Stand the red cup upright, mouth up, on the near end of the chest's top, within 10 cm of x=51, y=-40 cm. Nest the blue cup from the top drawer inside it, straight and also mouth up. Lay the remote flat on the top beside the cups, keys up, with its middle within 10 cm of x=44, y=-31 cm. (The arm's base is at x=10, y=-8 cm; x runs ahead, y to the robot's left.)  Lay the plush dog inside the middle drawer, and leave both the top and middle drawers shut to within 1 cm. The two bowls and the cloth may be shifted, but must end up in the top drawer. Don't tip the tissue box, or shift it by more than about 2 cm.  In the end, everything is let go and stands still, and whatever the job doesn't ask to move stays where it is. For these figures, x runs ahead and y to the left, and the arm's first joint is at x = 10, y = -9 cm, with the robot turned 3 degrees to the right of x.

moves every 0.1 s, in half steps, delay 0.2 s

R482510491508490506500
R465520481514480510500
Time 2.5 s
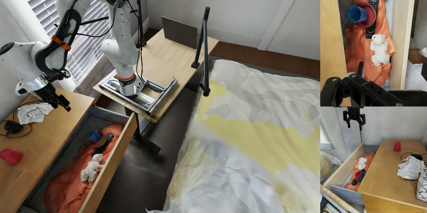C554 R378675378518598491592480465088e437573472

R445530468525470515500
R430536456531462517500
R422540449535458519500
R416542447537456519500
R414540447537456519500
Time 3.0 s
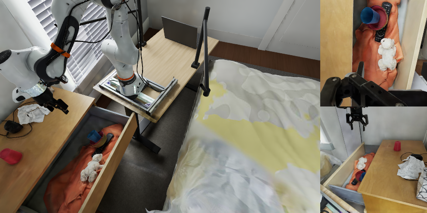C554 R371680375509599505597492478088e433574462

R414538447537456519500
R414536447537458519500
R414534447537458519500
R414534449537458519500
R414534447537458521500
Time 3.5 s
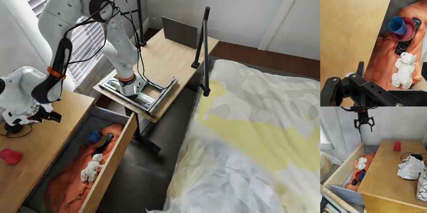C554 R357688367492596526600507504088e424579443

R416534447537458521500
R416534447537458521500
R416532447537458521500
R414532447537458521500
R414530447537458521500
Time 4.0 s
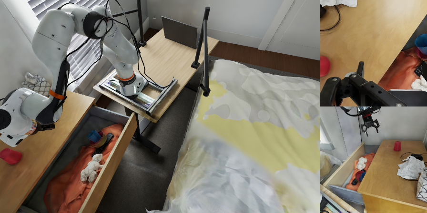C554 R345695360473588539594515530088e419588429

R414530449537460521500
R412528449537460521500
R412528447537460523500
R412528447537460523500
R414530445537458523500
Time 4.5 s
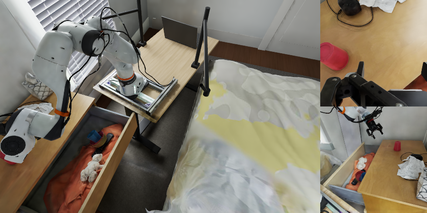C554 R330704352450573546579517559088e416600415

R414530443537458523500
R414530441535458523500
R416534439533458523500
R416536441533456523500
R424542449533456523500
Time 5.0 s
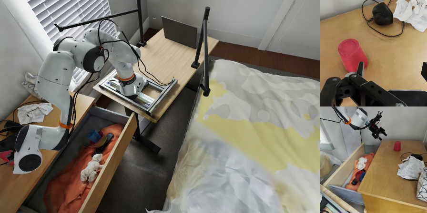C554 R316710345429555545559511580088e414613406

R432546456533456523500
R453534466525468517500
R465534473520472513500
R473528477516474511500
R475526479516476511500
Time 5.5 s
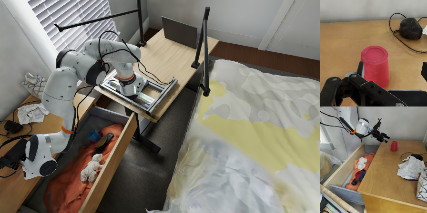C554 R306719340415538536539500592088e414624400

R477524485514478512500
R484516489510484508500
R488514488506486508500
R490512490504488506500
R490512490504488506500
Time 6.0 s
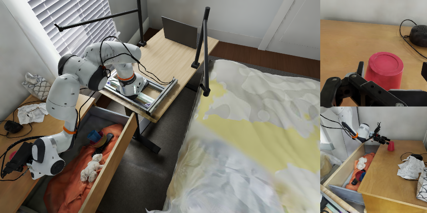C554 R303724339410531530529493596088e414629398

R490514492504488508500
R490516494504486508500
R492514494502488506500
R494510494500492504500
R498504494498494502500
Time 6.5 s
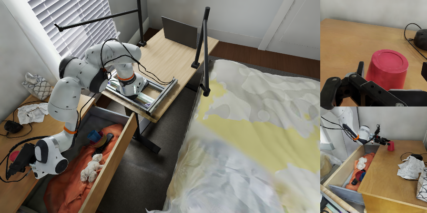C554 R302726338407527526524490597088e414631397

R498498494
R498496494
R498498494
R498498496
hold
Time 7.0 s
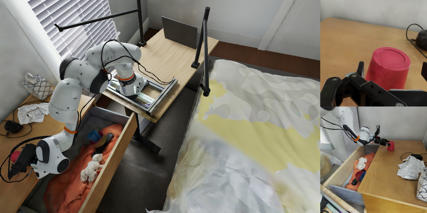C554 R301727338407526524522489597088e415632397

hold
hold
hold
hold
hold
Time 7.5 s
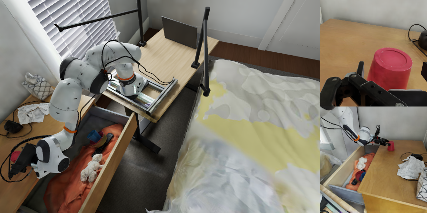C554 R301728338406526522521490597088e415632396

R496506502502500510500
R490516502505500520500
R490516502505500520500
R488522502507502524500
R486518496507502526500
R484514493507502526500
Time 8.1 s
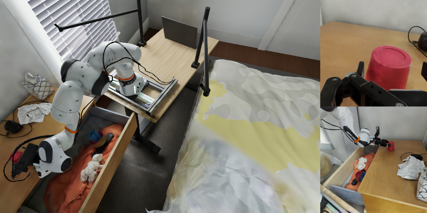C554 R301729339405521522520490597088e416635396

R486510490505502522500
R486510490505502520500
R486510490503502522500
R486508490503502520500
R488510490503502520500
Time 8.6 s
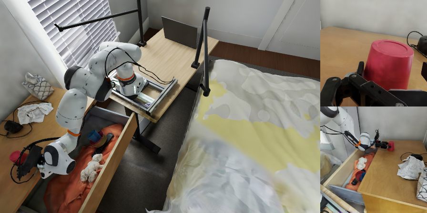C554 R299732340403511522521489597088e417643394

R490510492503502518500
R492506492502502514465
R494502492502502512465
R496498492502502508468
R498498494500502508477
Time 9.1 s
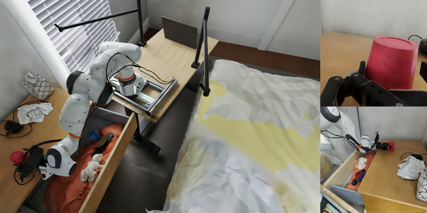C554 R298734340403503522522489597075e417649393

R498498494500502506484
R498498496500504506485
R498500496502502506485
hold
R500504500
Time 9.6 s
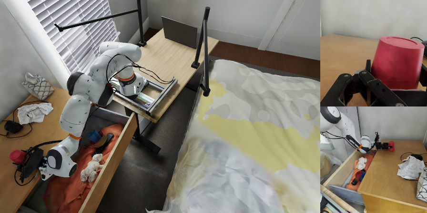C554 R297733339403501523522490597068e417651393

hold
hold
hold
R498502504
R498502504
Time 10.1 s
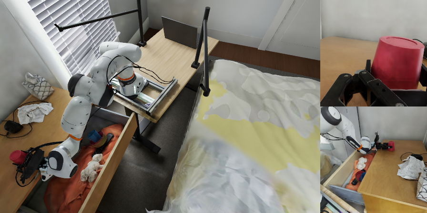C554 R297733338403499523523490597068e417653393

R498502504
hold
hold
hold
hold
hold
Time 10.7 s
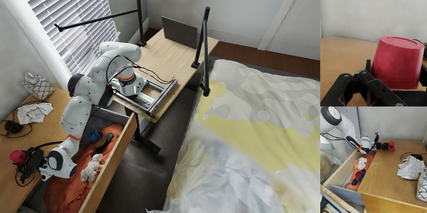C554 R297733339403499523523489597068e417651393

hold
R502474502
R504446502
R515424528498506498490
R528410553500512498490
R543428581490514500490
R557450598480516505490
R564468606472514509490
R566478612468514515490
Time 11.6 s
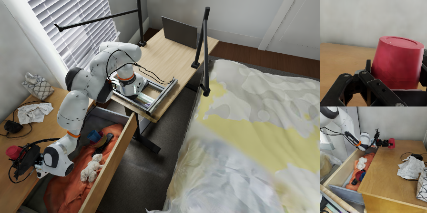C554 R298724343404501528528492596068e418643393

R564478614467514517490
R562476612467514519490
R560474612465514519490
R560470610465514519490
R558470608465514519490
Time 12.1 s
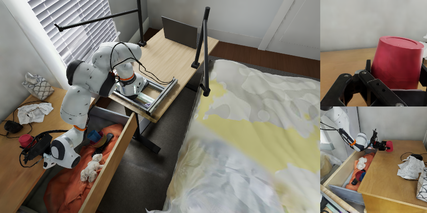C554 R307724360407502536536511593068e423633394

R558468608465514521490
R558468608465514523490
R556468606465514523490
R556468606465514523490
R556468606465514523490
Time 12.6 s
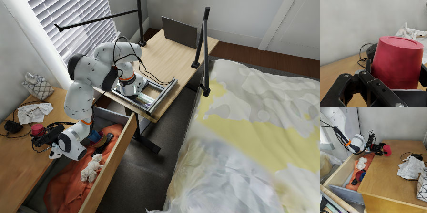C554 R316724378410502544542535583068e428625395

R556468606467514525490
R556468606467514525490
R556466606467514527490
R553466602467514527490
R551466602465514529490
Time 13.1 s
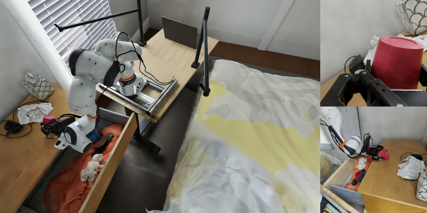C554 R325725395415503552545556570068e431620397

R551466602463516531490
R543466585469512529490
R530466557455508540490
R517464533442504550490
R509466518418502567490
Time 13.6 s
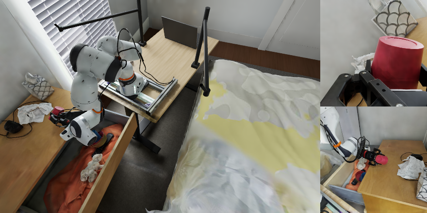C554 R332725410419503559541575553068e433616399

R506468512403502577490
R504472512391502586490
R504478510387502588490
R502482510385500590490
R500484510385500590490
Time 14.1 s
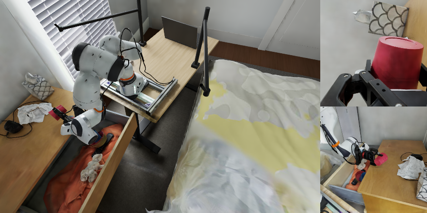C554 R334722411420502560501600498068e436615399

R498484510385500592490
R496486510385500592490
R496486510397500586490
R496486508407500577490
R496504508426500565490
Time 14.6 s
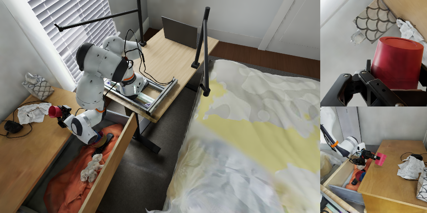C554 R334722411420503560458568440068e440616398

R496520508440498554490
R494532508457498541490
R490534504471498531490
R488528500481498525490e533566475
R488516496489498518490e537558481
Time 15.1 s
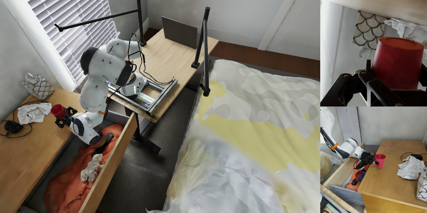C554 R335727413420503560441519421068e444621396

R490510494494498514490
R488504492498496512490
R488502494500496512490
R486502498500496510490e536544489
R488502500498498510490e538546491
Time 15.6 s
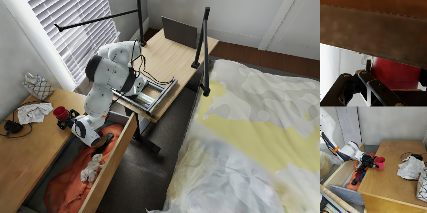C554 R335733413420503560440513421068e447628393

R490506498500496508490
R490506496500496506520
R490506496502496504520
R490506498500498504520
R488494498502498506512
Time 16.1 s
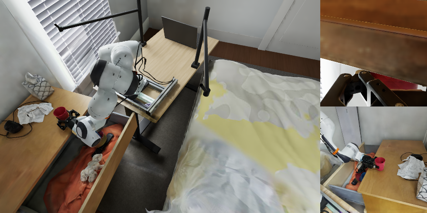C554 R335735413420502560441511420076e450632392

R490488498
R490486498
R492486498
R494488498
R498492498
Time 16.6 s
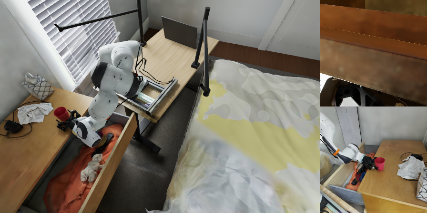C554 R334735413420501560441511420088e450634392

R500496500
hold
hold
hold
hold
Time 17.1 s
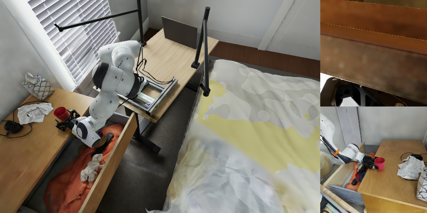C554 R334734412419500559441511420088e452635392

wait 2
R516496489492504490500
R531494479487506482500
R555492462479508471500e503408530
R572490450473510459500e499376544
R588490453468512451500
R597492463466512447500
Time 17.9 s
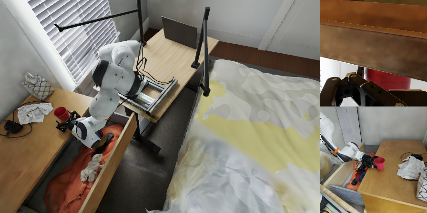C554 R338734407421509561440509421088e452629394

R601500479466514443500
R606506488466514443500
R610512492466514443500
R612514492466512443500
R610514490464512443500
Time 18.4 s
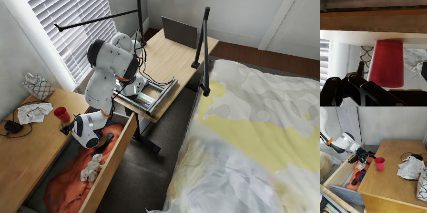C554 R351734401431537562437509423088e451612402

R608512490464512443500
R604514488464512443500
R600516487464510443500
R584530485464510445500
R568542486464510445500
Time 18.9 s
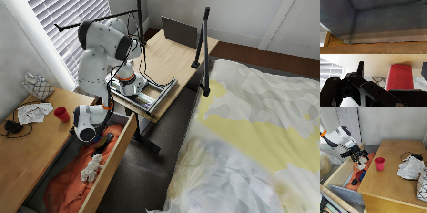C554 R370738397453569556434514427088e443596413

R540562487464510449500
R518578487466508453500
R506566490473506465500
R496568490477504469500
R494568488479504473500
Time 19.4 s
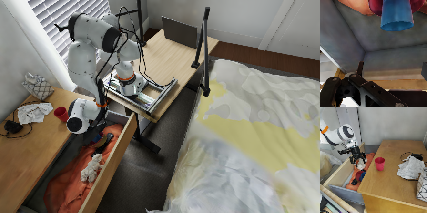C554 R377749395480588542433519429088e432593417

R491568484481502475500
R487562484483502479500
R487544484489500484500
R489538482490498486500
R493532482490498488500
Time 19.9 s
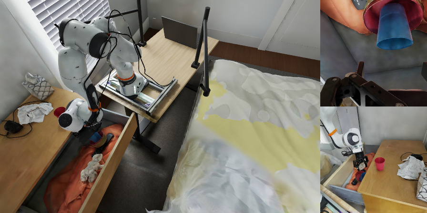C554 R376760395495594534432522429088e422598415

R495530482490498490500
R493528484492498490500
R494526486492498490500
R494526486492500490500
R492526486492500492500
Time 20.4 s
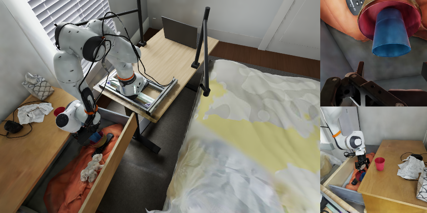C554 R376765394500595531433523429088e416601414

R492522488492500492500
R494516488494498494500
R496510488494498496500
R498506488496498498500
R500504488496498498500
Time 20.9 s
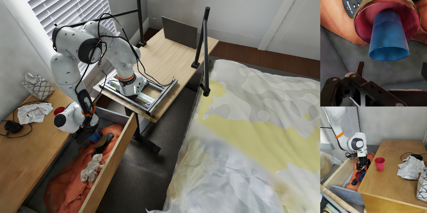C554 R374768394503596529433523429088e412603414

R500504490
R500504492
R498504496
hold
hold
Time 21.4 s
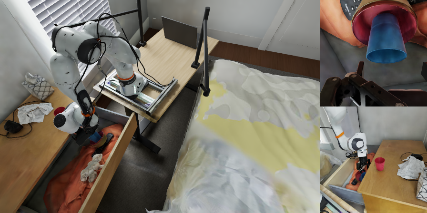C554 R375768392504596527434523429088e412604414

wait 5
R498508504
R494516508
R494528510
R496538512
R496548514
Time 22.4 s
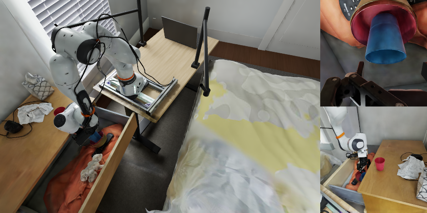C554 R374770393504596527434523428088e410605413

R498552514
R500554512
R500554512
R502546512
R502540512
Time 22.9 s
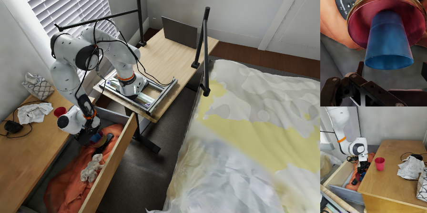C554 R374778396504596527434523429088e408611410

R502526510
R502516508
R502506506
R502502504
hold
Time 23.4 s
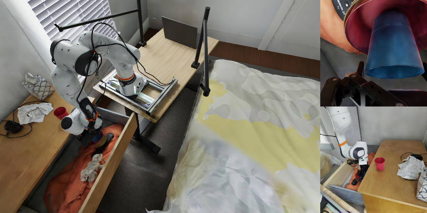C554 R375783398504596527434523428088e406615408

hold
R502498502498502500465
R502498502498502500465
R502498504498500500468
R504498504500500500476
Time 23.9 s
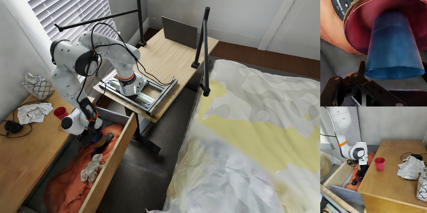C554 R375784397504596527434522429077e406615408

R504498504500500500476
R502498504500500500476
R502498502
R502496502
hold
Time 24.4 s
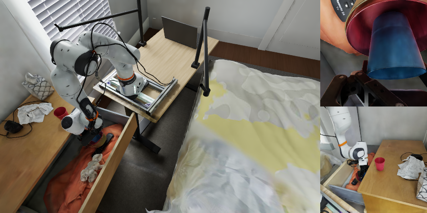C554 R375784398504596526434522429077e406615408

hold
R500470500502500504490
R500444498504500506490
R510408494509500518490
R522378491515500526490
R542354489521500535490
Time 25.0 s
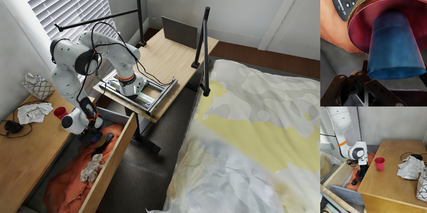C554 R375781398502597526433521428077e411612409

R556340486523502539490e691398530
R550330490521502539490e676396556
R538326497519502537490
R516322505517504533490
R498320512515506530490
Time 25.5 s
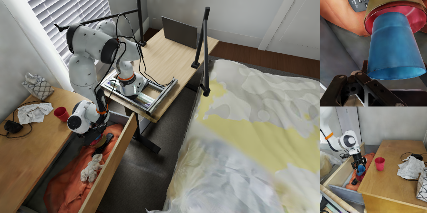C554 R381755394480590538431514429077e434597413

R488320514511506528490
R486320512509506526490
R482324513509504524490
R478328513507504524490
R455342518507504522490
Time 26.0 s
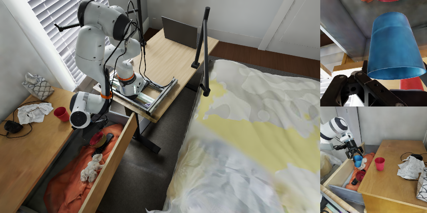C554 R379726396465581547429509431077e442583432

R431356520505504522490
R415390525503504520490
R407420527501504518490
R411444525500504514490
R405462525500504514490
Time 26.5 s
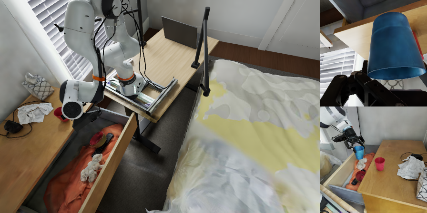C554 R368705402456574551428505431077e433576449

R401472525500504512490
R403478519502502512490
R396484516500500510490
R396488514502498512490
R400488509502496512490
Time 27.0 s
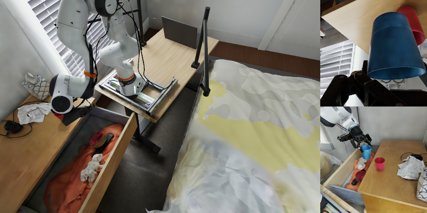C554 R355703409456573553426503433077e429576452

R414486505504496512490
R424486501504496512490
R432484496504496512490
R436482496502496510490
R440482496502498510490
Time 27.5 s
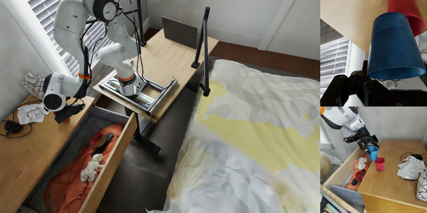C554 R344704413455572553426503433077e430577447

R444480494502498510490
R448480494502498508490
R452482492502498508490
R452482492502498508490
R456482491500498508490e501508480
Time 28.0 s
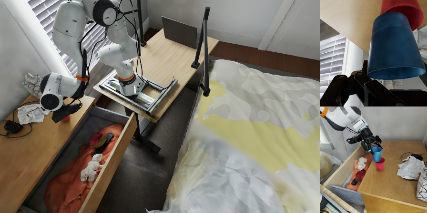C554 R340705414454571553426502433077e431578444

R464482489500498506490e499506484
R468480487500498506490
R471480483500498506490
R473480481500498506490
R475480481500498506490
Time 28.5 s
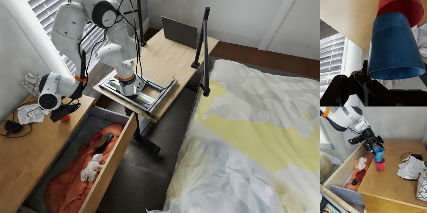C554 R337705416453570554426502433077e431578442

R477482485502498506490
R484488493
R492494498
hold
hold
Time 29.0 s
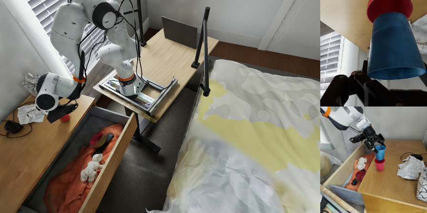C554 R334702413451569553426500432077e431579441

hold
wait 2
R508516500498500502490
R514532500496500504490
R514554500496500504490
R512570502496502504490
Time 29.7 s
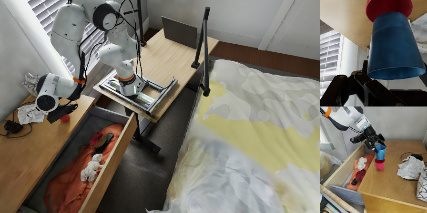C554 R334703413450568553427500432077e432580438

R508558504
R504556504
R502552502
R502552500
R502540502
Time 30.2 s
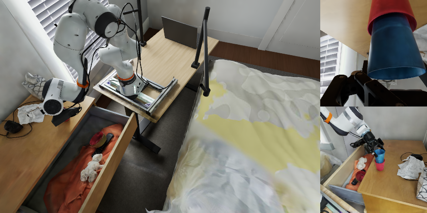C554 R335711413449568553428500431077e433583432

R502534500
R502530498496504502490
R502528498494504502490
R502528498494504502490
R502522498494504502490
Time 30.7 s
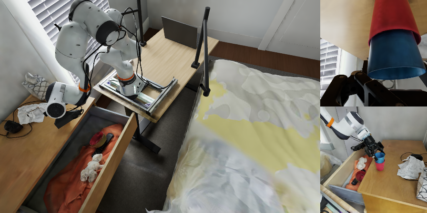C554 R335718413449568553428500431077e434586426

R502522498496504502490
R502524498496504502490
R502522498496504502490
R500518496494504502514
R500512496494504502512
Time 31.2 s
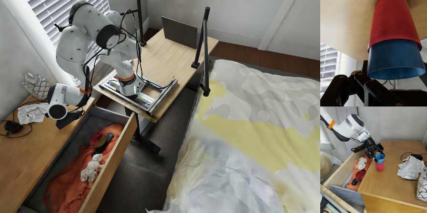C554 R336721413449568553428500431077e434588423

R500508496494504502512
R500506496494504502505
R500506496494506502500
R500506498496504502500
R500504498
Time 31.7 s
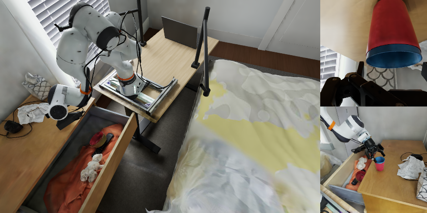C554 R336722413449568552427499431088e434589422

hold
hold
hold
hold
hold
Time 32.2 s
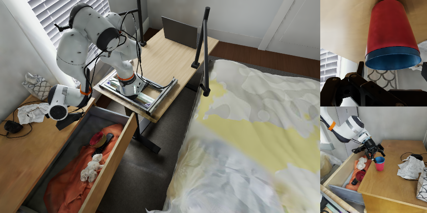C554 R335722413449568552427497432088e434589422

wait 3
R512474490502494496500
R523448477502488494500
R542430455504476486500
R558420440505466482500
R568444432505458476500
R572470432505454474500
R559490456507464476500
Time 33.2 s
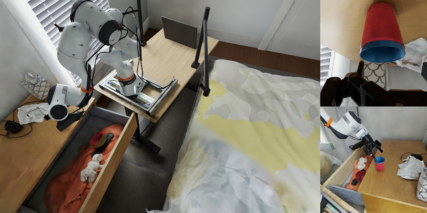C554 R340715402445570546436501423088e436585428

R559506458509462478500
R558514450509460478500
R551514456507464480500
R554516448505462478500
R556516444505460476500
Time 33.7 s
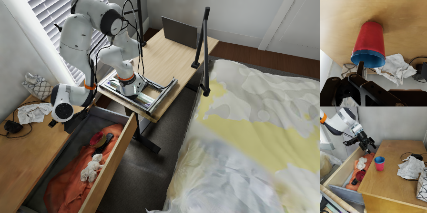C554 R348715392445575537454510412088e436582433

R548514452505466480500
R552514448505464478500
R552516440507460478500
R542514449505466480500
R542514445505464480500
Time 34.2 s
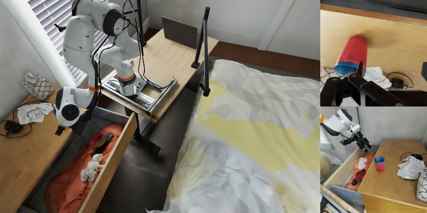C554 R358719380447581526478516404088e437582432

R542516439507460480500
R534514449507464484500
R536518443507462484500
R538522437507460482500
R532520447507466484500
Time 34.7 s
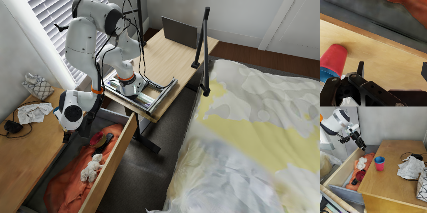C554 R367721368452586517501520402088e438583431

R534522441507464484500
R536522437507460482500
R530520445508464486500
R532522441507462484500
R538524435507458484500
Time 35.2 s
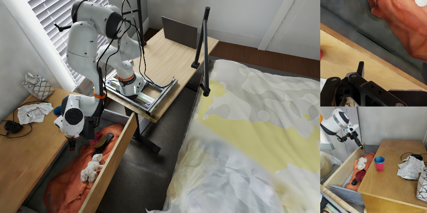C554 R374724358458590510522520405088e438585428

R532522445508464486500
R532528441507462484500
R536536439507456482500
R524530451506464486500
R522544453508462486500
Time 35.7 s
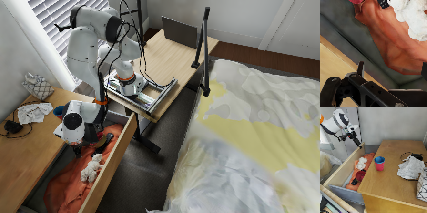C554 R382727347467594504544519412088e436588424

R525554455507458484500
R526574455507450480500
R523588457507448478500
R511572472505460484500
R503578480505462484500
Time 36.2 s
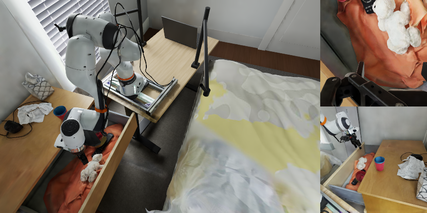C554 R388735338477597500566515427088e432593418

R504584486505460484500
R506574488506464486500
R502580492506466486500
R502578492504468486500
R502574494504470486500
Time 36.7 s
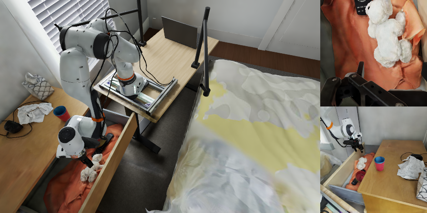C554 R389749335488599499582509444088e423601412

R502568494504472488500
R502548496502480492500
R502540494502482494500
R504534496502484496500
R506532498502484496500
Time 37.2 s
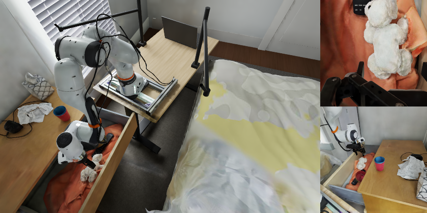C554 R389761335496600499590503456088e415609408

R504530500502484496500
R504530500502486496500
R502528500502486496500
R502528500502486496500
R502526502502488496500
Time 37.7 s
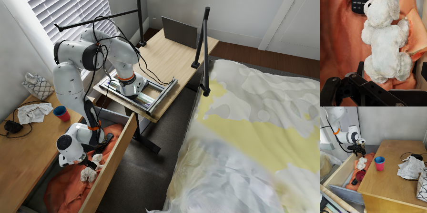C554 R390764334498600500592501461088e413612407

R502520502502490498500
R502514504502492498500
R502510504502492500500
R502508504502494500500
R502506504502494500500
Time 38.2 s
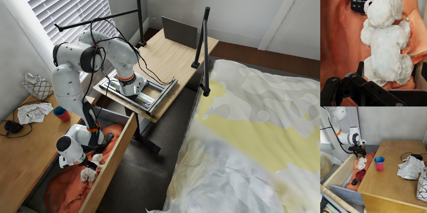C554 R389767334500600499593500464088e411614406

R502508504502494500500
R502506504
R502506504
hold
hold
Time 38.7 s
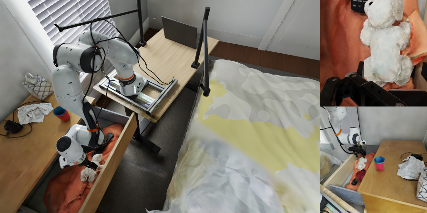C554 R390768334500600500594500466088e411615406

hold
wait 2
R502516498500498500500
R506532496500496500500
R504550496
R502562494
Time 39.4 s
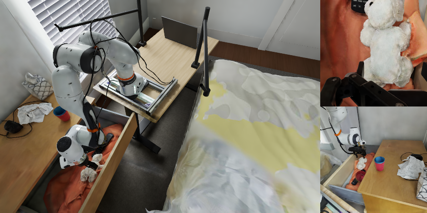C554 R390769334501600500595500468088e410617405

R500570492
R498574492
R496570492
R494564492
R492552492
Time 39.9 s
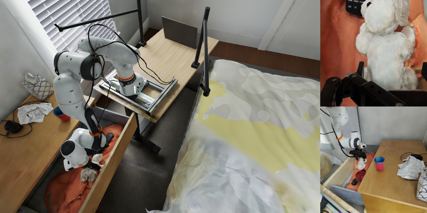C554 R391779335502600501595499469088e409623402

R492540494
R492528496
R494518498
R494510500
R494504500
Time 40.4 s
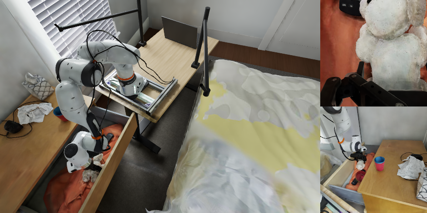C554 R392788335502600501595498469088e408630400

R494502500
R494500500
R494500500498502504460
R494500500498502504460
R496502500498502504460
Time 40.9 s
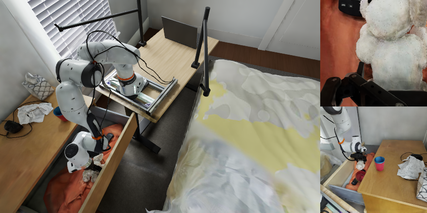C554 R391788335502600501595498469085e408631400

R498502504500502504460
R500504506500502502462
R502504506502502502462
R502504506500500500463
R502502506
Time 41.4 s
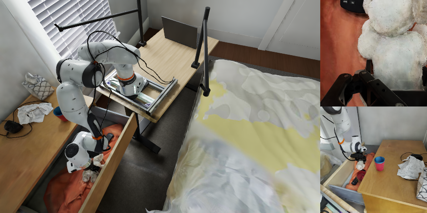C554 R391788334500600500595500469068e409631400

R502502506
R502502506
R502502506
R500478506
R500454506
R498416506
R494382506e513402538
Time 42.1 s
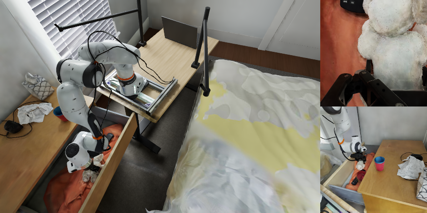C554 R391787334500600499595500469068e409629400

R492350510e516378551
R495334518
R497328524506500496490
R501328530506498496490
R503332532506498494490
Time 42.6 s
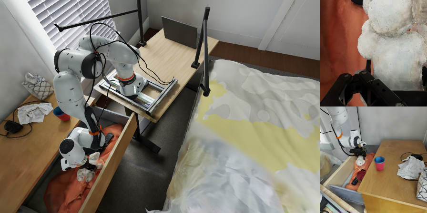C554 R388771332498600498595501468068e411618404

R507338532506498492490
R509352530504498492490
R509368528504496492490
R511406526504496492490
R515442526504496492490
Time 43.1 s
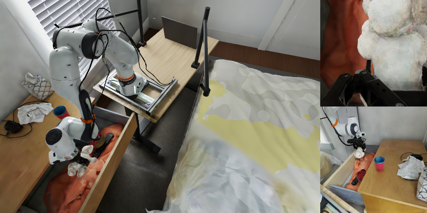C554 R385743333497600499594502467067e415601415

R517468521504496492490
R517482519502496492490
R515484516502496492490
R512482512502496492490
R508480510502496494490
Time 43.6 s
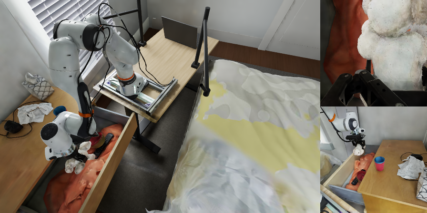C554 R386738335498600500594502467067e416596419

R506482506
R504488504
R504496502
hold
R500504500
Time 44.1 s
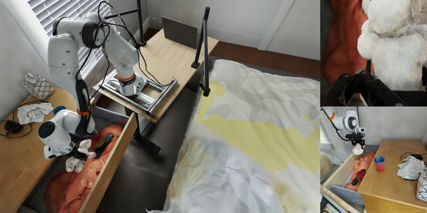C554 R387735336501600500595499469067e416594421

R498504498
R498504498
R498502496
R498502496
R498502496
R498502496
R498502496
R476486505500502498490
R456470511502502494490
R433456520504500492490
R419446525504500490490
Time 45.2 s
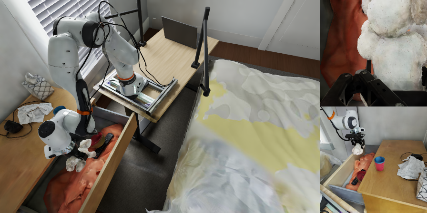C554 R386735337502600501595499468067e415594422

R421444525504500490490
R423452523504500488490
R423460523504498488490
R425468521504498488490
R419480521504498488490
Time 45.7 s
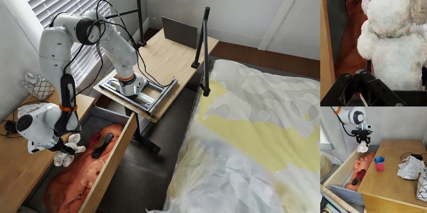C554 R371727342507600503594494467067e411593426

R415490519504498486490
R412500515504500486490
R408510511504500488490
R404516511504500488490
R406518509504500488490
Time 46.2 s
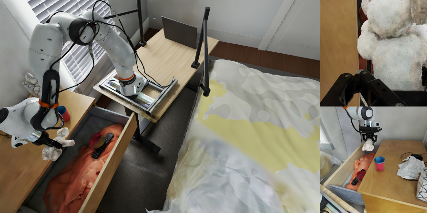C554 R354722349515599505594488467066e404595429

R404518509504500488490
R400516509504500488490
R402516509504498488490
R400518509504498488490
R398522509504500488490
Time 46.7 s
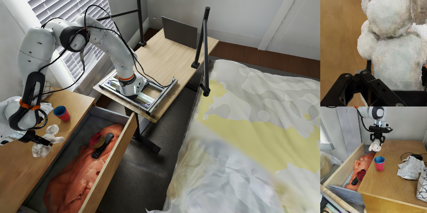C554 R338723354522597508592482466066e395602428

R404524509504500490490
R416542505502500492490
R430552500502500494490
R444558496
R458552493502500496490
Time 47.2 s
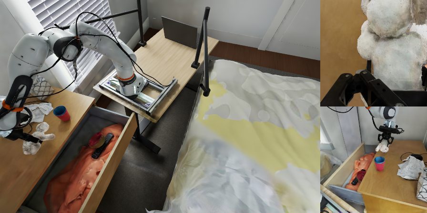C554 R324725358527596509591478466066e387612427

R470546493
R478540493
R482534495
R486530496
R486528496
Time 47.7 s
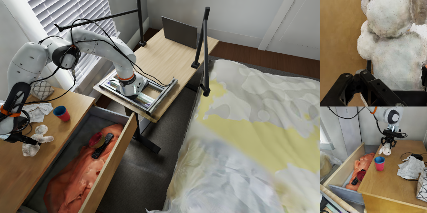C554 R319734358529595509591476466066e382621425

R488528496
R486528498
R486526498
R486522498500500500522
R488516496500500500522
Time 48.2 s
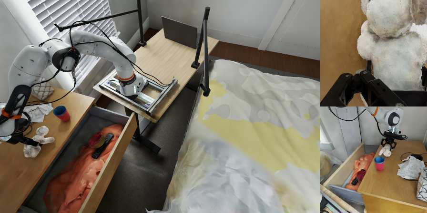C554 R319737358530595510591475466066e382624424

R488514496500500502522
R490510496500500502515
R490510496500500502507
R492510496
R494508498
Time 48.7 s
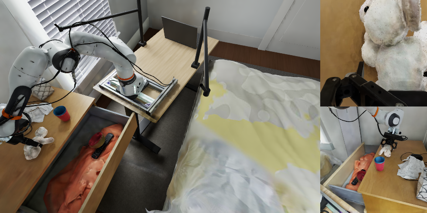C554 R318738358530595510591475466088e381625424

R496508498
R498504500
hold
hold
hold
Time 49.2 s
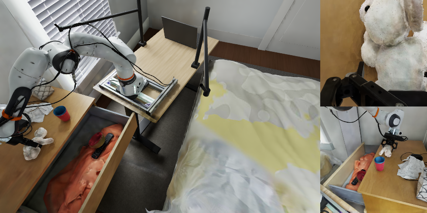C554 R317739358529595509591475465088e381626424

hold
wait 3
R492470498
R482442495
R482400493
R486368490504500500500
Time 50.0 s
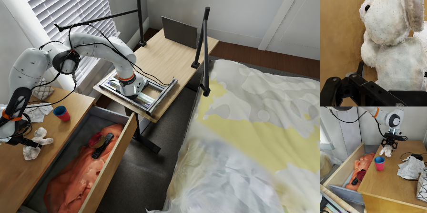C554 R316738357529595509591476466088e381626423

R524386497
R560416502508502502500
R592450509510504504500
R615478518512506504494
R619490526512508506494
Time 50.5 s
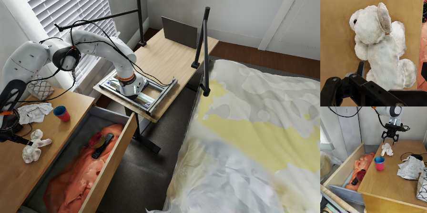C554 R318721354528595510591477467088e384620424

R617494532512508508500
R587492535510506508500
R587490537510506508500
R589490535510506510500
R599490533510508510500
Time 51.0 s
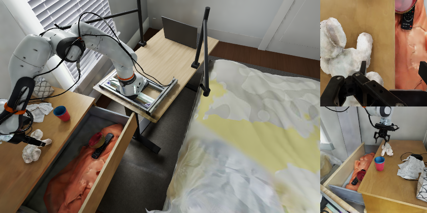C554 R334721354528595514591479464081e392609424

R581490529508506510500
R585490529508504510495
R587490529508504510495
R597492529508506512500
R579492525506506510500
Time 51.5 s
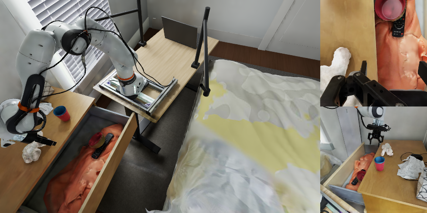C554 R350722356526595519591483461076e399601425

R583496525506504510500
R587502527506504510500
R595508527508506512500
R577506523506504512500
R575516523506504512495
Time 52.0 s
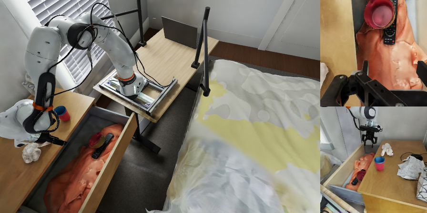C554 R363723357524595521590486459076e405596426

R573528524506504510495
R579540525506506510500
R561530522506504510500
R553542518504504510500
R545554515504504510500
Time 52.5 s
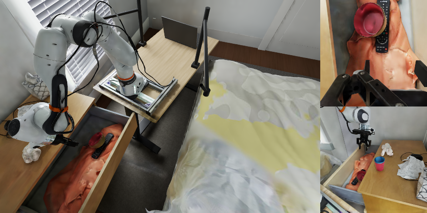C554 R376729358522594525590490457071e409594425

R545572515504504510500
R534560513504504508500
R526572509504502506500
R518578505504502506500
R514590506504502508500
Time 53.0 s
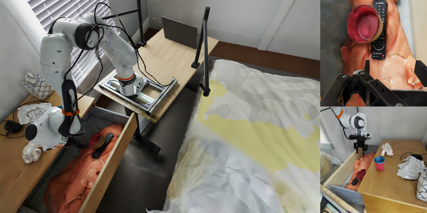C554 R384739360520594527590494456071e410597422

R510570504504502506500
R506576500502502506500
R502578496502502506500
R498590494502504508500e493558456
R498572494502502506500e497548462
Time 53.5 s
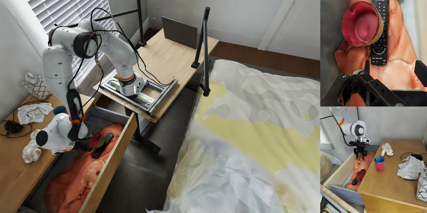C554 R386754361519594528590495456071e407604416

R500578494502502506500
R502576492502504504500
R502576490502504504500
R502572492502504504500
R502550490
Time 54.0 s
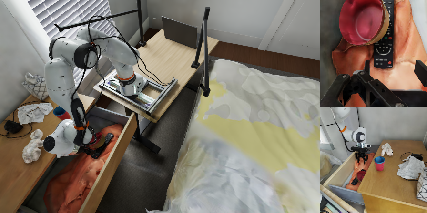C554 R386767362517594530590497456071e406612410

R504542490
R504534490
R504530492
R504530494
R504528494
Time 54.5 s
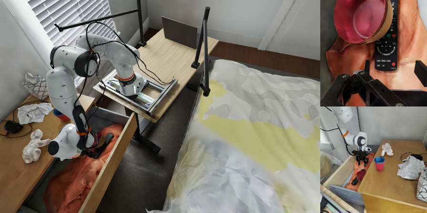C554 R386776362517594530590498455071e405620406

R504526494
R504524494
R504522494
R504518494
R504512494
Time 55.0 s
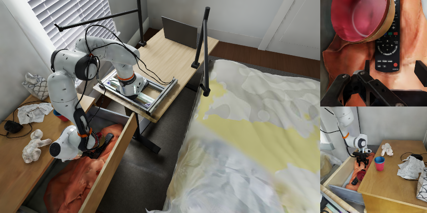C554 R385780362517594530589498455071e404623405

R504508494
R504504496
R504502496
R504502498
hold
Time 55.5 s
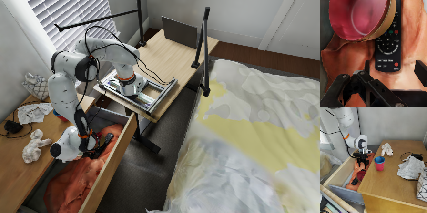C554 R385782361517594530589498455071e404625404

hold
hold
hold
hold
hold
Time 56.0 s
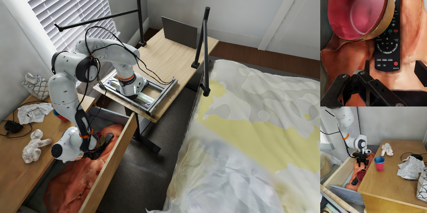C554 R386783361516594530589500454071e404626404

R504514506500498500500
R508530510500496500500
R511548516
R513560520
R513562520
R511560518
R504548512
R500538506
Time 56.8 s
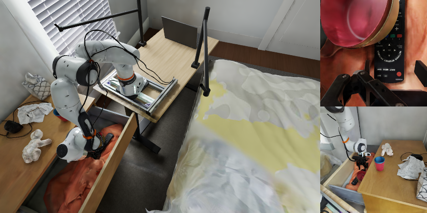C554 R388791364516594531590499456071e403630403

R496524500
R494514498
R494512498
R494512498
R494512498
R494512498
R494512498500498502460
R494512496500498502460
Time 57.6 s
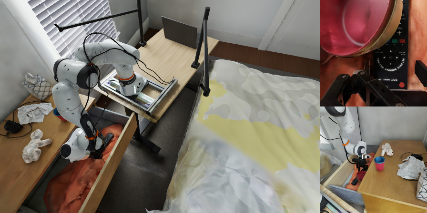C554 R389796366516594531590499456072e403633402

R494512498500500502463
R492512502502500502472
R494514504502500500480
R494514504502500500480
R494512504502500500480
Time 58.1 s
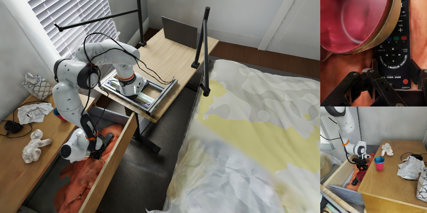C554 R389796365516594530590499456050e403633401

R494512504
R494512504
R494512504
R494512504
R508502494
R523492481
R539478469
R553462458
R555424460
R547386470
R530346487
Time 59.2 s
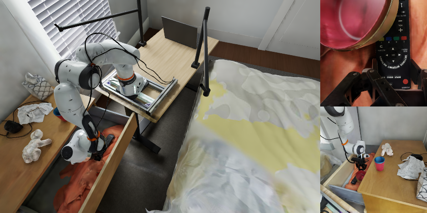C554 R393795361515594529590500456050e405632401

R516316505
R511346520506502496490
R513358530506502496490
R519372533506502496490
R521404533504502494490
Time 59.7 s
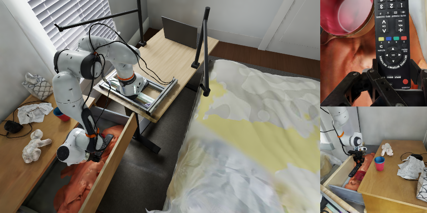C554 R395775354513595529590501457050e410620404

R521430529504504494490
R521452527504504494490
R521464525504504494490
R519470523504504494490
R517470519504502494490
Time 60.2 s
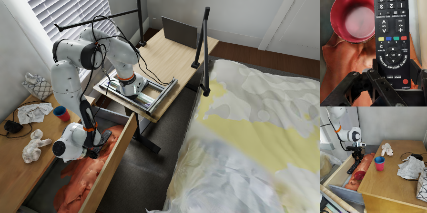C554 R395765356512595530590502457050e412611408

R515470516504502494490
R508476510
R504484506
R500496504
hold
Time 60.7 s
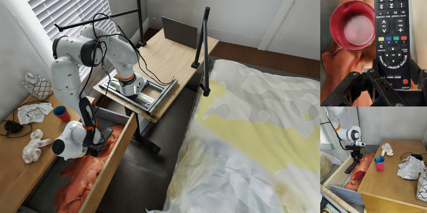C554 R397761358515594531590501455050e412608409

R500508500
R500508496
R500506494
R498506494
R498506494
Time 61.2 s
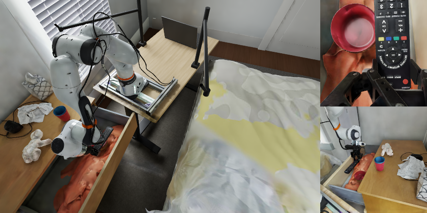C554 R398761359516594531590500456050e412607410

R498506494
R498506494
R498506494
R498476494498490500490
R496446494498480500490
R496404498500466502490
R494368506500456502490
R487354524500450504490
R483356545500446504490
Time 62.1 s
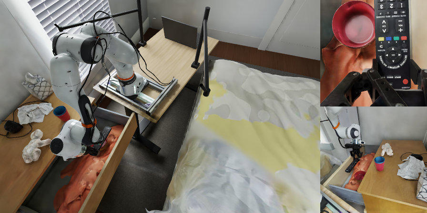C554 R398756357514594532594498465050e413605412

R475384575502446506490
R469410595502448506490
R475440589502460504490
R471460595502464504490
R465472597500464504490
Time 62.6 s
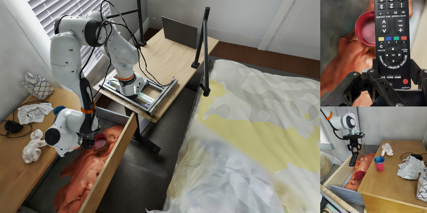C554 R394736362503594534600498495050e418592423

R461480599498464504490
R457484601496464504490
R457484603494462504490
R457484603494462504490
R457482603494462504490
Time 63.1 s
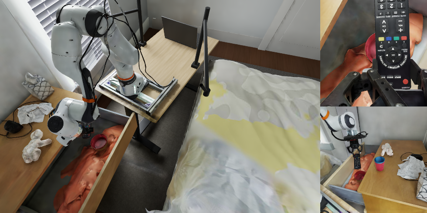C554 R387734379496593536598497518050e420586432

R459482603494462504490
R459482601494460504490
R461484601494460504490
R463484599492460504490
R465484599492462502490
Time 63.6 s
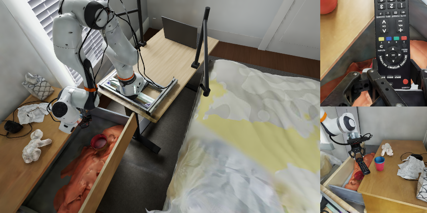C554 R378734397488593534592497540050e421581441

R465484597492462502490
R465482597494462502490
R467482593492462502490
R469484591492460502490
R471484591492460502490
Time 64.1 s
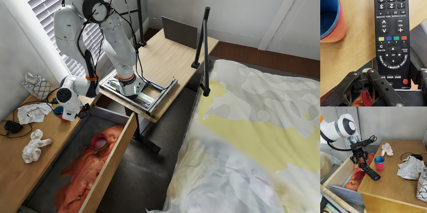C554 R369734415481593530580497559050e421578450

R473486587492462500490
R486486561492472500490
R491498544492474500490
R495508530492474500490
R497516526492476500490
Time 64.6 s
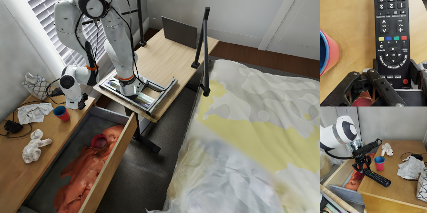C554 R362734430476594526568497574050e421576457

R499520524492480500490
R504526514494486500490
R508528502494492498490
R508528494494494498490
R504526488492496500490
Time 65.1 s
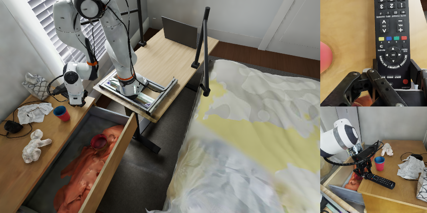C554 R361736436472593523558497582050e418577458

R502524488492496500490
R502524490492496500490
R504522490492496498490
R504516492492498498538
R504510492492500498538
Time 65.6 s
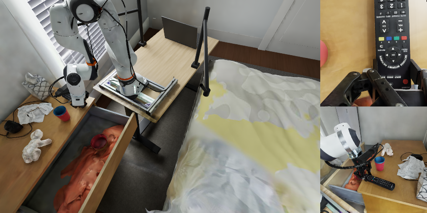C554 R361740436471593521555498584050e414579455

R504504490492500498537
R506502490492500498528
R508502492492500498520
R510504492494500498512
R508504496
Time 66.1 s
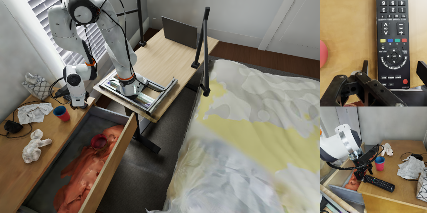C554 R360741435471594521554498584081e412580454

R506502498
R504502498
hold
hold
hold
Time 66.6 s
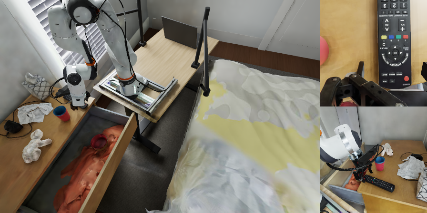C554 R361742435472594519554499584088e412580454

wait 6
R508470496
R514442490
R531416461496508506500
R548396436492512514500
R559414422491516520500
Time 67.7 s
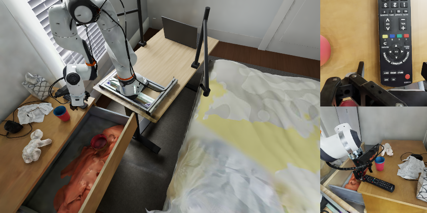C554 R361740433473595518556500583088e414579455

R561440420491520522500
R557468424491524522500
R540486449495520516500
R534494447495520516500
R528496439493522518500
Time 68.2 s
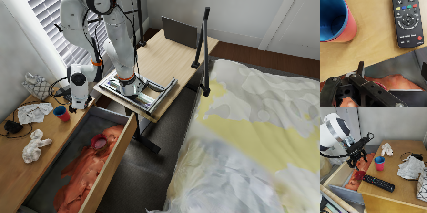C554 R371729416465593513564514575088e427574460

R529498423491524520500
R522500437495518516500
R526506435495518518500
R530508433493522518500
R537510423491524522500
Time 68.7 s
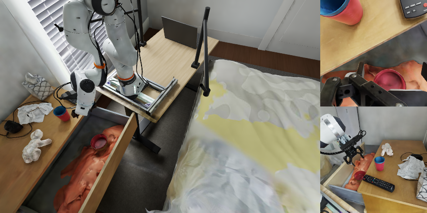C554 R377729405459591511571524566088e429575456

R530508437495518518500
R536510437495518518500
R540512437493520518500
R550514432491524520500
R542512445495518516500
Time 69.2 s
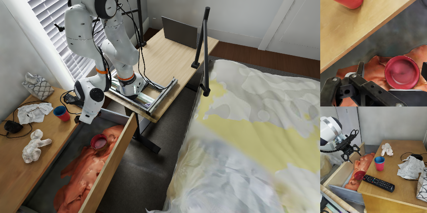C554 R384730392451587510576536554088e429577448

R550514446495518516500
R556516448495522516500
R564516446493524518500
R555514456497520516500
R561516458497520516500
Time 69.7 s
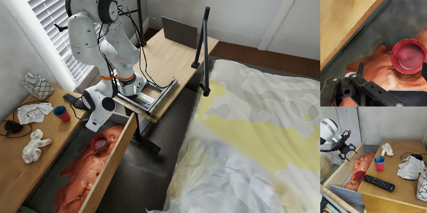C554 R394732382445583510578547542088e430580439

R565518460497520516500
R575520457495522516500
R563516468496518514500
R565518468496518514500
R569518466497520516500
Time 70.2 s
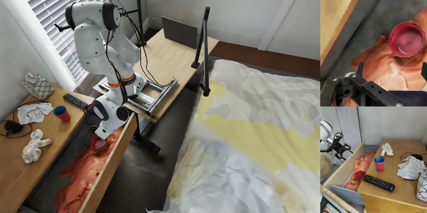C554 R405734374440579511577555532088e432584431

R577518461495522518500
R565516470498518514500
R569518470498518514500
R571520470497520516500
R579520463495522518500
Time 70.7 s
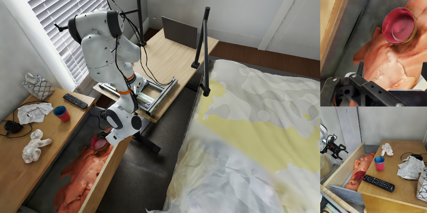C554 R417737366435575512576562521088e436589421

R567516474498518514500
R569524474499520516500
R569532474497522516500
R575538469497524518500
R563532478498518514500
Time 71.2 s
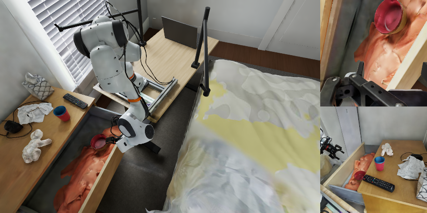C554 R429741359431571514572569508088e442598412

R555550484500518514500
R544566489500518514500
R540580489499520516500
R530566495500516514500
R522572501502514512500
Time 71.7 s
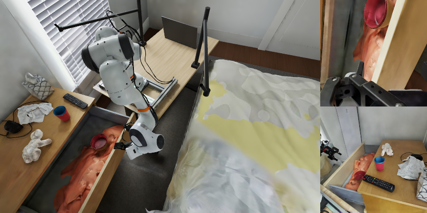C554 R439750353428567517568573498088e447609403

R512576506502514512500
R504584508502512512500
R502568510502510510500
R502572510502508510500
R502578508502508510500
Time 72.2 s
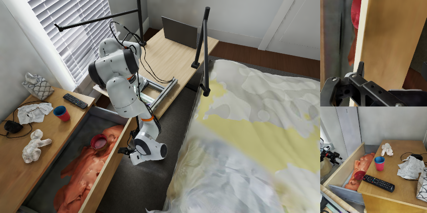C554 R440765353426565521564576492088e451623396

R502586504500508510500
R504572504500506508500e538574485
R504578504500506508500e538580487
R504582504500506508500
R506592506500508508500
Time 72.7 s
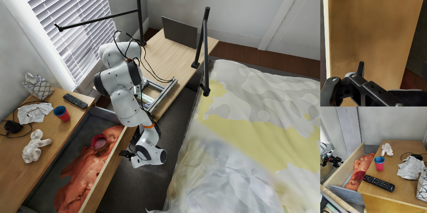C554 R439778353425562523561578488088e454636392

R508576506500508506500
R506582508500508506500
R506586506500508506500
R506596506500508506500
R508578506500508506500
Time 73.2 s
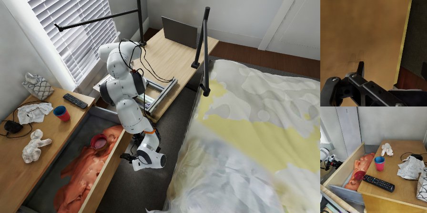C554 R438791354424560524558580485088e457648391

R506582508500508506500
R506586508500508506500
R508568506500508506500
R498550512502506506500
R488530514502504504500
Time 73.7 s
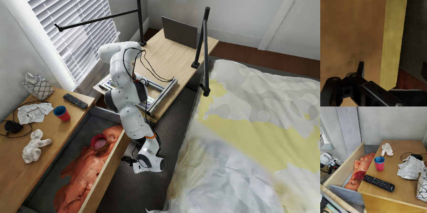C554 R437807354423559525556581481088e458663391

R479512519504504504500
R473502519e508496502
R471500521e506488500
R467500527
R447496538
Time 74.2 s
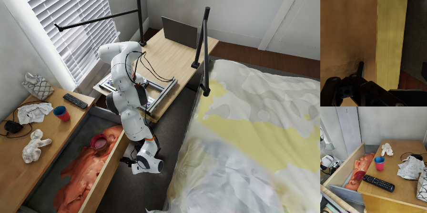C554 R433811354423558525555581480088e458669392

R428492548506500502500
R408488555506502502500
R396486560506502502500
R404484557506502500500
R402484559506502500500
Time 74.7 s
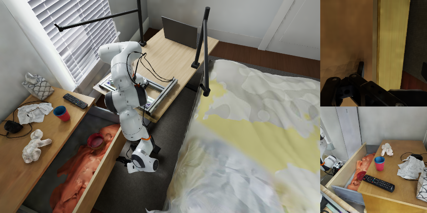C554 R422813357422558525554581480088e456667391

R404482557
R418482553
R416482555
R414482555
R422482553
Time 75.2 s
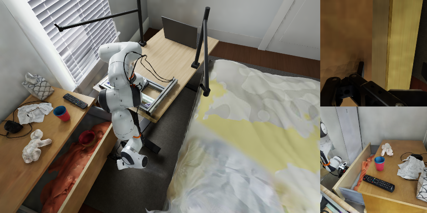C554 R405813363422558525554582480088e449664390

R416482555
R412482555
R420482553
R414480555
R412480557
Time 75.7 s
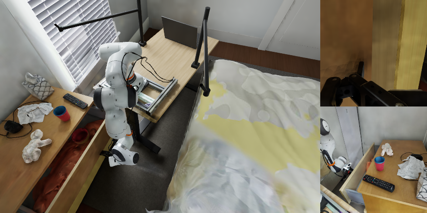C554 R391813368422558525555582481088e444662389

R420480553e476480499
R416480555504504500500e474482499
R414480555504504500500
R420482551
R426482549504504502500
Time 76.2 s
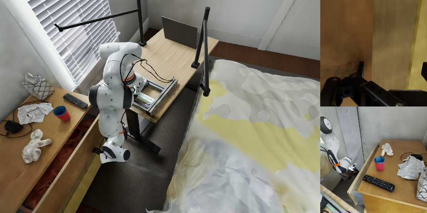C554 R376813373423558525555581481088e438662389

R435484544504504502500
R445486540
R455488534
R465488529
R469490527
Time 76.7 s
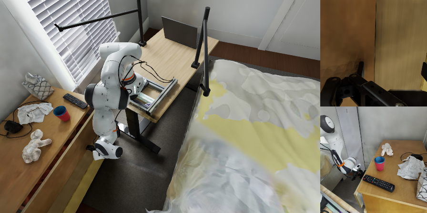C554 R365812378423558526555581481088e434662390

R473490525
R473492525
R471492525
R469492525
R473492525
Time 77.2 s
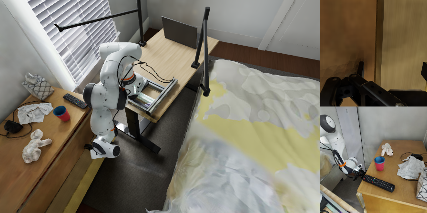C554 R362812379423558525555581481088e433662390

R479492523
R483492521
R487492518
R489492518
R491492518
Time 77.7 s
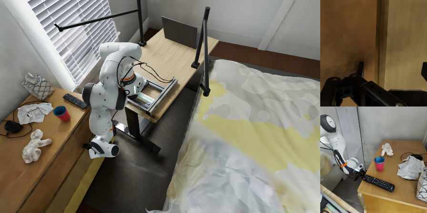C554 R360812380423558526555581481088e432662390

R492494514
R494494510
R496496506
R498496506
R496496506
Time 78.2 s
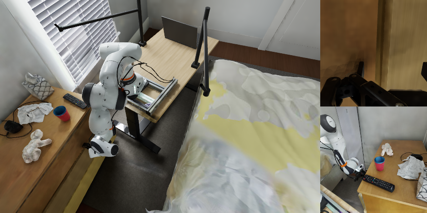C554 R359812382423558526555582482088e432664390

R496496506
R496496506
R496496506
R496496506
R496496506
R496496506
R498496506
R508514502502502508500
R518534499507502516500
R518556497509502526500
R518578493511502532500
R514580488509500530500
R507574484509498526500
R499554484507496516500
R493536484506498510500
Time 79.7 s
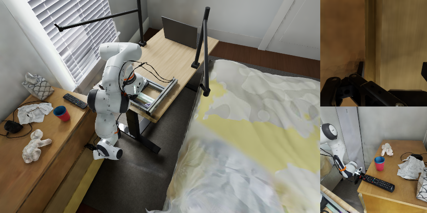C554 R358819385415543530541590485088e433675392

R486522486504498504500e481538517
R484514487e472524513
R490512486
R494514490
R494512490
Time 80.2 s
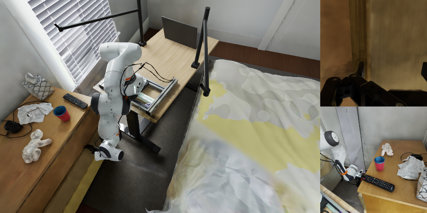C554 R355823385413539530537592486088e433683395

R494512490
R494512490
R494514490e476518511
R496516488e476520513
R500516486
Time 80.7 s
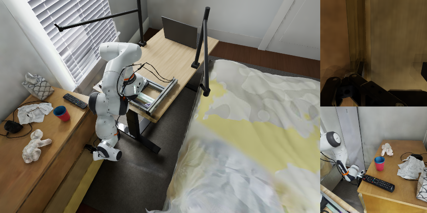C554 R352824387413540530537592486088e430684396

R500516488
R500514488
R500512490
R500512490
R500512490
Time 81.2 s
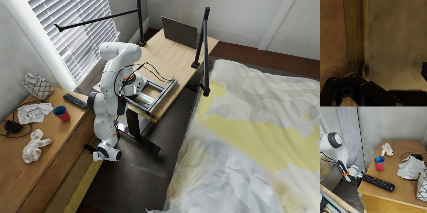C554 R352825386413540530537592486088e428685396

R502510492
R502508494
R502506494
R502506494
R504506494
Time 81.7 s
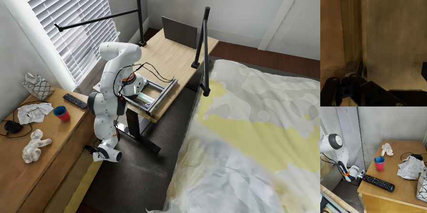C554 R351826386413538531536592487088e427686397

R504506494
R504506494
R504506494
R504506494
R504506494
R504506494
R508506492
R512506490498500494500
R524506487496500488500
R533506483493500482500
R549506478491500470500
R565506472487498460500
R585504465482498451500
R603502459480498443500e465390475
R624500452476498439500e465388479
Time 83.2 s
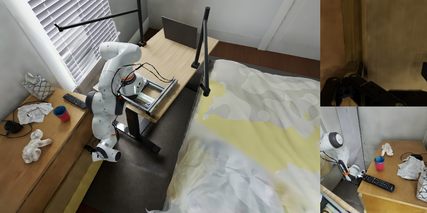C554 R353826385417546531544589485088e424681396

R642498447476498437500
R654498443476498441500
R662496440476498445500
R636498451483496459500
R617500460485496468500
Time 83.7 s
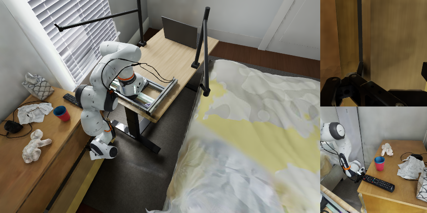C554 R363825381431568526564574478088e418669394

R617500462487498472500
R625498464487498472500
R623496468487500472500
R635496463489500474500
R643498461489500476500
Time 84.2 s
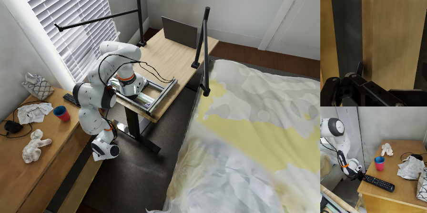C554 R377825375441578522574563475088e418663393

R635498463491500480500
R641498461493500484500
R643498463494500488500
R627498470496500492500
R629498470496500494500
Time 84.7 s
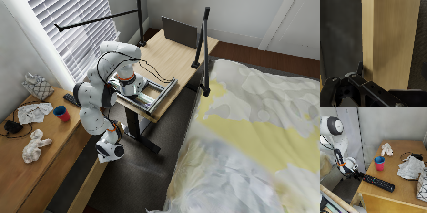C554 R393825369448583519579556473088e420660392

R629500470
R623500470
R615500472
R595496481
R576492487
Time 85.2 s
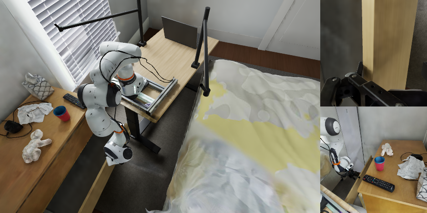C554 R408824364449584518580554473088e425660391

R552466496498502496500
R536440503498502492500
R528398509496502486500e504384502
R529360517495502478500e490342510
R527376529497502480500
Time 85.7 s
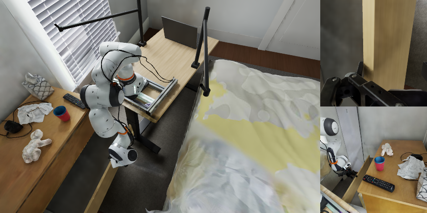C554 R415821358451586515581551472088e427657390

R523404539502502486500
R526440545504502492500
R532466547504502494500
R535480543504502494500
R533482537
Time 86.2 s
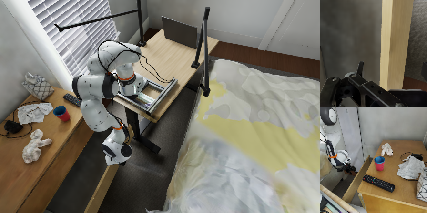C554 R414808357457589513584545470088e425643391

R525480531
R517482525
R509488520
R504496512
R500502506
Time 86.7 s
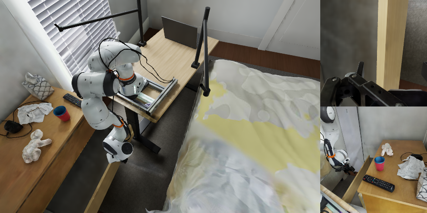C554 R418806361459590514585543471088e426640392

R498506502
R498508498
R500506496
R500506496
R502506496
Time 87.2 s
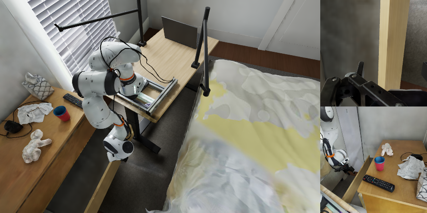C554 R418805362459590515585544470088e427639392

R502506496
R502506496
R500506496
R500506496
R490476496498500498500
R480446497498500494500
R464404497496500490500
R452364500496500486500
R444336508497498484500
R460366515500498488500
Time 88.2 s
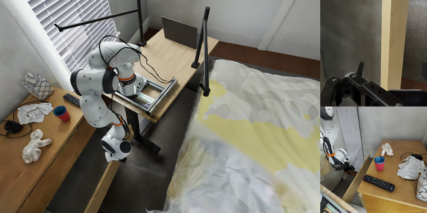C554 R415799359462592512586540468088e424633394

R465364523502498488500
R471362527502498486500
R469350525499498484500
R461336521497498484500
R453328524497498484500
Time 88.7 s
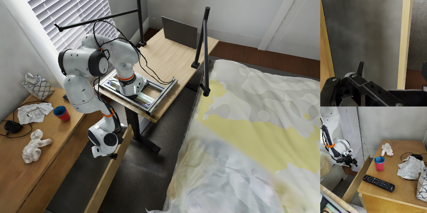C554 R406777357469595510588532465088e416614405

R451328526497496484500
R451330528497496484500
R443338528497496484500
R435346530498496486500
R421358531500494488500e532420605
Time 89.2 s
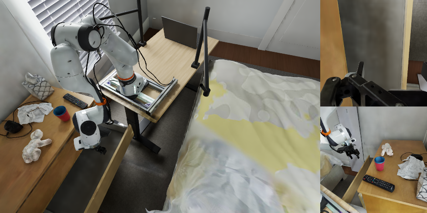C554 R397751355479598507590522463088e412597421

R411368531502494488500
R399384529502494488500
R391398526502494488500
R395422520502496490500
R402442513504496492500
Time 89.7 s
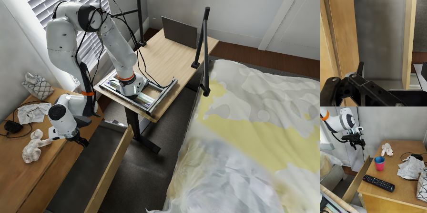C554 R378726356489599502592511461088e413585437

R414458509504494492500
R446472506504494492500
R444482502504494492500
R438490498504496490500
R424492497504496490500
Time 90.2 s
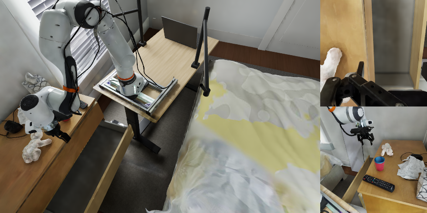C554 R361718358491600501592509461088e411584442

R438496496504496490500
R432500496502496490500
R428502496502496490500
R416500497502496490500
R434500498504496492500
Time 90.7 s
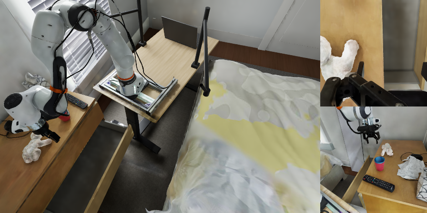C554 R347716357494600500592506461088e405587442

R432500496504496492500
R434502494504496492500
R432500494502494490500
R436500496502494490500
R456502497502496492500e475526485
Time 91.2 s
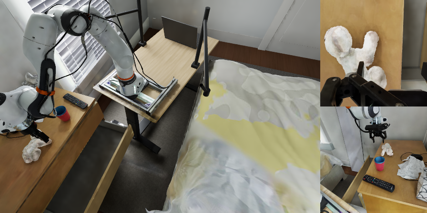C554 R334716357495600500592504460088e399591441

R466502497502496492500e481522485
R474502497502496492500
R478498495504494494500
R480498495504494494500
R482498497504494494500
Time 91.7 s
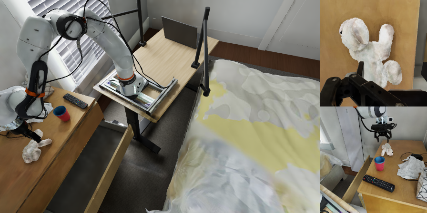C554 R324716357497600499592502460088e394595439

R486500496504494494500
R486500496504496494500
R486500498504496494500
R490500498504496494500
R496500498502494494500
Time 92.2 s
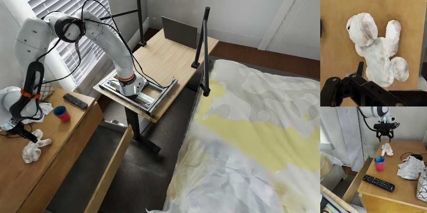C554 R320715356498600499592501460088e392597439

R502500500502494494500
R504500500504494496500
R506498502504496496500
R506498502504496496500
R504498500
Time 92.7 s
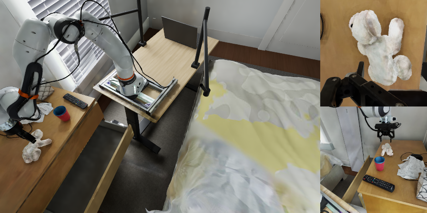C554 R319716356499600499592501461088e391599438

hold
hold
hold
hold
hold
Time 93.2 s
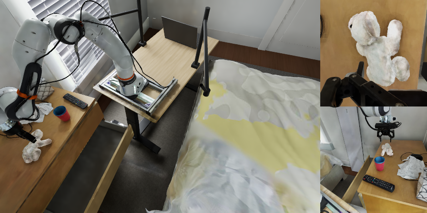C554 R320715356500600500593500462088e391599437

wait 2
R498504498498492496500
R494508494498484494500
R488516488498474488500
R481520485496468486500
R475524479495464482500
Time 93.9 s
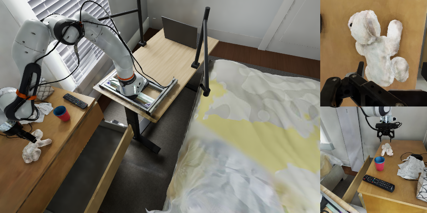C554 R320716356502600500594498467088e390600437

R473526477493462482500
R473526475493464482500
R475524475491466484500
R483528479494478488500
R491532484494488492500
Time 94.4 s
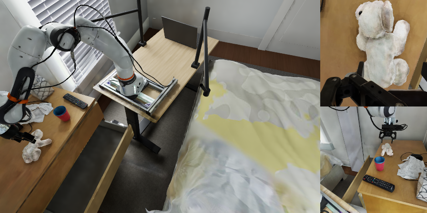C554 R316720354512599501599488491088e384608435

R498542488496496494500
R504550492
R504556494
R504562492
R500560490
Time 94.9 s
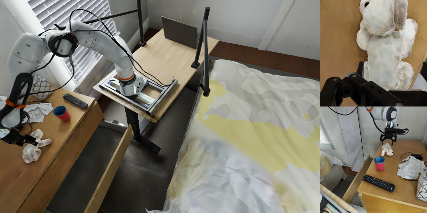C554 R317727353516599502599484496088e380615433

R498556490496500504500
R496546494496500506500
R494538496496500506500
R492524500496500508500
R492516504498498508500
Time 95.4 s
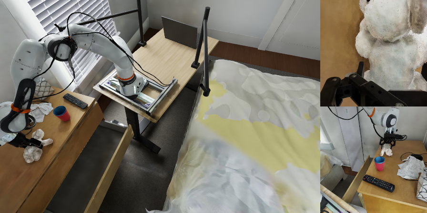C554 R319738352519598501598482496088e378619432

R492508506498498508500
R492504506498498508500
R492502506498500506500
R492502506498500506500
R494502506498500506460
R494502506498500506460
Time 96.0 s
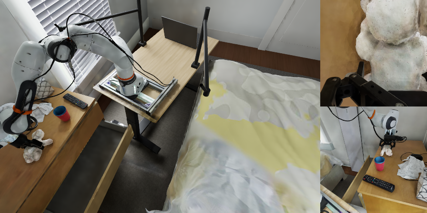C554 R318740352518598500598482496088e378620432

R496502506500500506460
R498500508500500504460
R502502508500500502462
R504502508500502500463
R504502506502502500463
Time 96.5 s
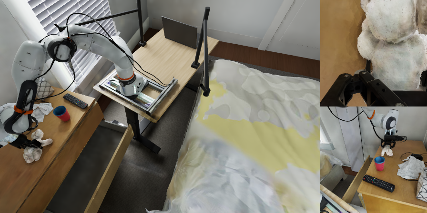C554 R317740352515599499599485497068e378620433

R504502506502502500463
R504502504
R504502500
hold
hold
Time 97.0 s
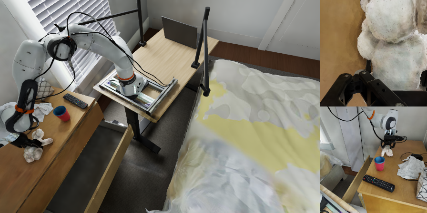C554 R317740353515599500599485497068e378619433

R506474498
R508446496
R516420491
R522398489
R520412491
R516434497
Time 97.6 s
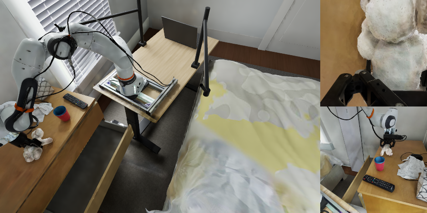C554 R319735352514599499599486497068e379616434

R510460500
R508476500
R504482498
R502480496
R502480494
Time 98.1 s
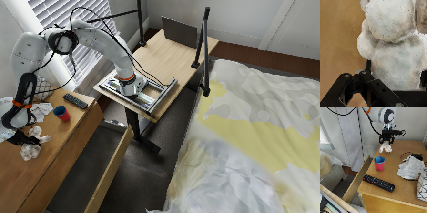C554 R320729352514599500599486497067e381612435

R500482494
R498486494
R498494494
R496500496
R498504498
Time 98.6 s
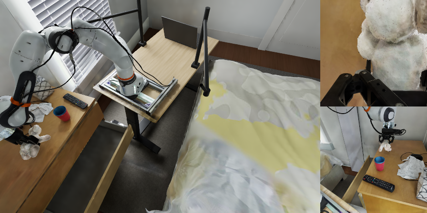C554 R321726352515599500599485496067e382611435

R498506498
R498506498
R498506498
R498506498
R498506498
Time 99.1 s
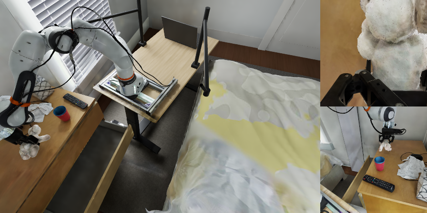C554 R321726352515599500599485496067e382611435

R498506498
R496504498
R496502498
R496500498
hold
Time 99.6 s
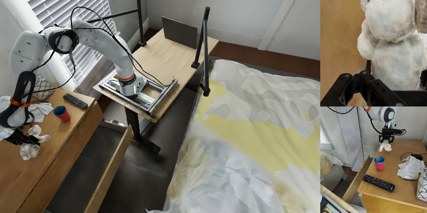C554 R321727352515599500599485497067e382611435

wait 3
R532500499500502502490
R560500500500504504490
R566498500500506504490
R584494503502508508490
R594486509502512512490
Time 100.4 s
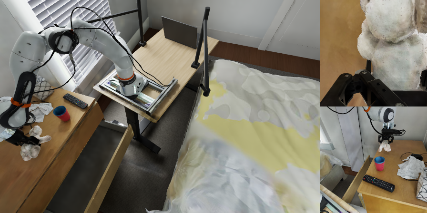C554 R323728351516599499599484497067e382611435

R606484512502512514490
R589482517502512512490
R591482521502512512490
R591484523502512512490
R601486523502512514490
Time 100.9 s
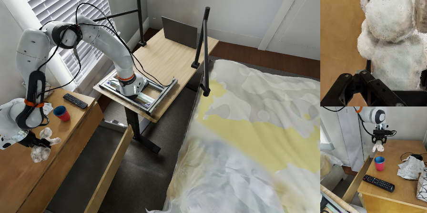C554 R338728349513599500599487493067e388604435

R585486521502510512490
R589486521502510514490
R589488521502512514490
R597490521503512516490
R579490521500510514490
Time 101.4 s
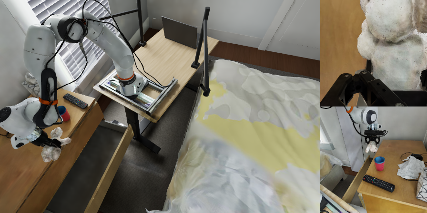C554 R354727349510600500599490488067e396596435

R579502523501510516490
R577514525501510516490
R585526527501512516490
R567522526500510514490
R555536528500510514490
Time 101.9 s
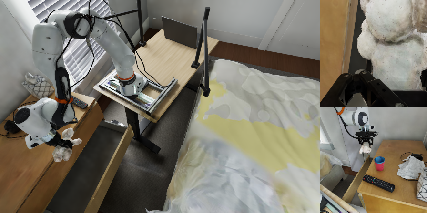C554 R368729349506600501598494483067e402593434

R541550529500510514490
R537566531500510514490
R531556523498508512490
R525568519498506508490e507520466
R517578515498506508490
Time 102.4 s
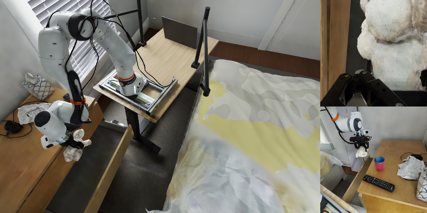C554 R377738352501600503598500479067e405593431

R511590516498506508490
R510574514496504506490
R510578512496504504490
R506582510496504506490
R504590510496504506490
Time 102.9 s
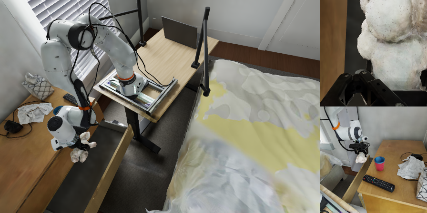C554 R380754356498600503597503476067e404600423

R506574504498504506490
R506578502498504504490
R504582502496504504490
R504592504496504506490
R504576502496504504490
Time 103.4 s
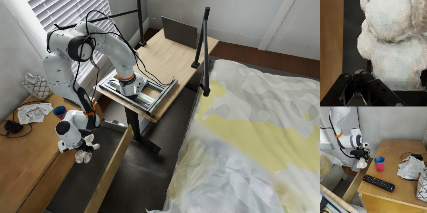C554 R380768358496600504597505475067e402609416

R508582502496504504490
R508584502496504504490
R506592504496504506490
R506576502496504504490
R508580502496504504490
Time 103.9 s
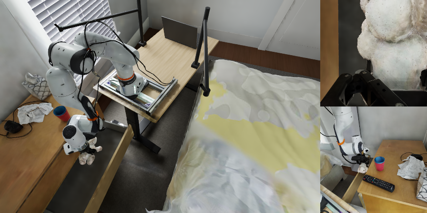C554 R379783361495600505596507473067e401620408

R506584502496504504490
R504592504496504504490
R506576502496504504490
R508582502494504504490e517576467
R508586502494504504490
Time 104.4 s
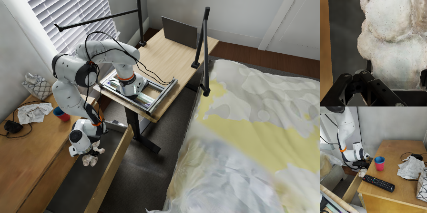C554 R380798363493600506596508472067e403632402

R506594504496506504490
R508578502496506504490
R506582502496506502490
R506586502494506504490
R504594504494506504490
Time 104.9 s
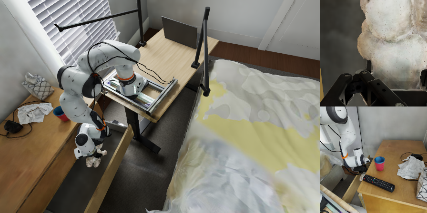C554 R380812365491599506595510471067e404646398

R506576502494506504490
R508582500494506502490
R506586498494506502490
R504582496494506502490
R504582496494506502490
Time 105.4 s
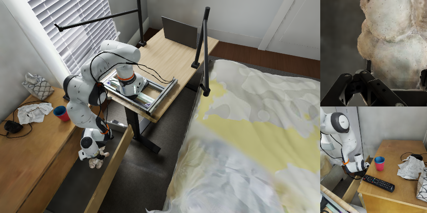C554 R380826367490599506595512470067e406660397

R504576496494504502490
R504566494494504502490
R504550494496504502490
R504542494496504500490
R504536494496504500490
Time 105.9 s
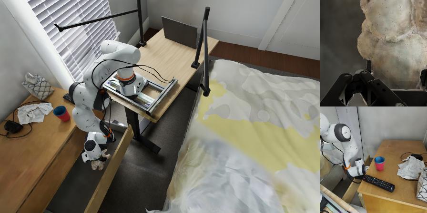C554 R380839368489599505594512469067e407672399

R504530496
R504528500498506500490
R504526500498506500490
R504524502498506500490
R504524502
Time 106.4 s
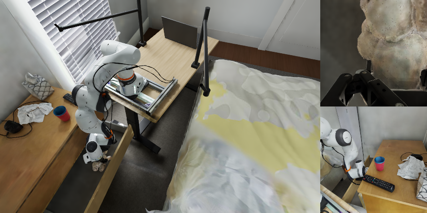C554 R380844367489599504595512470067e407678400

R502522504
R502516504500506500521
R502510504500506498521
R502506504500506498521
R504504504500506498515
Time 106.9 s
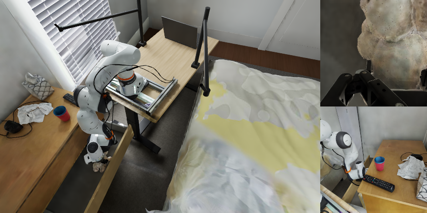C554 R380847366488599504594512470073e408681401

R506504506500506498506
R506504506
R506504506
R506502504
R504500502
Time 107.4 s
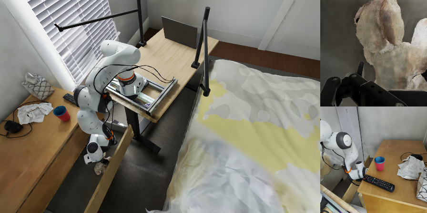C554 R380847367488599504594512468088e408682402

hold
hold
hold
hold
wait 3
R504468498
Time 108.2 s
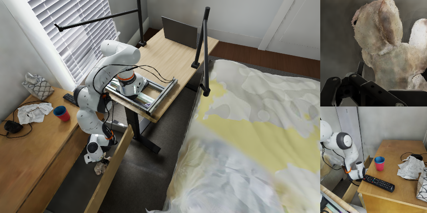C554 R381847367489599504594512467088e407681402

R506438498
R512392496
R518354497
R532330501502500504500
R530362509
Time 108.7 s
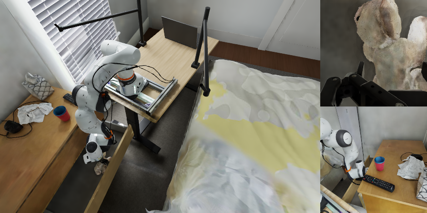C554 R381840365489599503594511467088e408674399

R539358517504500508500
R563366518509500518500
R583362515511500528500
R598382511511500538500
R606402506513502542500
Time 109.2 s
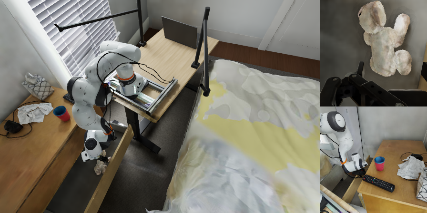C554 R387819363484598507593518468088e420654393

R590426509511502540500
R580444507511502540500
R570454504511504540500
R554462500509504536500
R560474488507504536500e633516540
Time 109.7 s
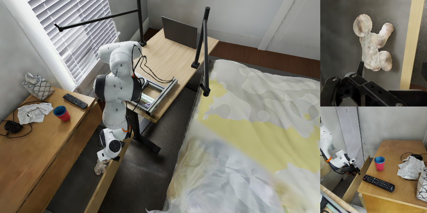C554 R408808364461591515586542472088e455646391

R565486478507502536500e621534542
R571498470507502536500
R569526466505500534500
R563552464505500532500
R551568464505500528500
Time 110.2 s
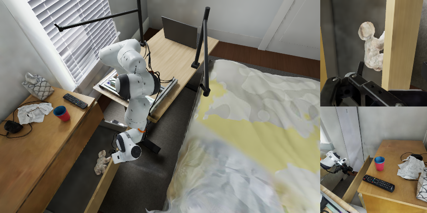C554 R422804362443579522575561475088e475650397

R523590473503500520500
R503606482500500510500
R486614490
R486588492
R484588495
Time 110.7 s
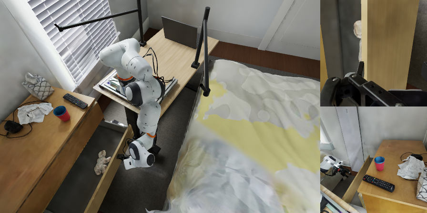C554 R427817360433571523567571478088e481665400

R488588492
R496570492
R490550496e462544495
R484530501e466520491
R476514503
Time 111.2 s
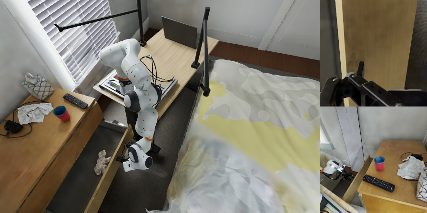C554 R423829361433570523567571478088e477678401

R472506503
R470504505
R466504509
R445504518e469490485
R421504527e463490481
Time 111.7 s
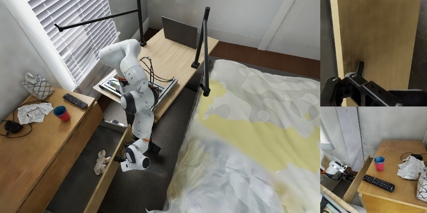C554 R418831362433570524566571477088e472680399

R401502535
R389500542
R397496539
R399494539
R401494537e457492483
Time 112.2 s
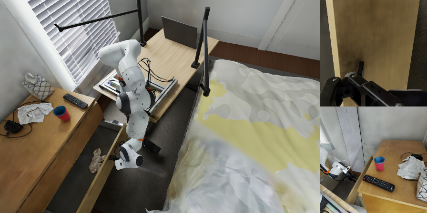C554 R404832366433570524566571477088e466680397

R411494535e459492485
R407494535
R405494537
R409494535
R405494537
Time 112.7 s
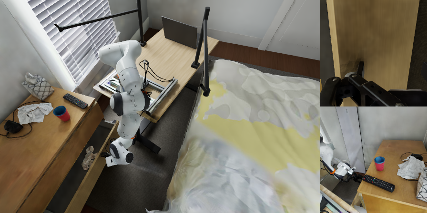C554 R389832371434571524567571477088e459680395

R403494537
R405494537e450504494
R413496535e448502494
R423496531
R437496524
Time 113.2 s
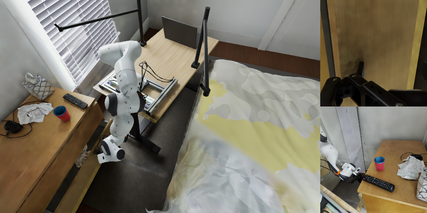C554 R374832377433570524567571478088e452681394

R449496518
R460498513
R468498509
R472498507e476498499
R472498507e472496497
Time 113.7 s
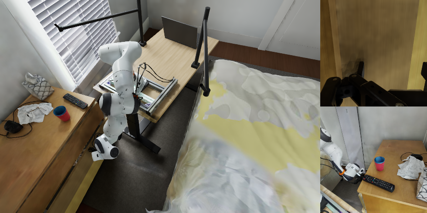C554 R366832380434570525567571477088e445682394

R470498509
R468498507
R476498505
R482498503
R488498500e480492497
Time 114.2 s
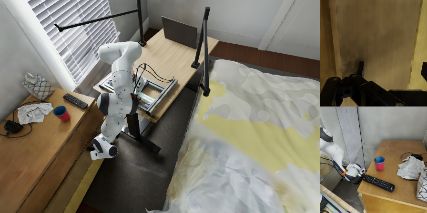C554 R362832382433570524566571478088e443682394

R490498500e484492497
R492496500
R492496500
R490496502
R490494504
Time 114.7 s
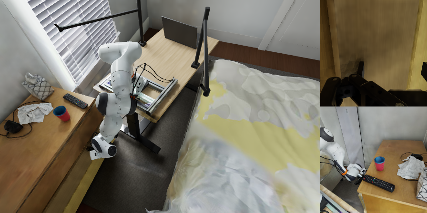C554 R362832381434571523567570477088e441681394

R490494504
R490494504
R490494504
R490494504
R490494504
R490494504
R512482498
R534468489
R555456482
R573448478
R581448479
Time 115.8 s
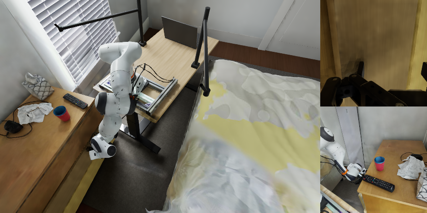C554 R362831380434572523568569476088e442679393

R580450485504498504500
R562462496504500506500
R552466500504500506500e526458491
R546472502e516462493
R544474501
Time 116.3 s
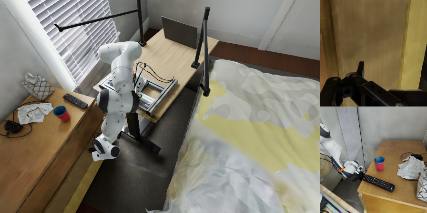C554 R371825376434572522568569476088e446673391

R542476499
R540476499
R540478499
R540478499
R540478501
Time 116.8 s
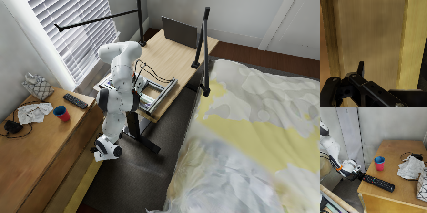C554 R374823375434571522567570476088e447670391

R534482503
R530484503e512478498
R526486505e510480498
R526488505
R524488505
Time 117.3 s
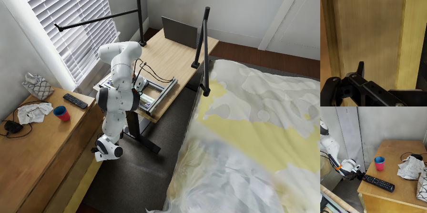C554 R376822375434571523567570476088e447668390

R524488505
R522490503
R514492502
R506494502
hold
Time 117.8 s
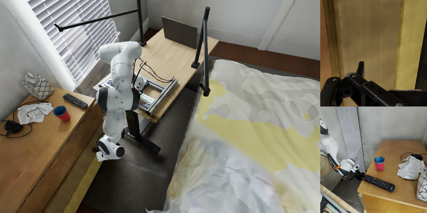C554 R379821375434571524567570477088e448666390

hold
hold
hold
R498502496
R498502496
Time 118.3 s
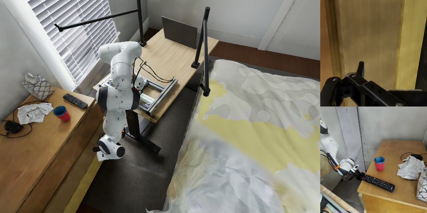C554 R380820376434571524567571477088e448665390

R496502496
R496502498
R496502498
hold
hold
R500504500
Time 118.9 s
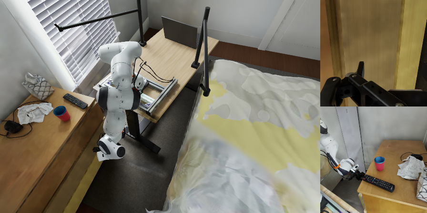C554 R379820375433570524567571477088e448665390

R500504500
R500504500
R500504500
hold
hold
hold
R500502496
R500502496
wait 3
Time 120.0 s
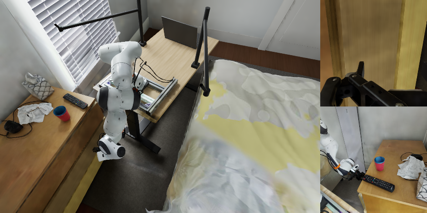C554 R379820375433570523566571477088e448666390

done
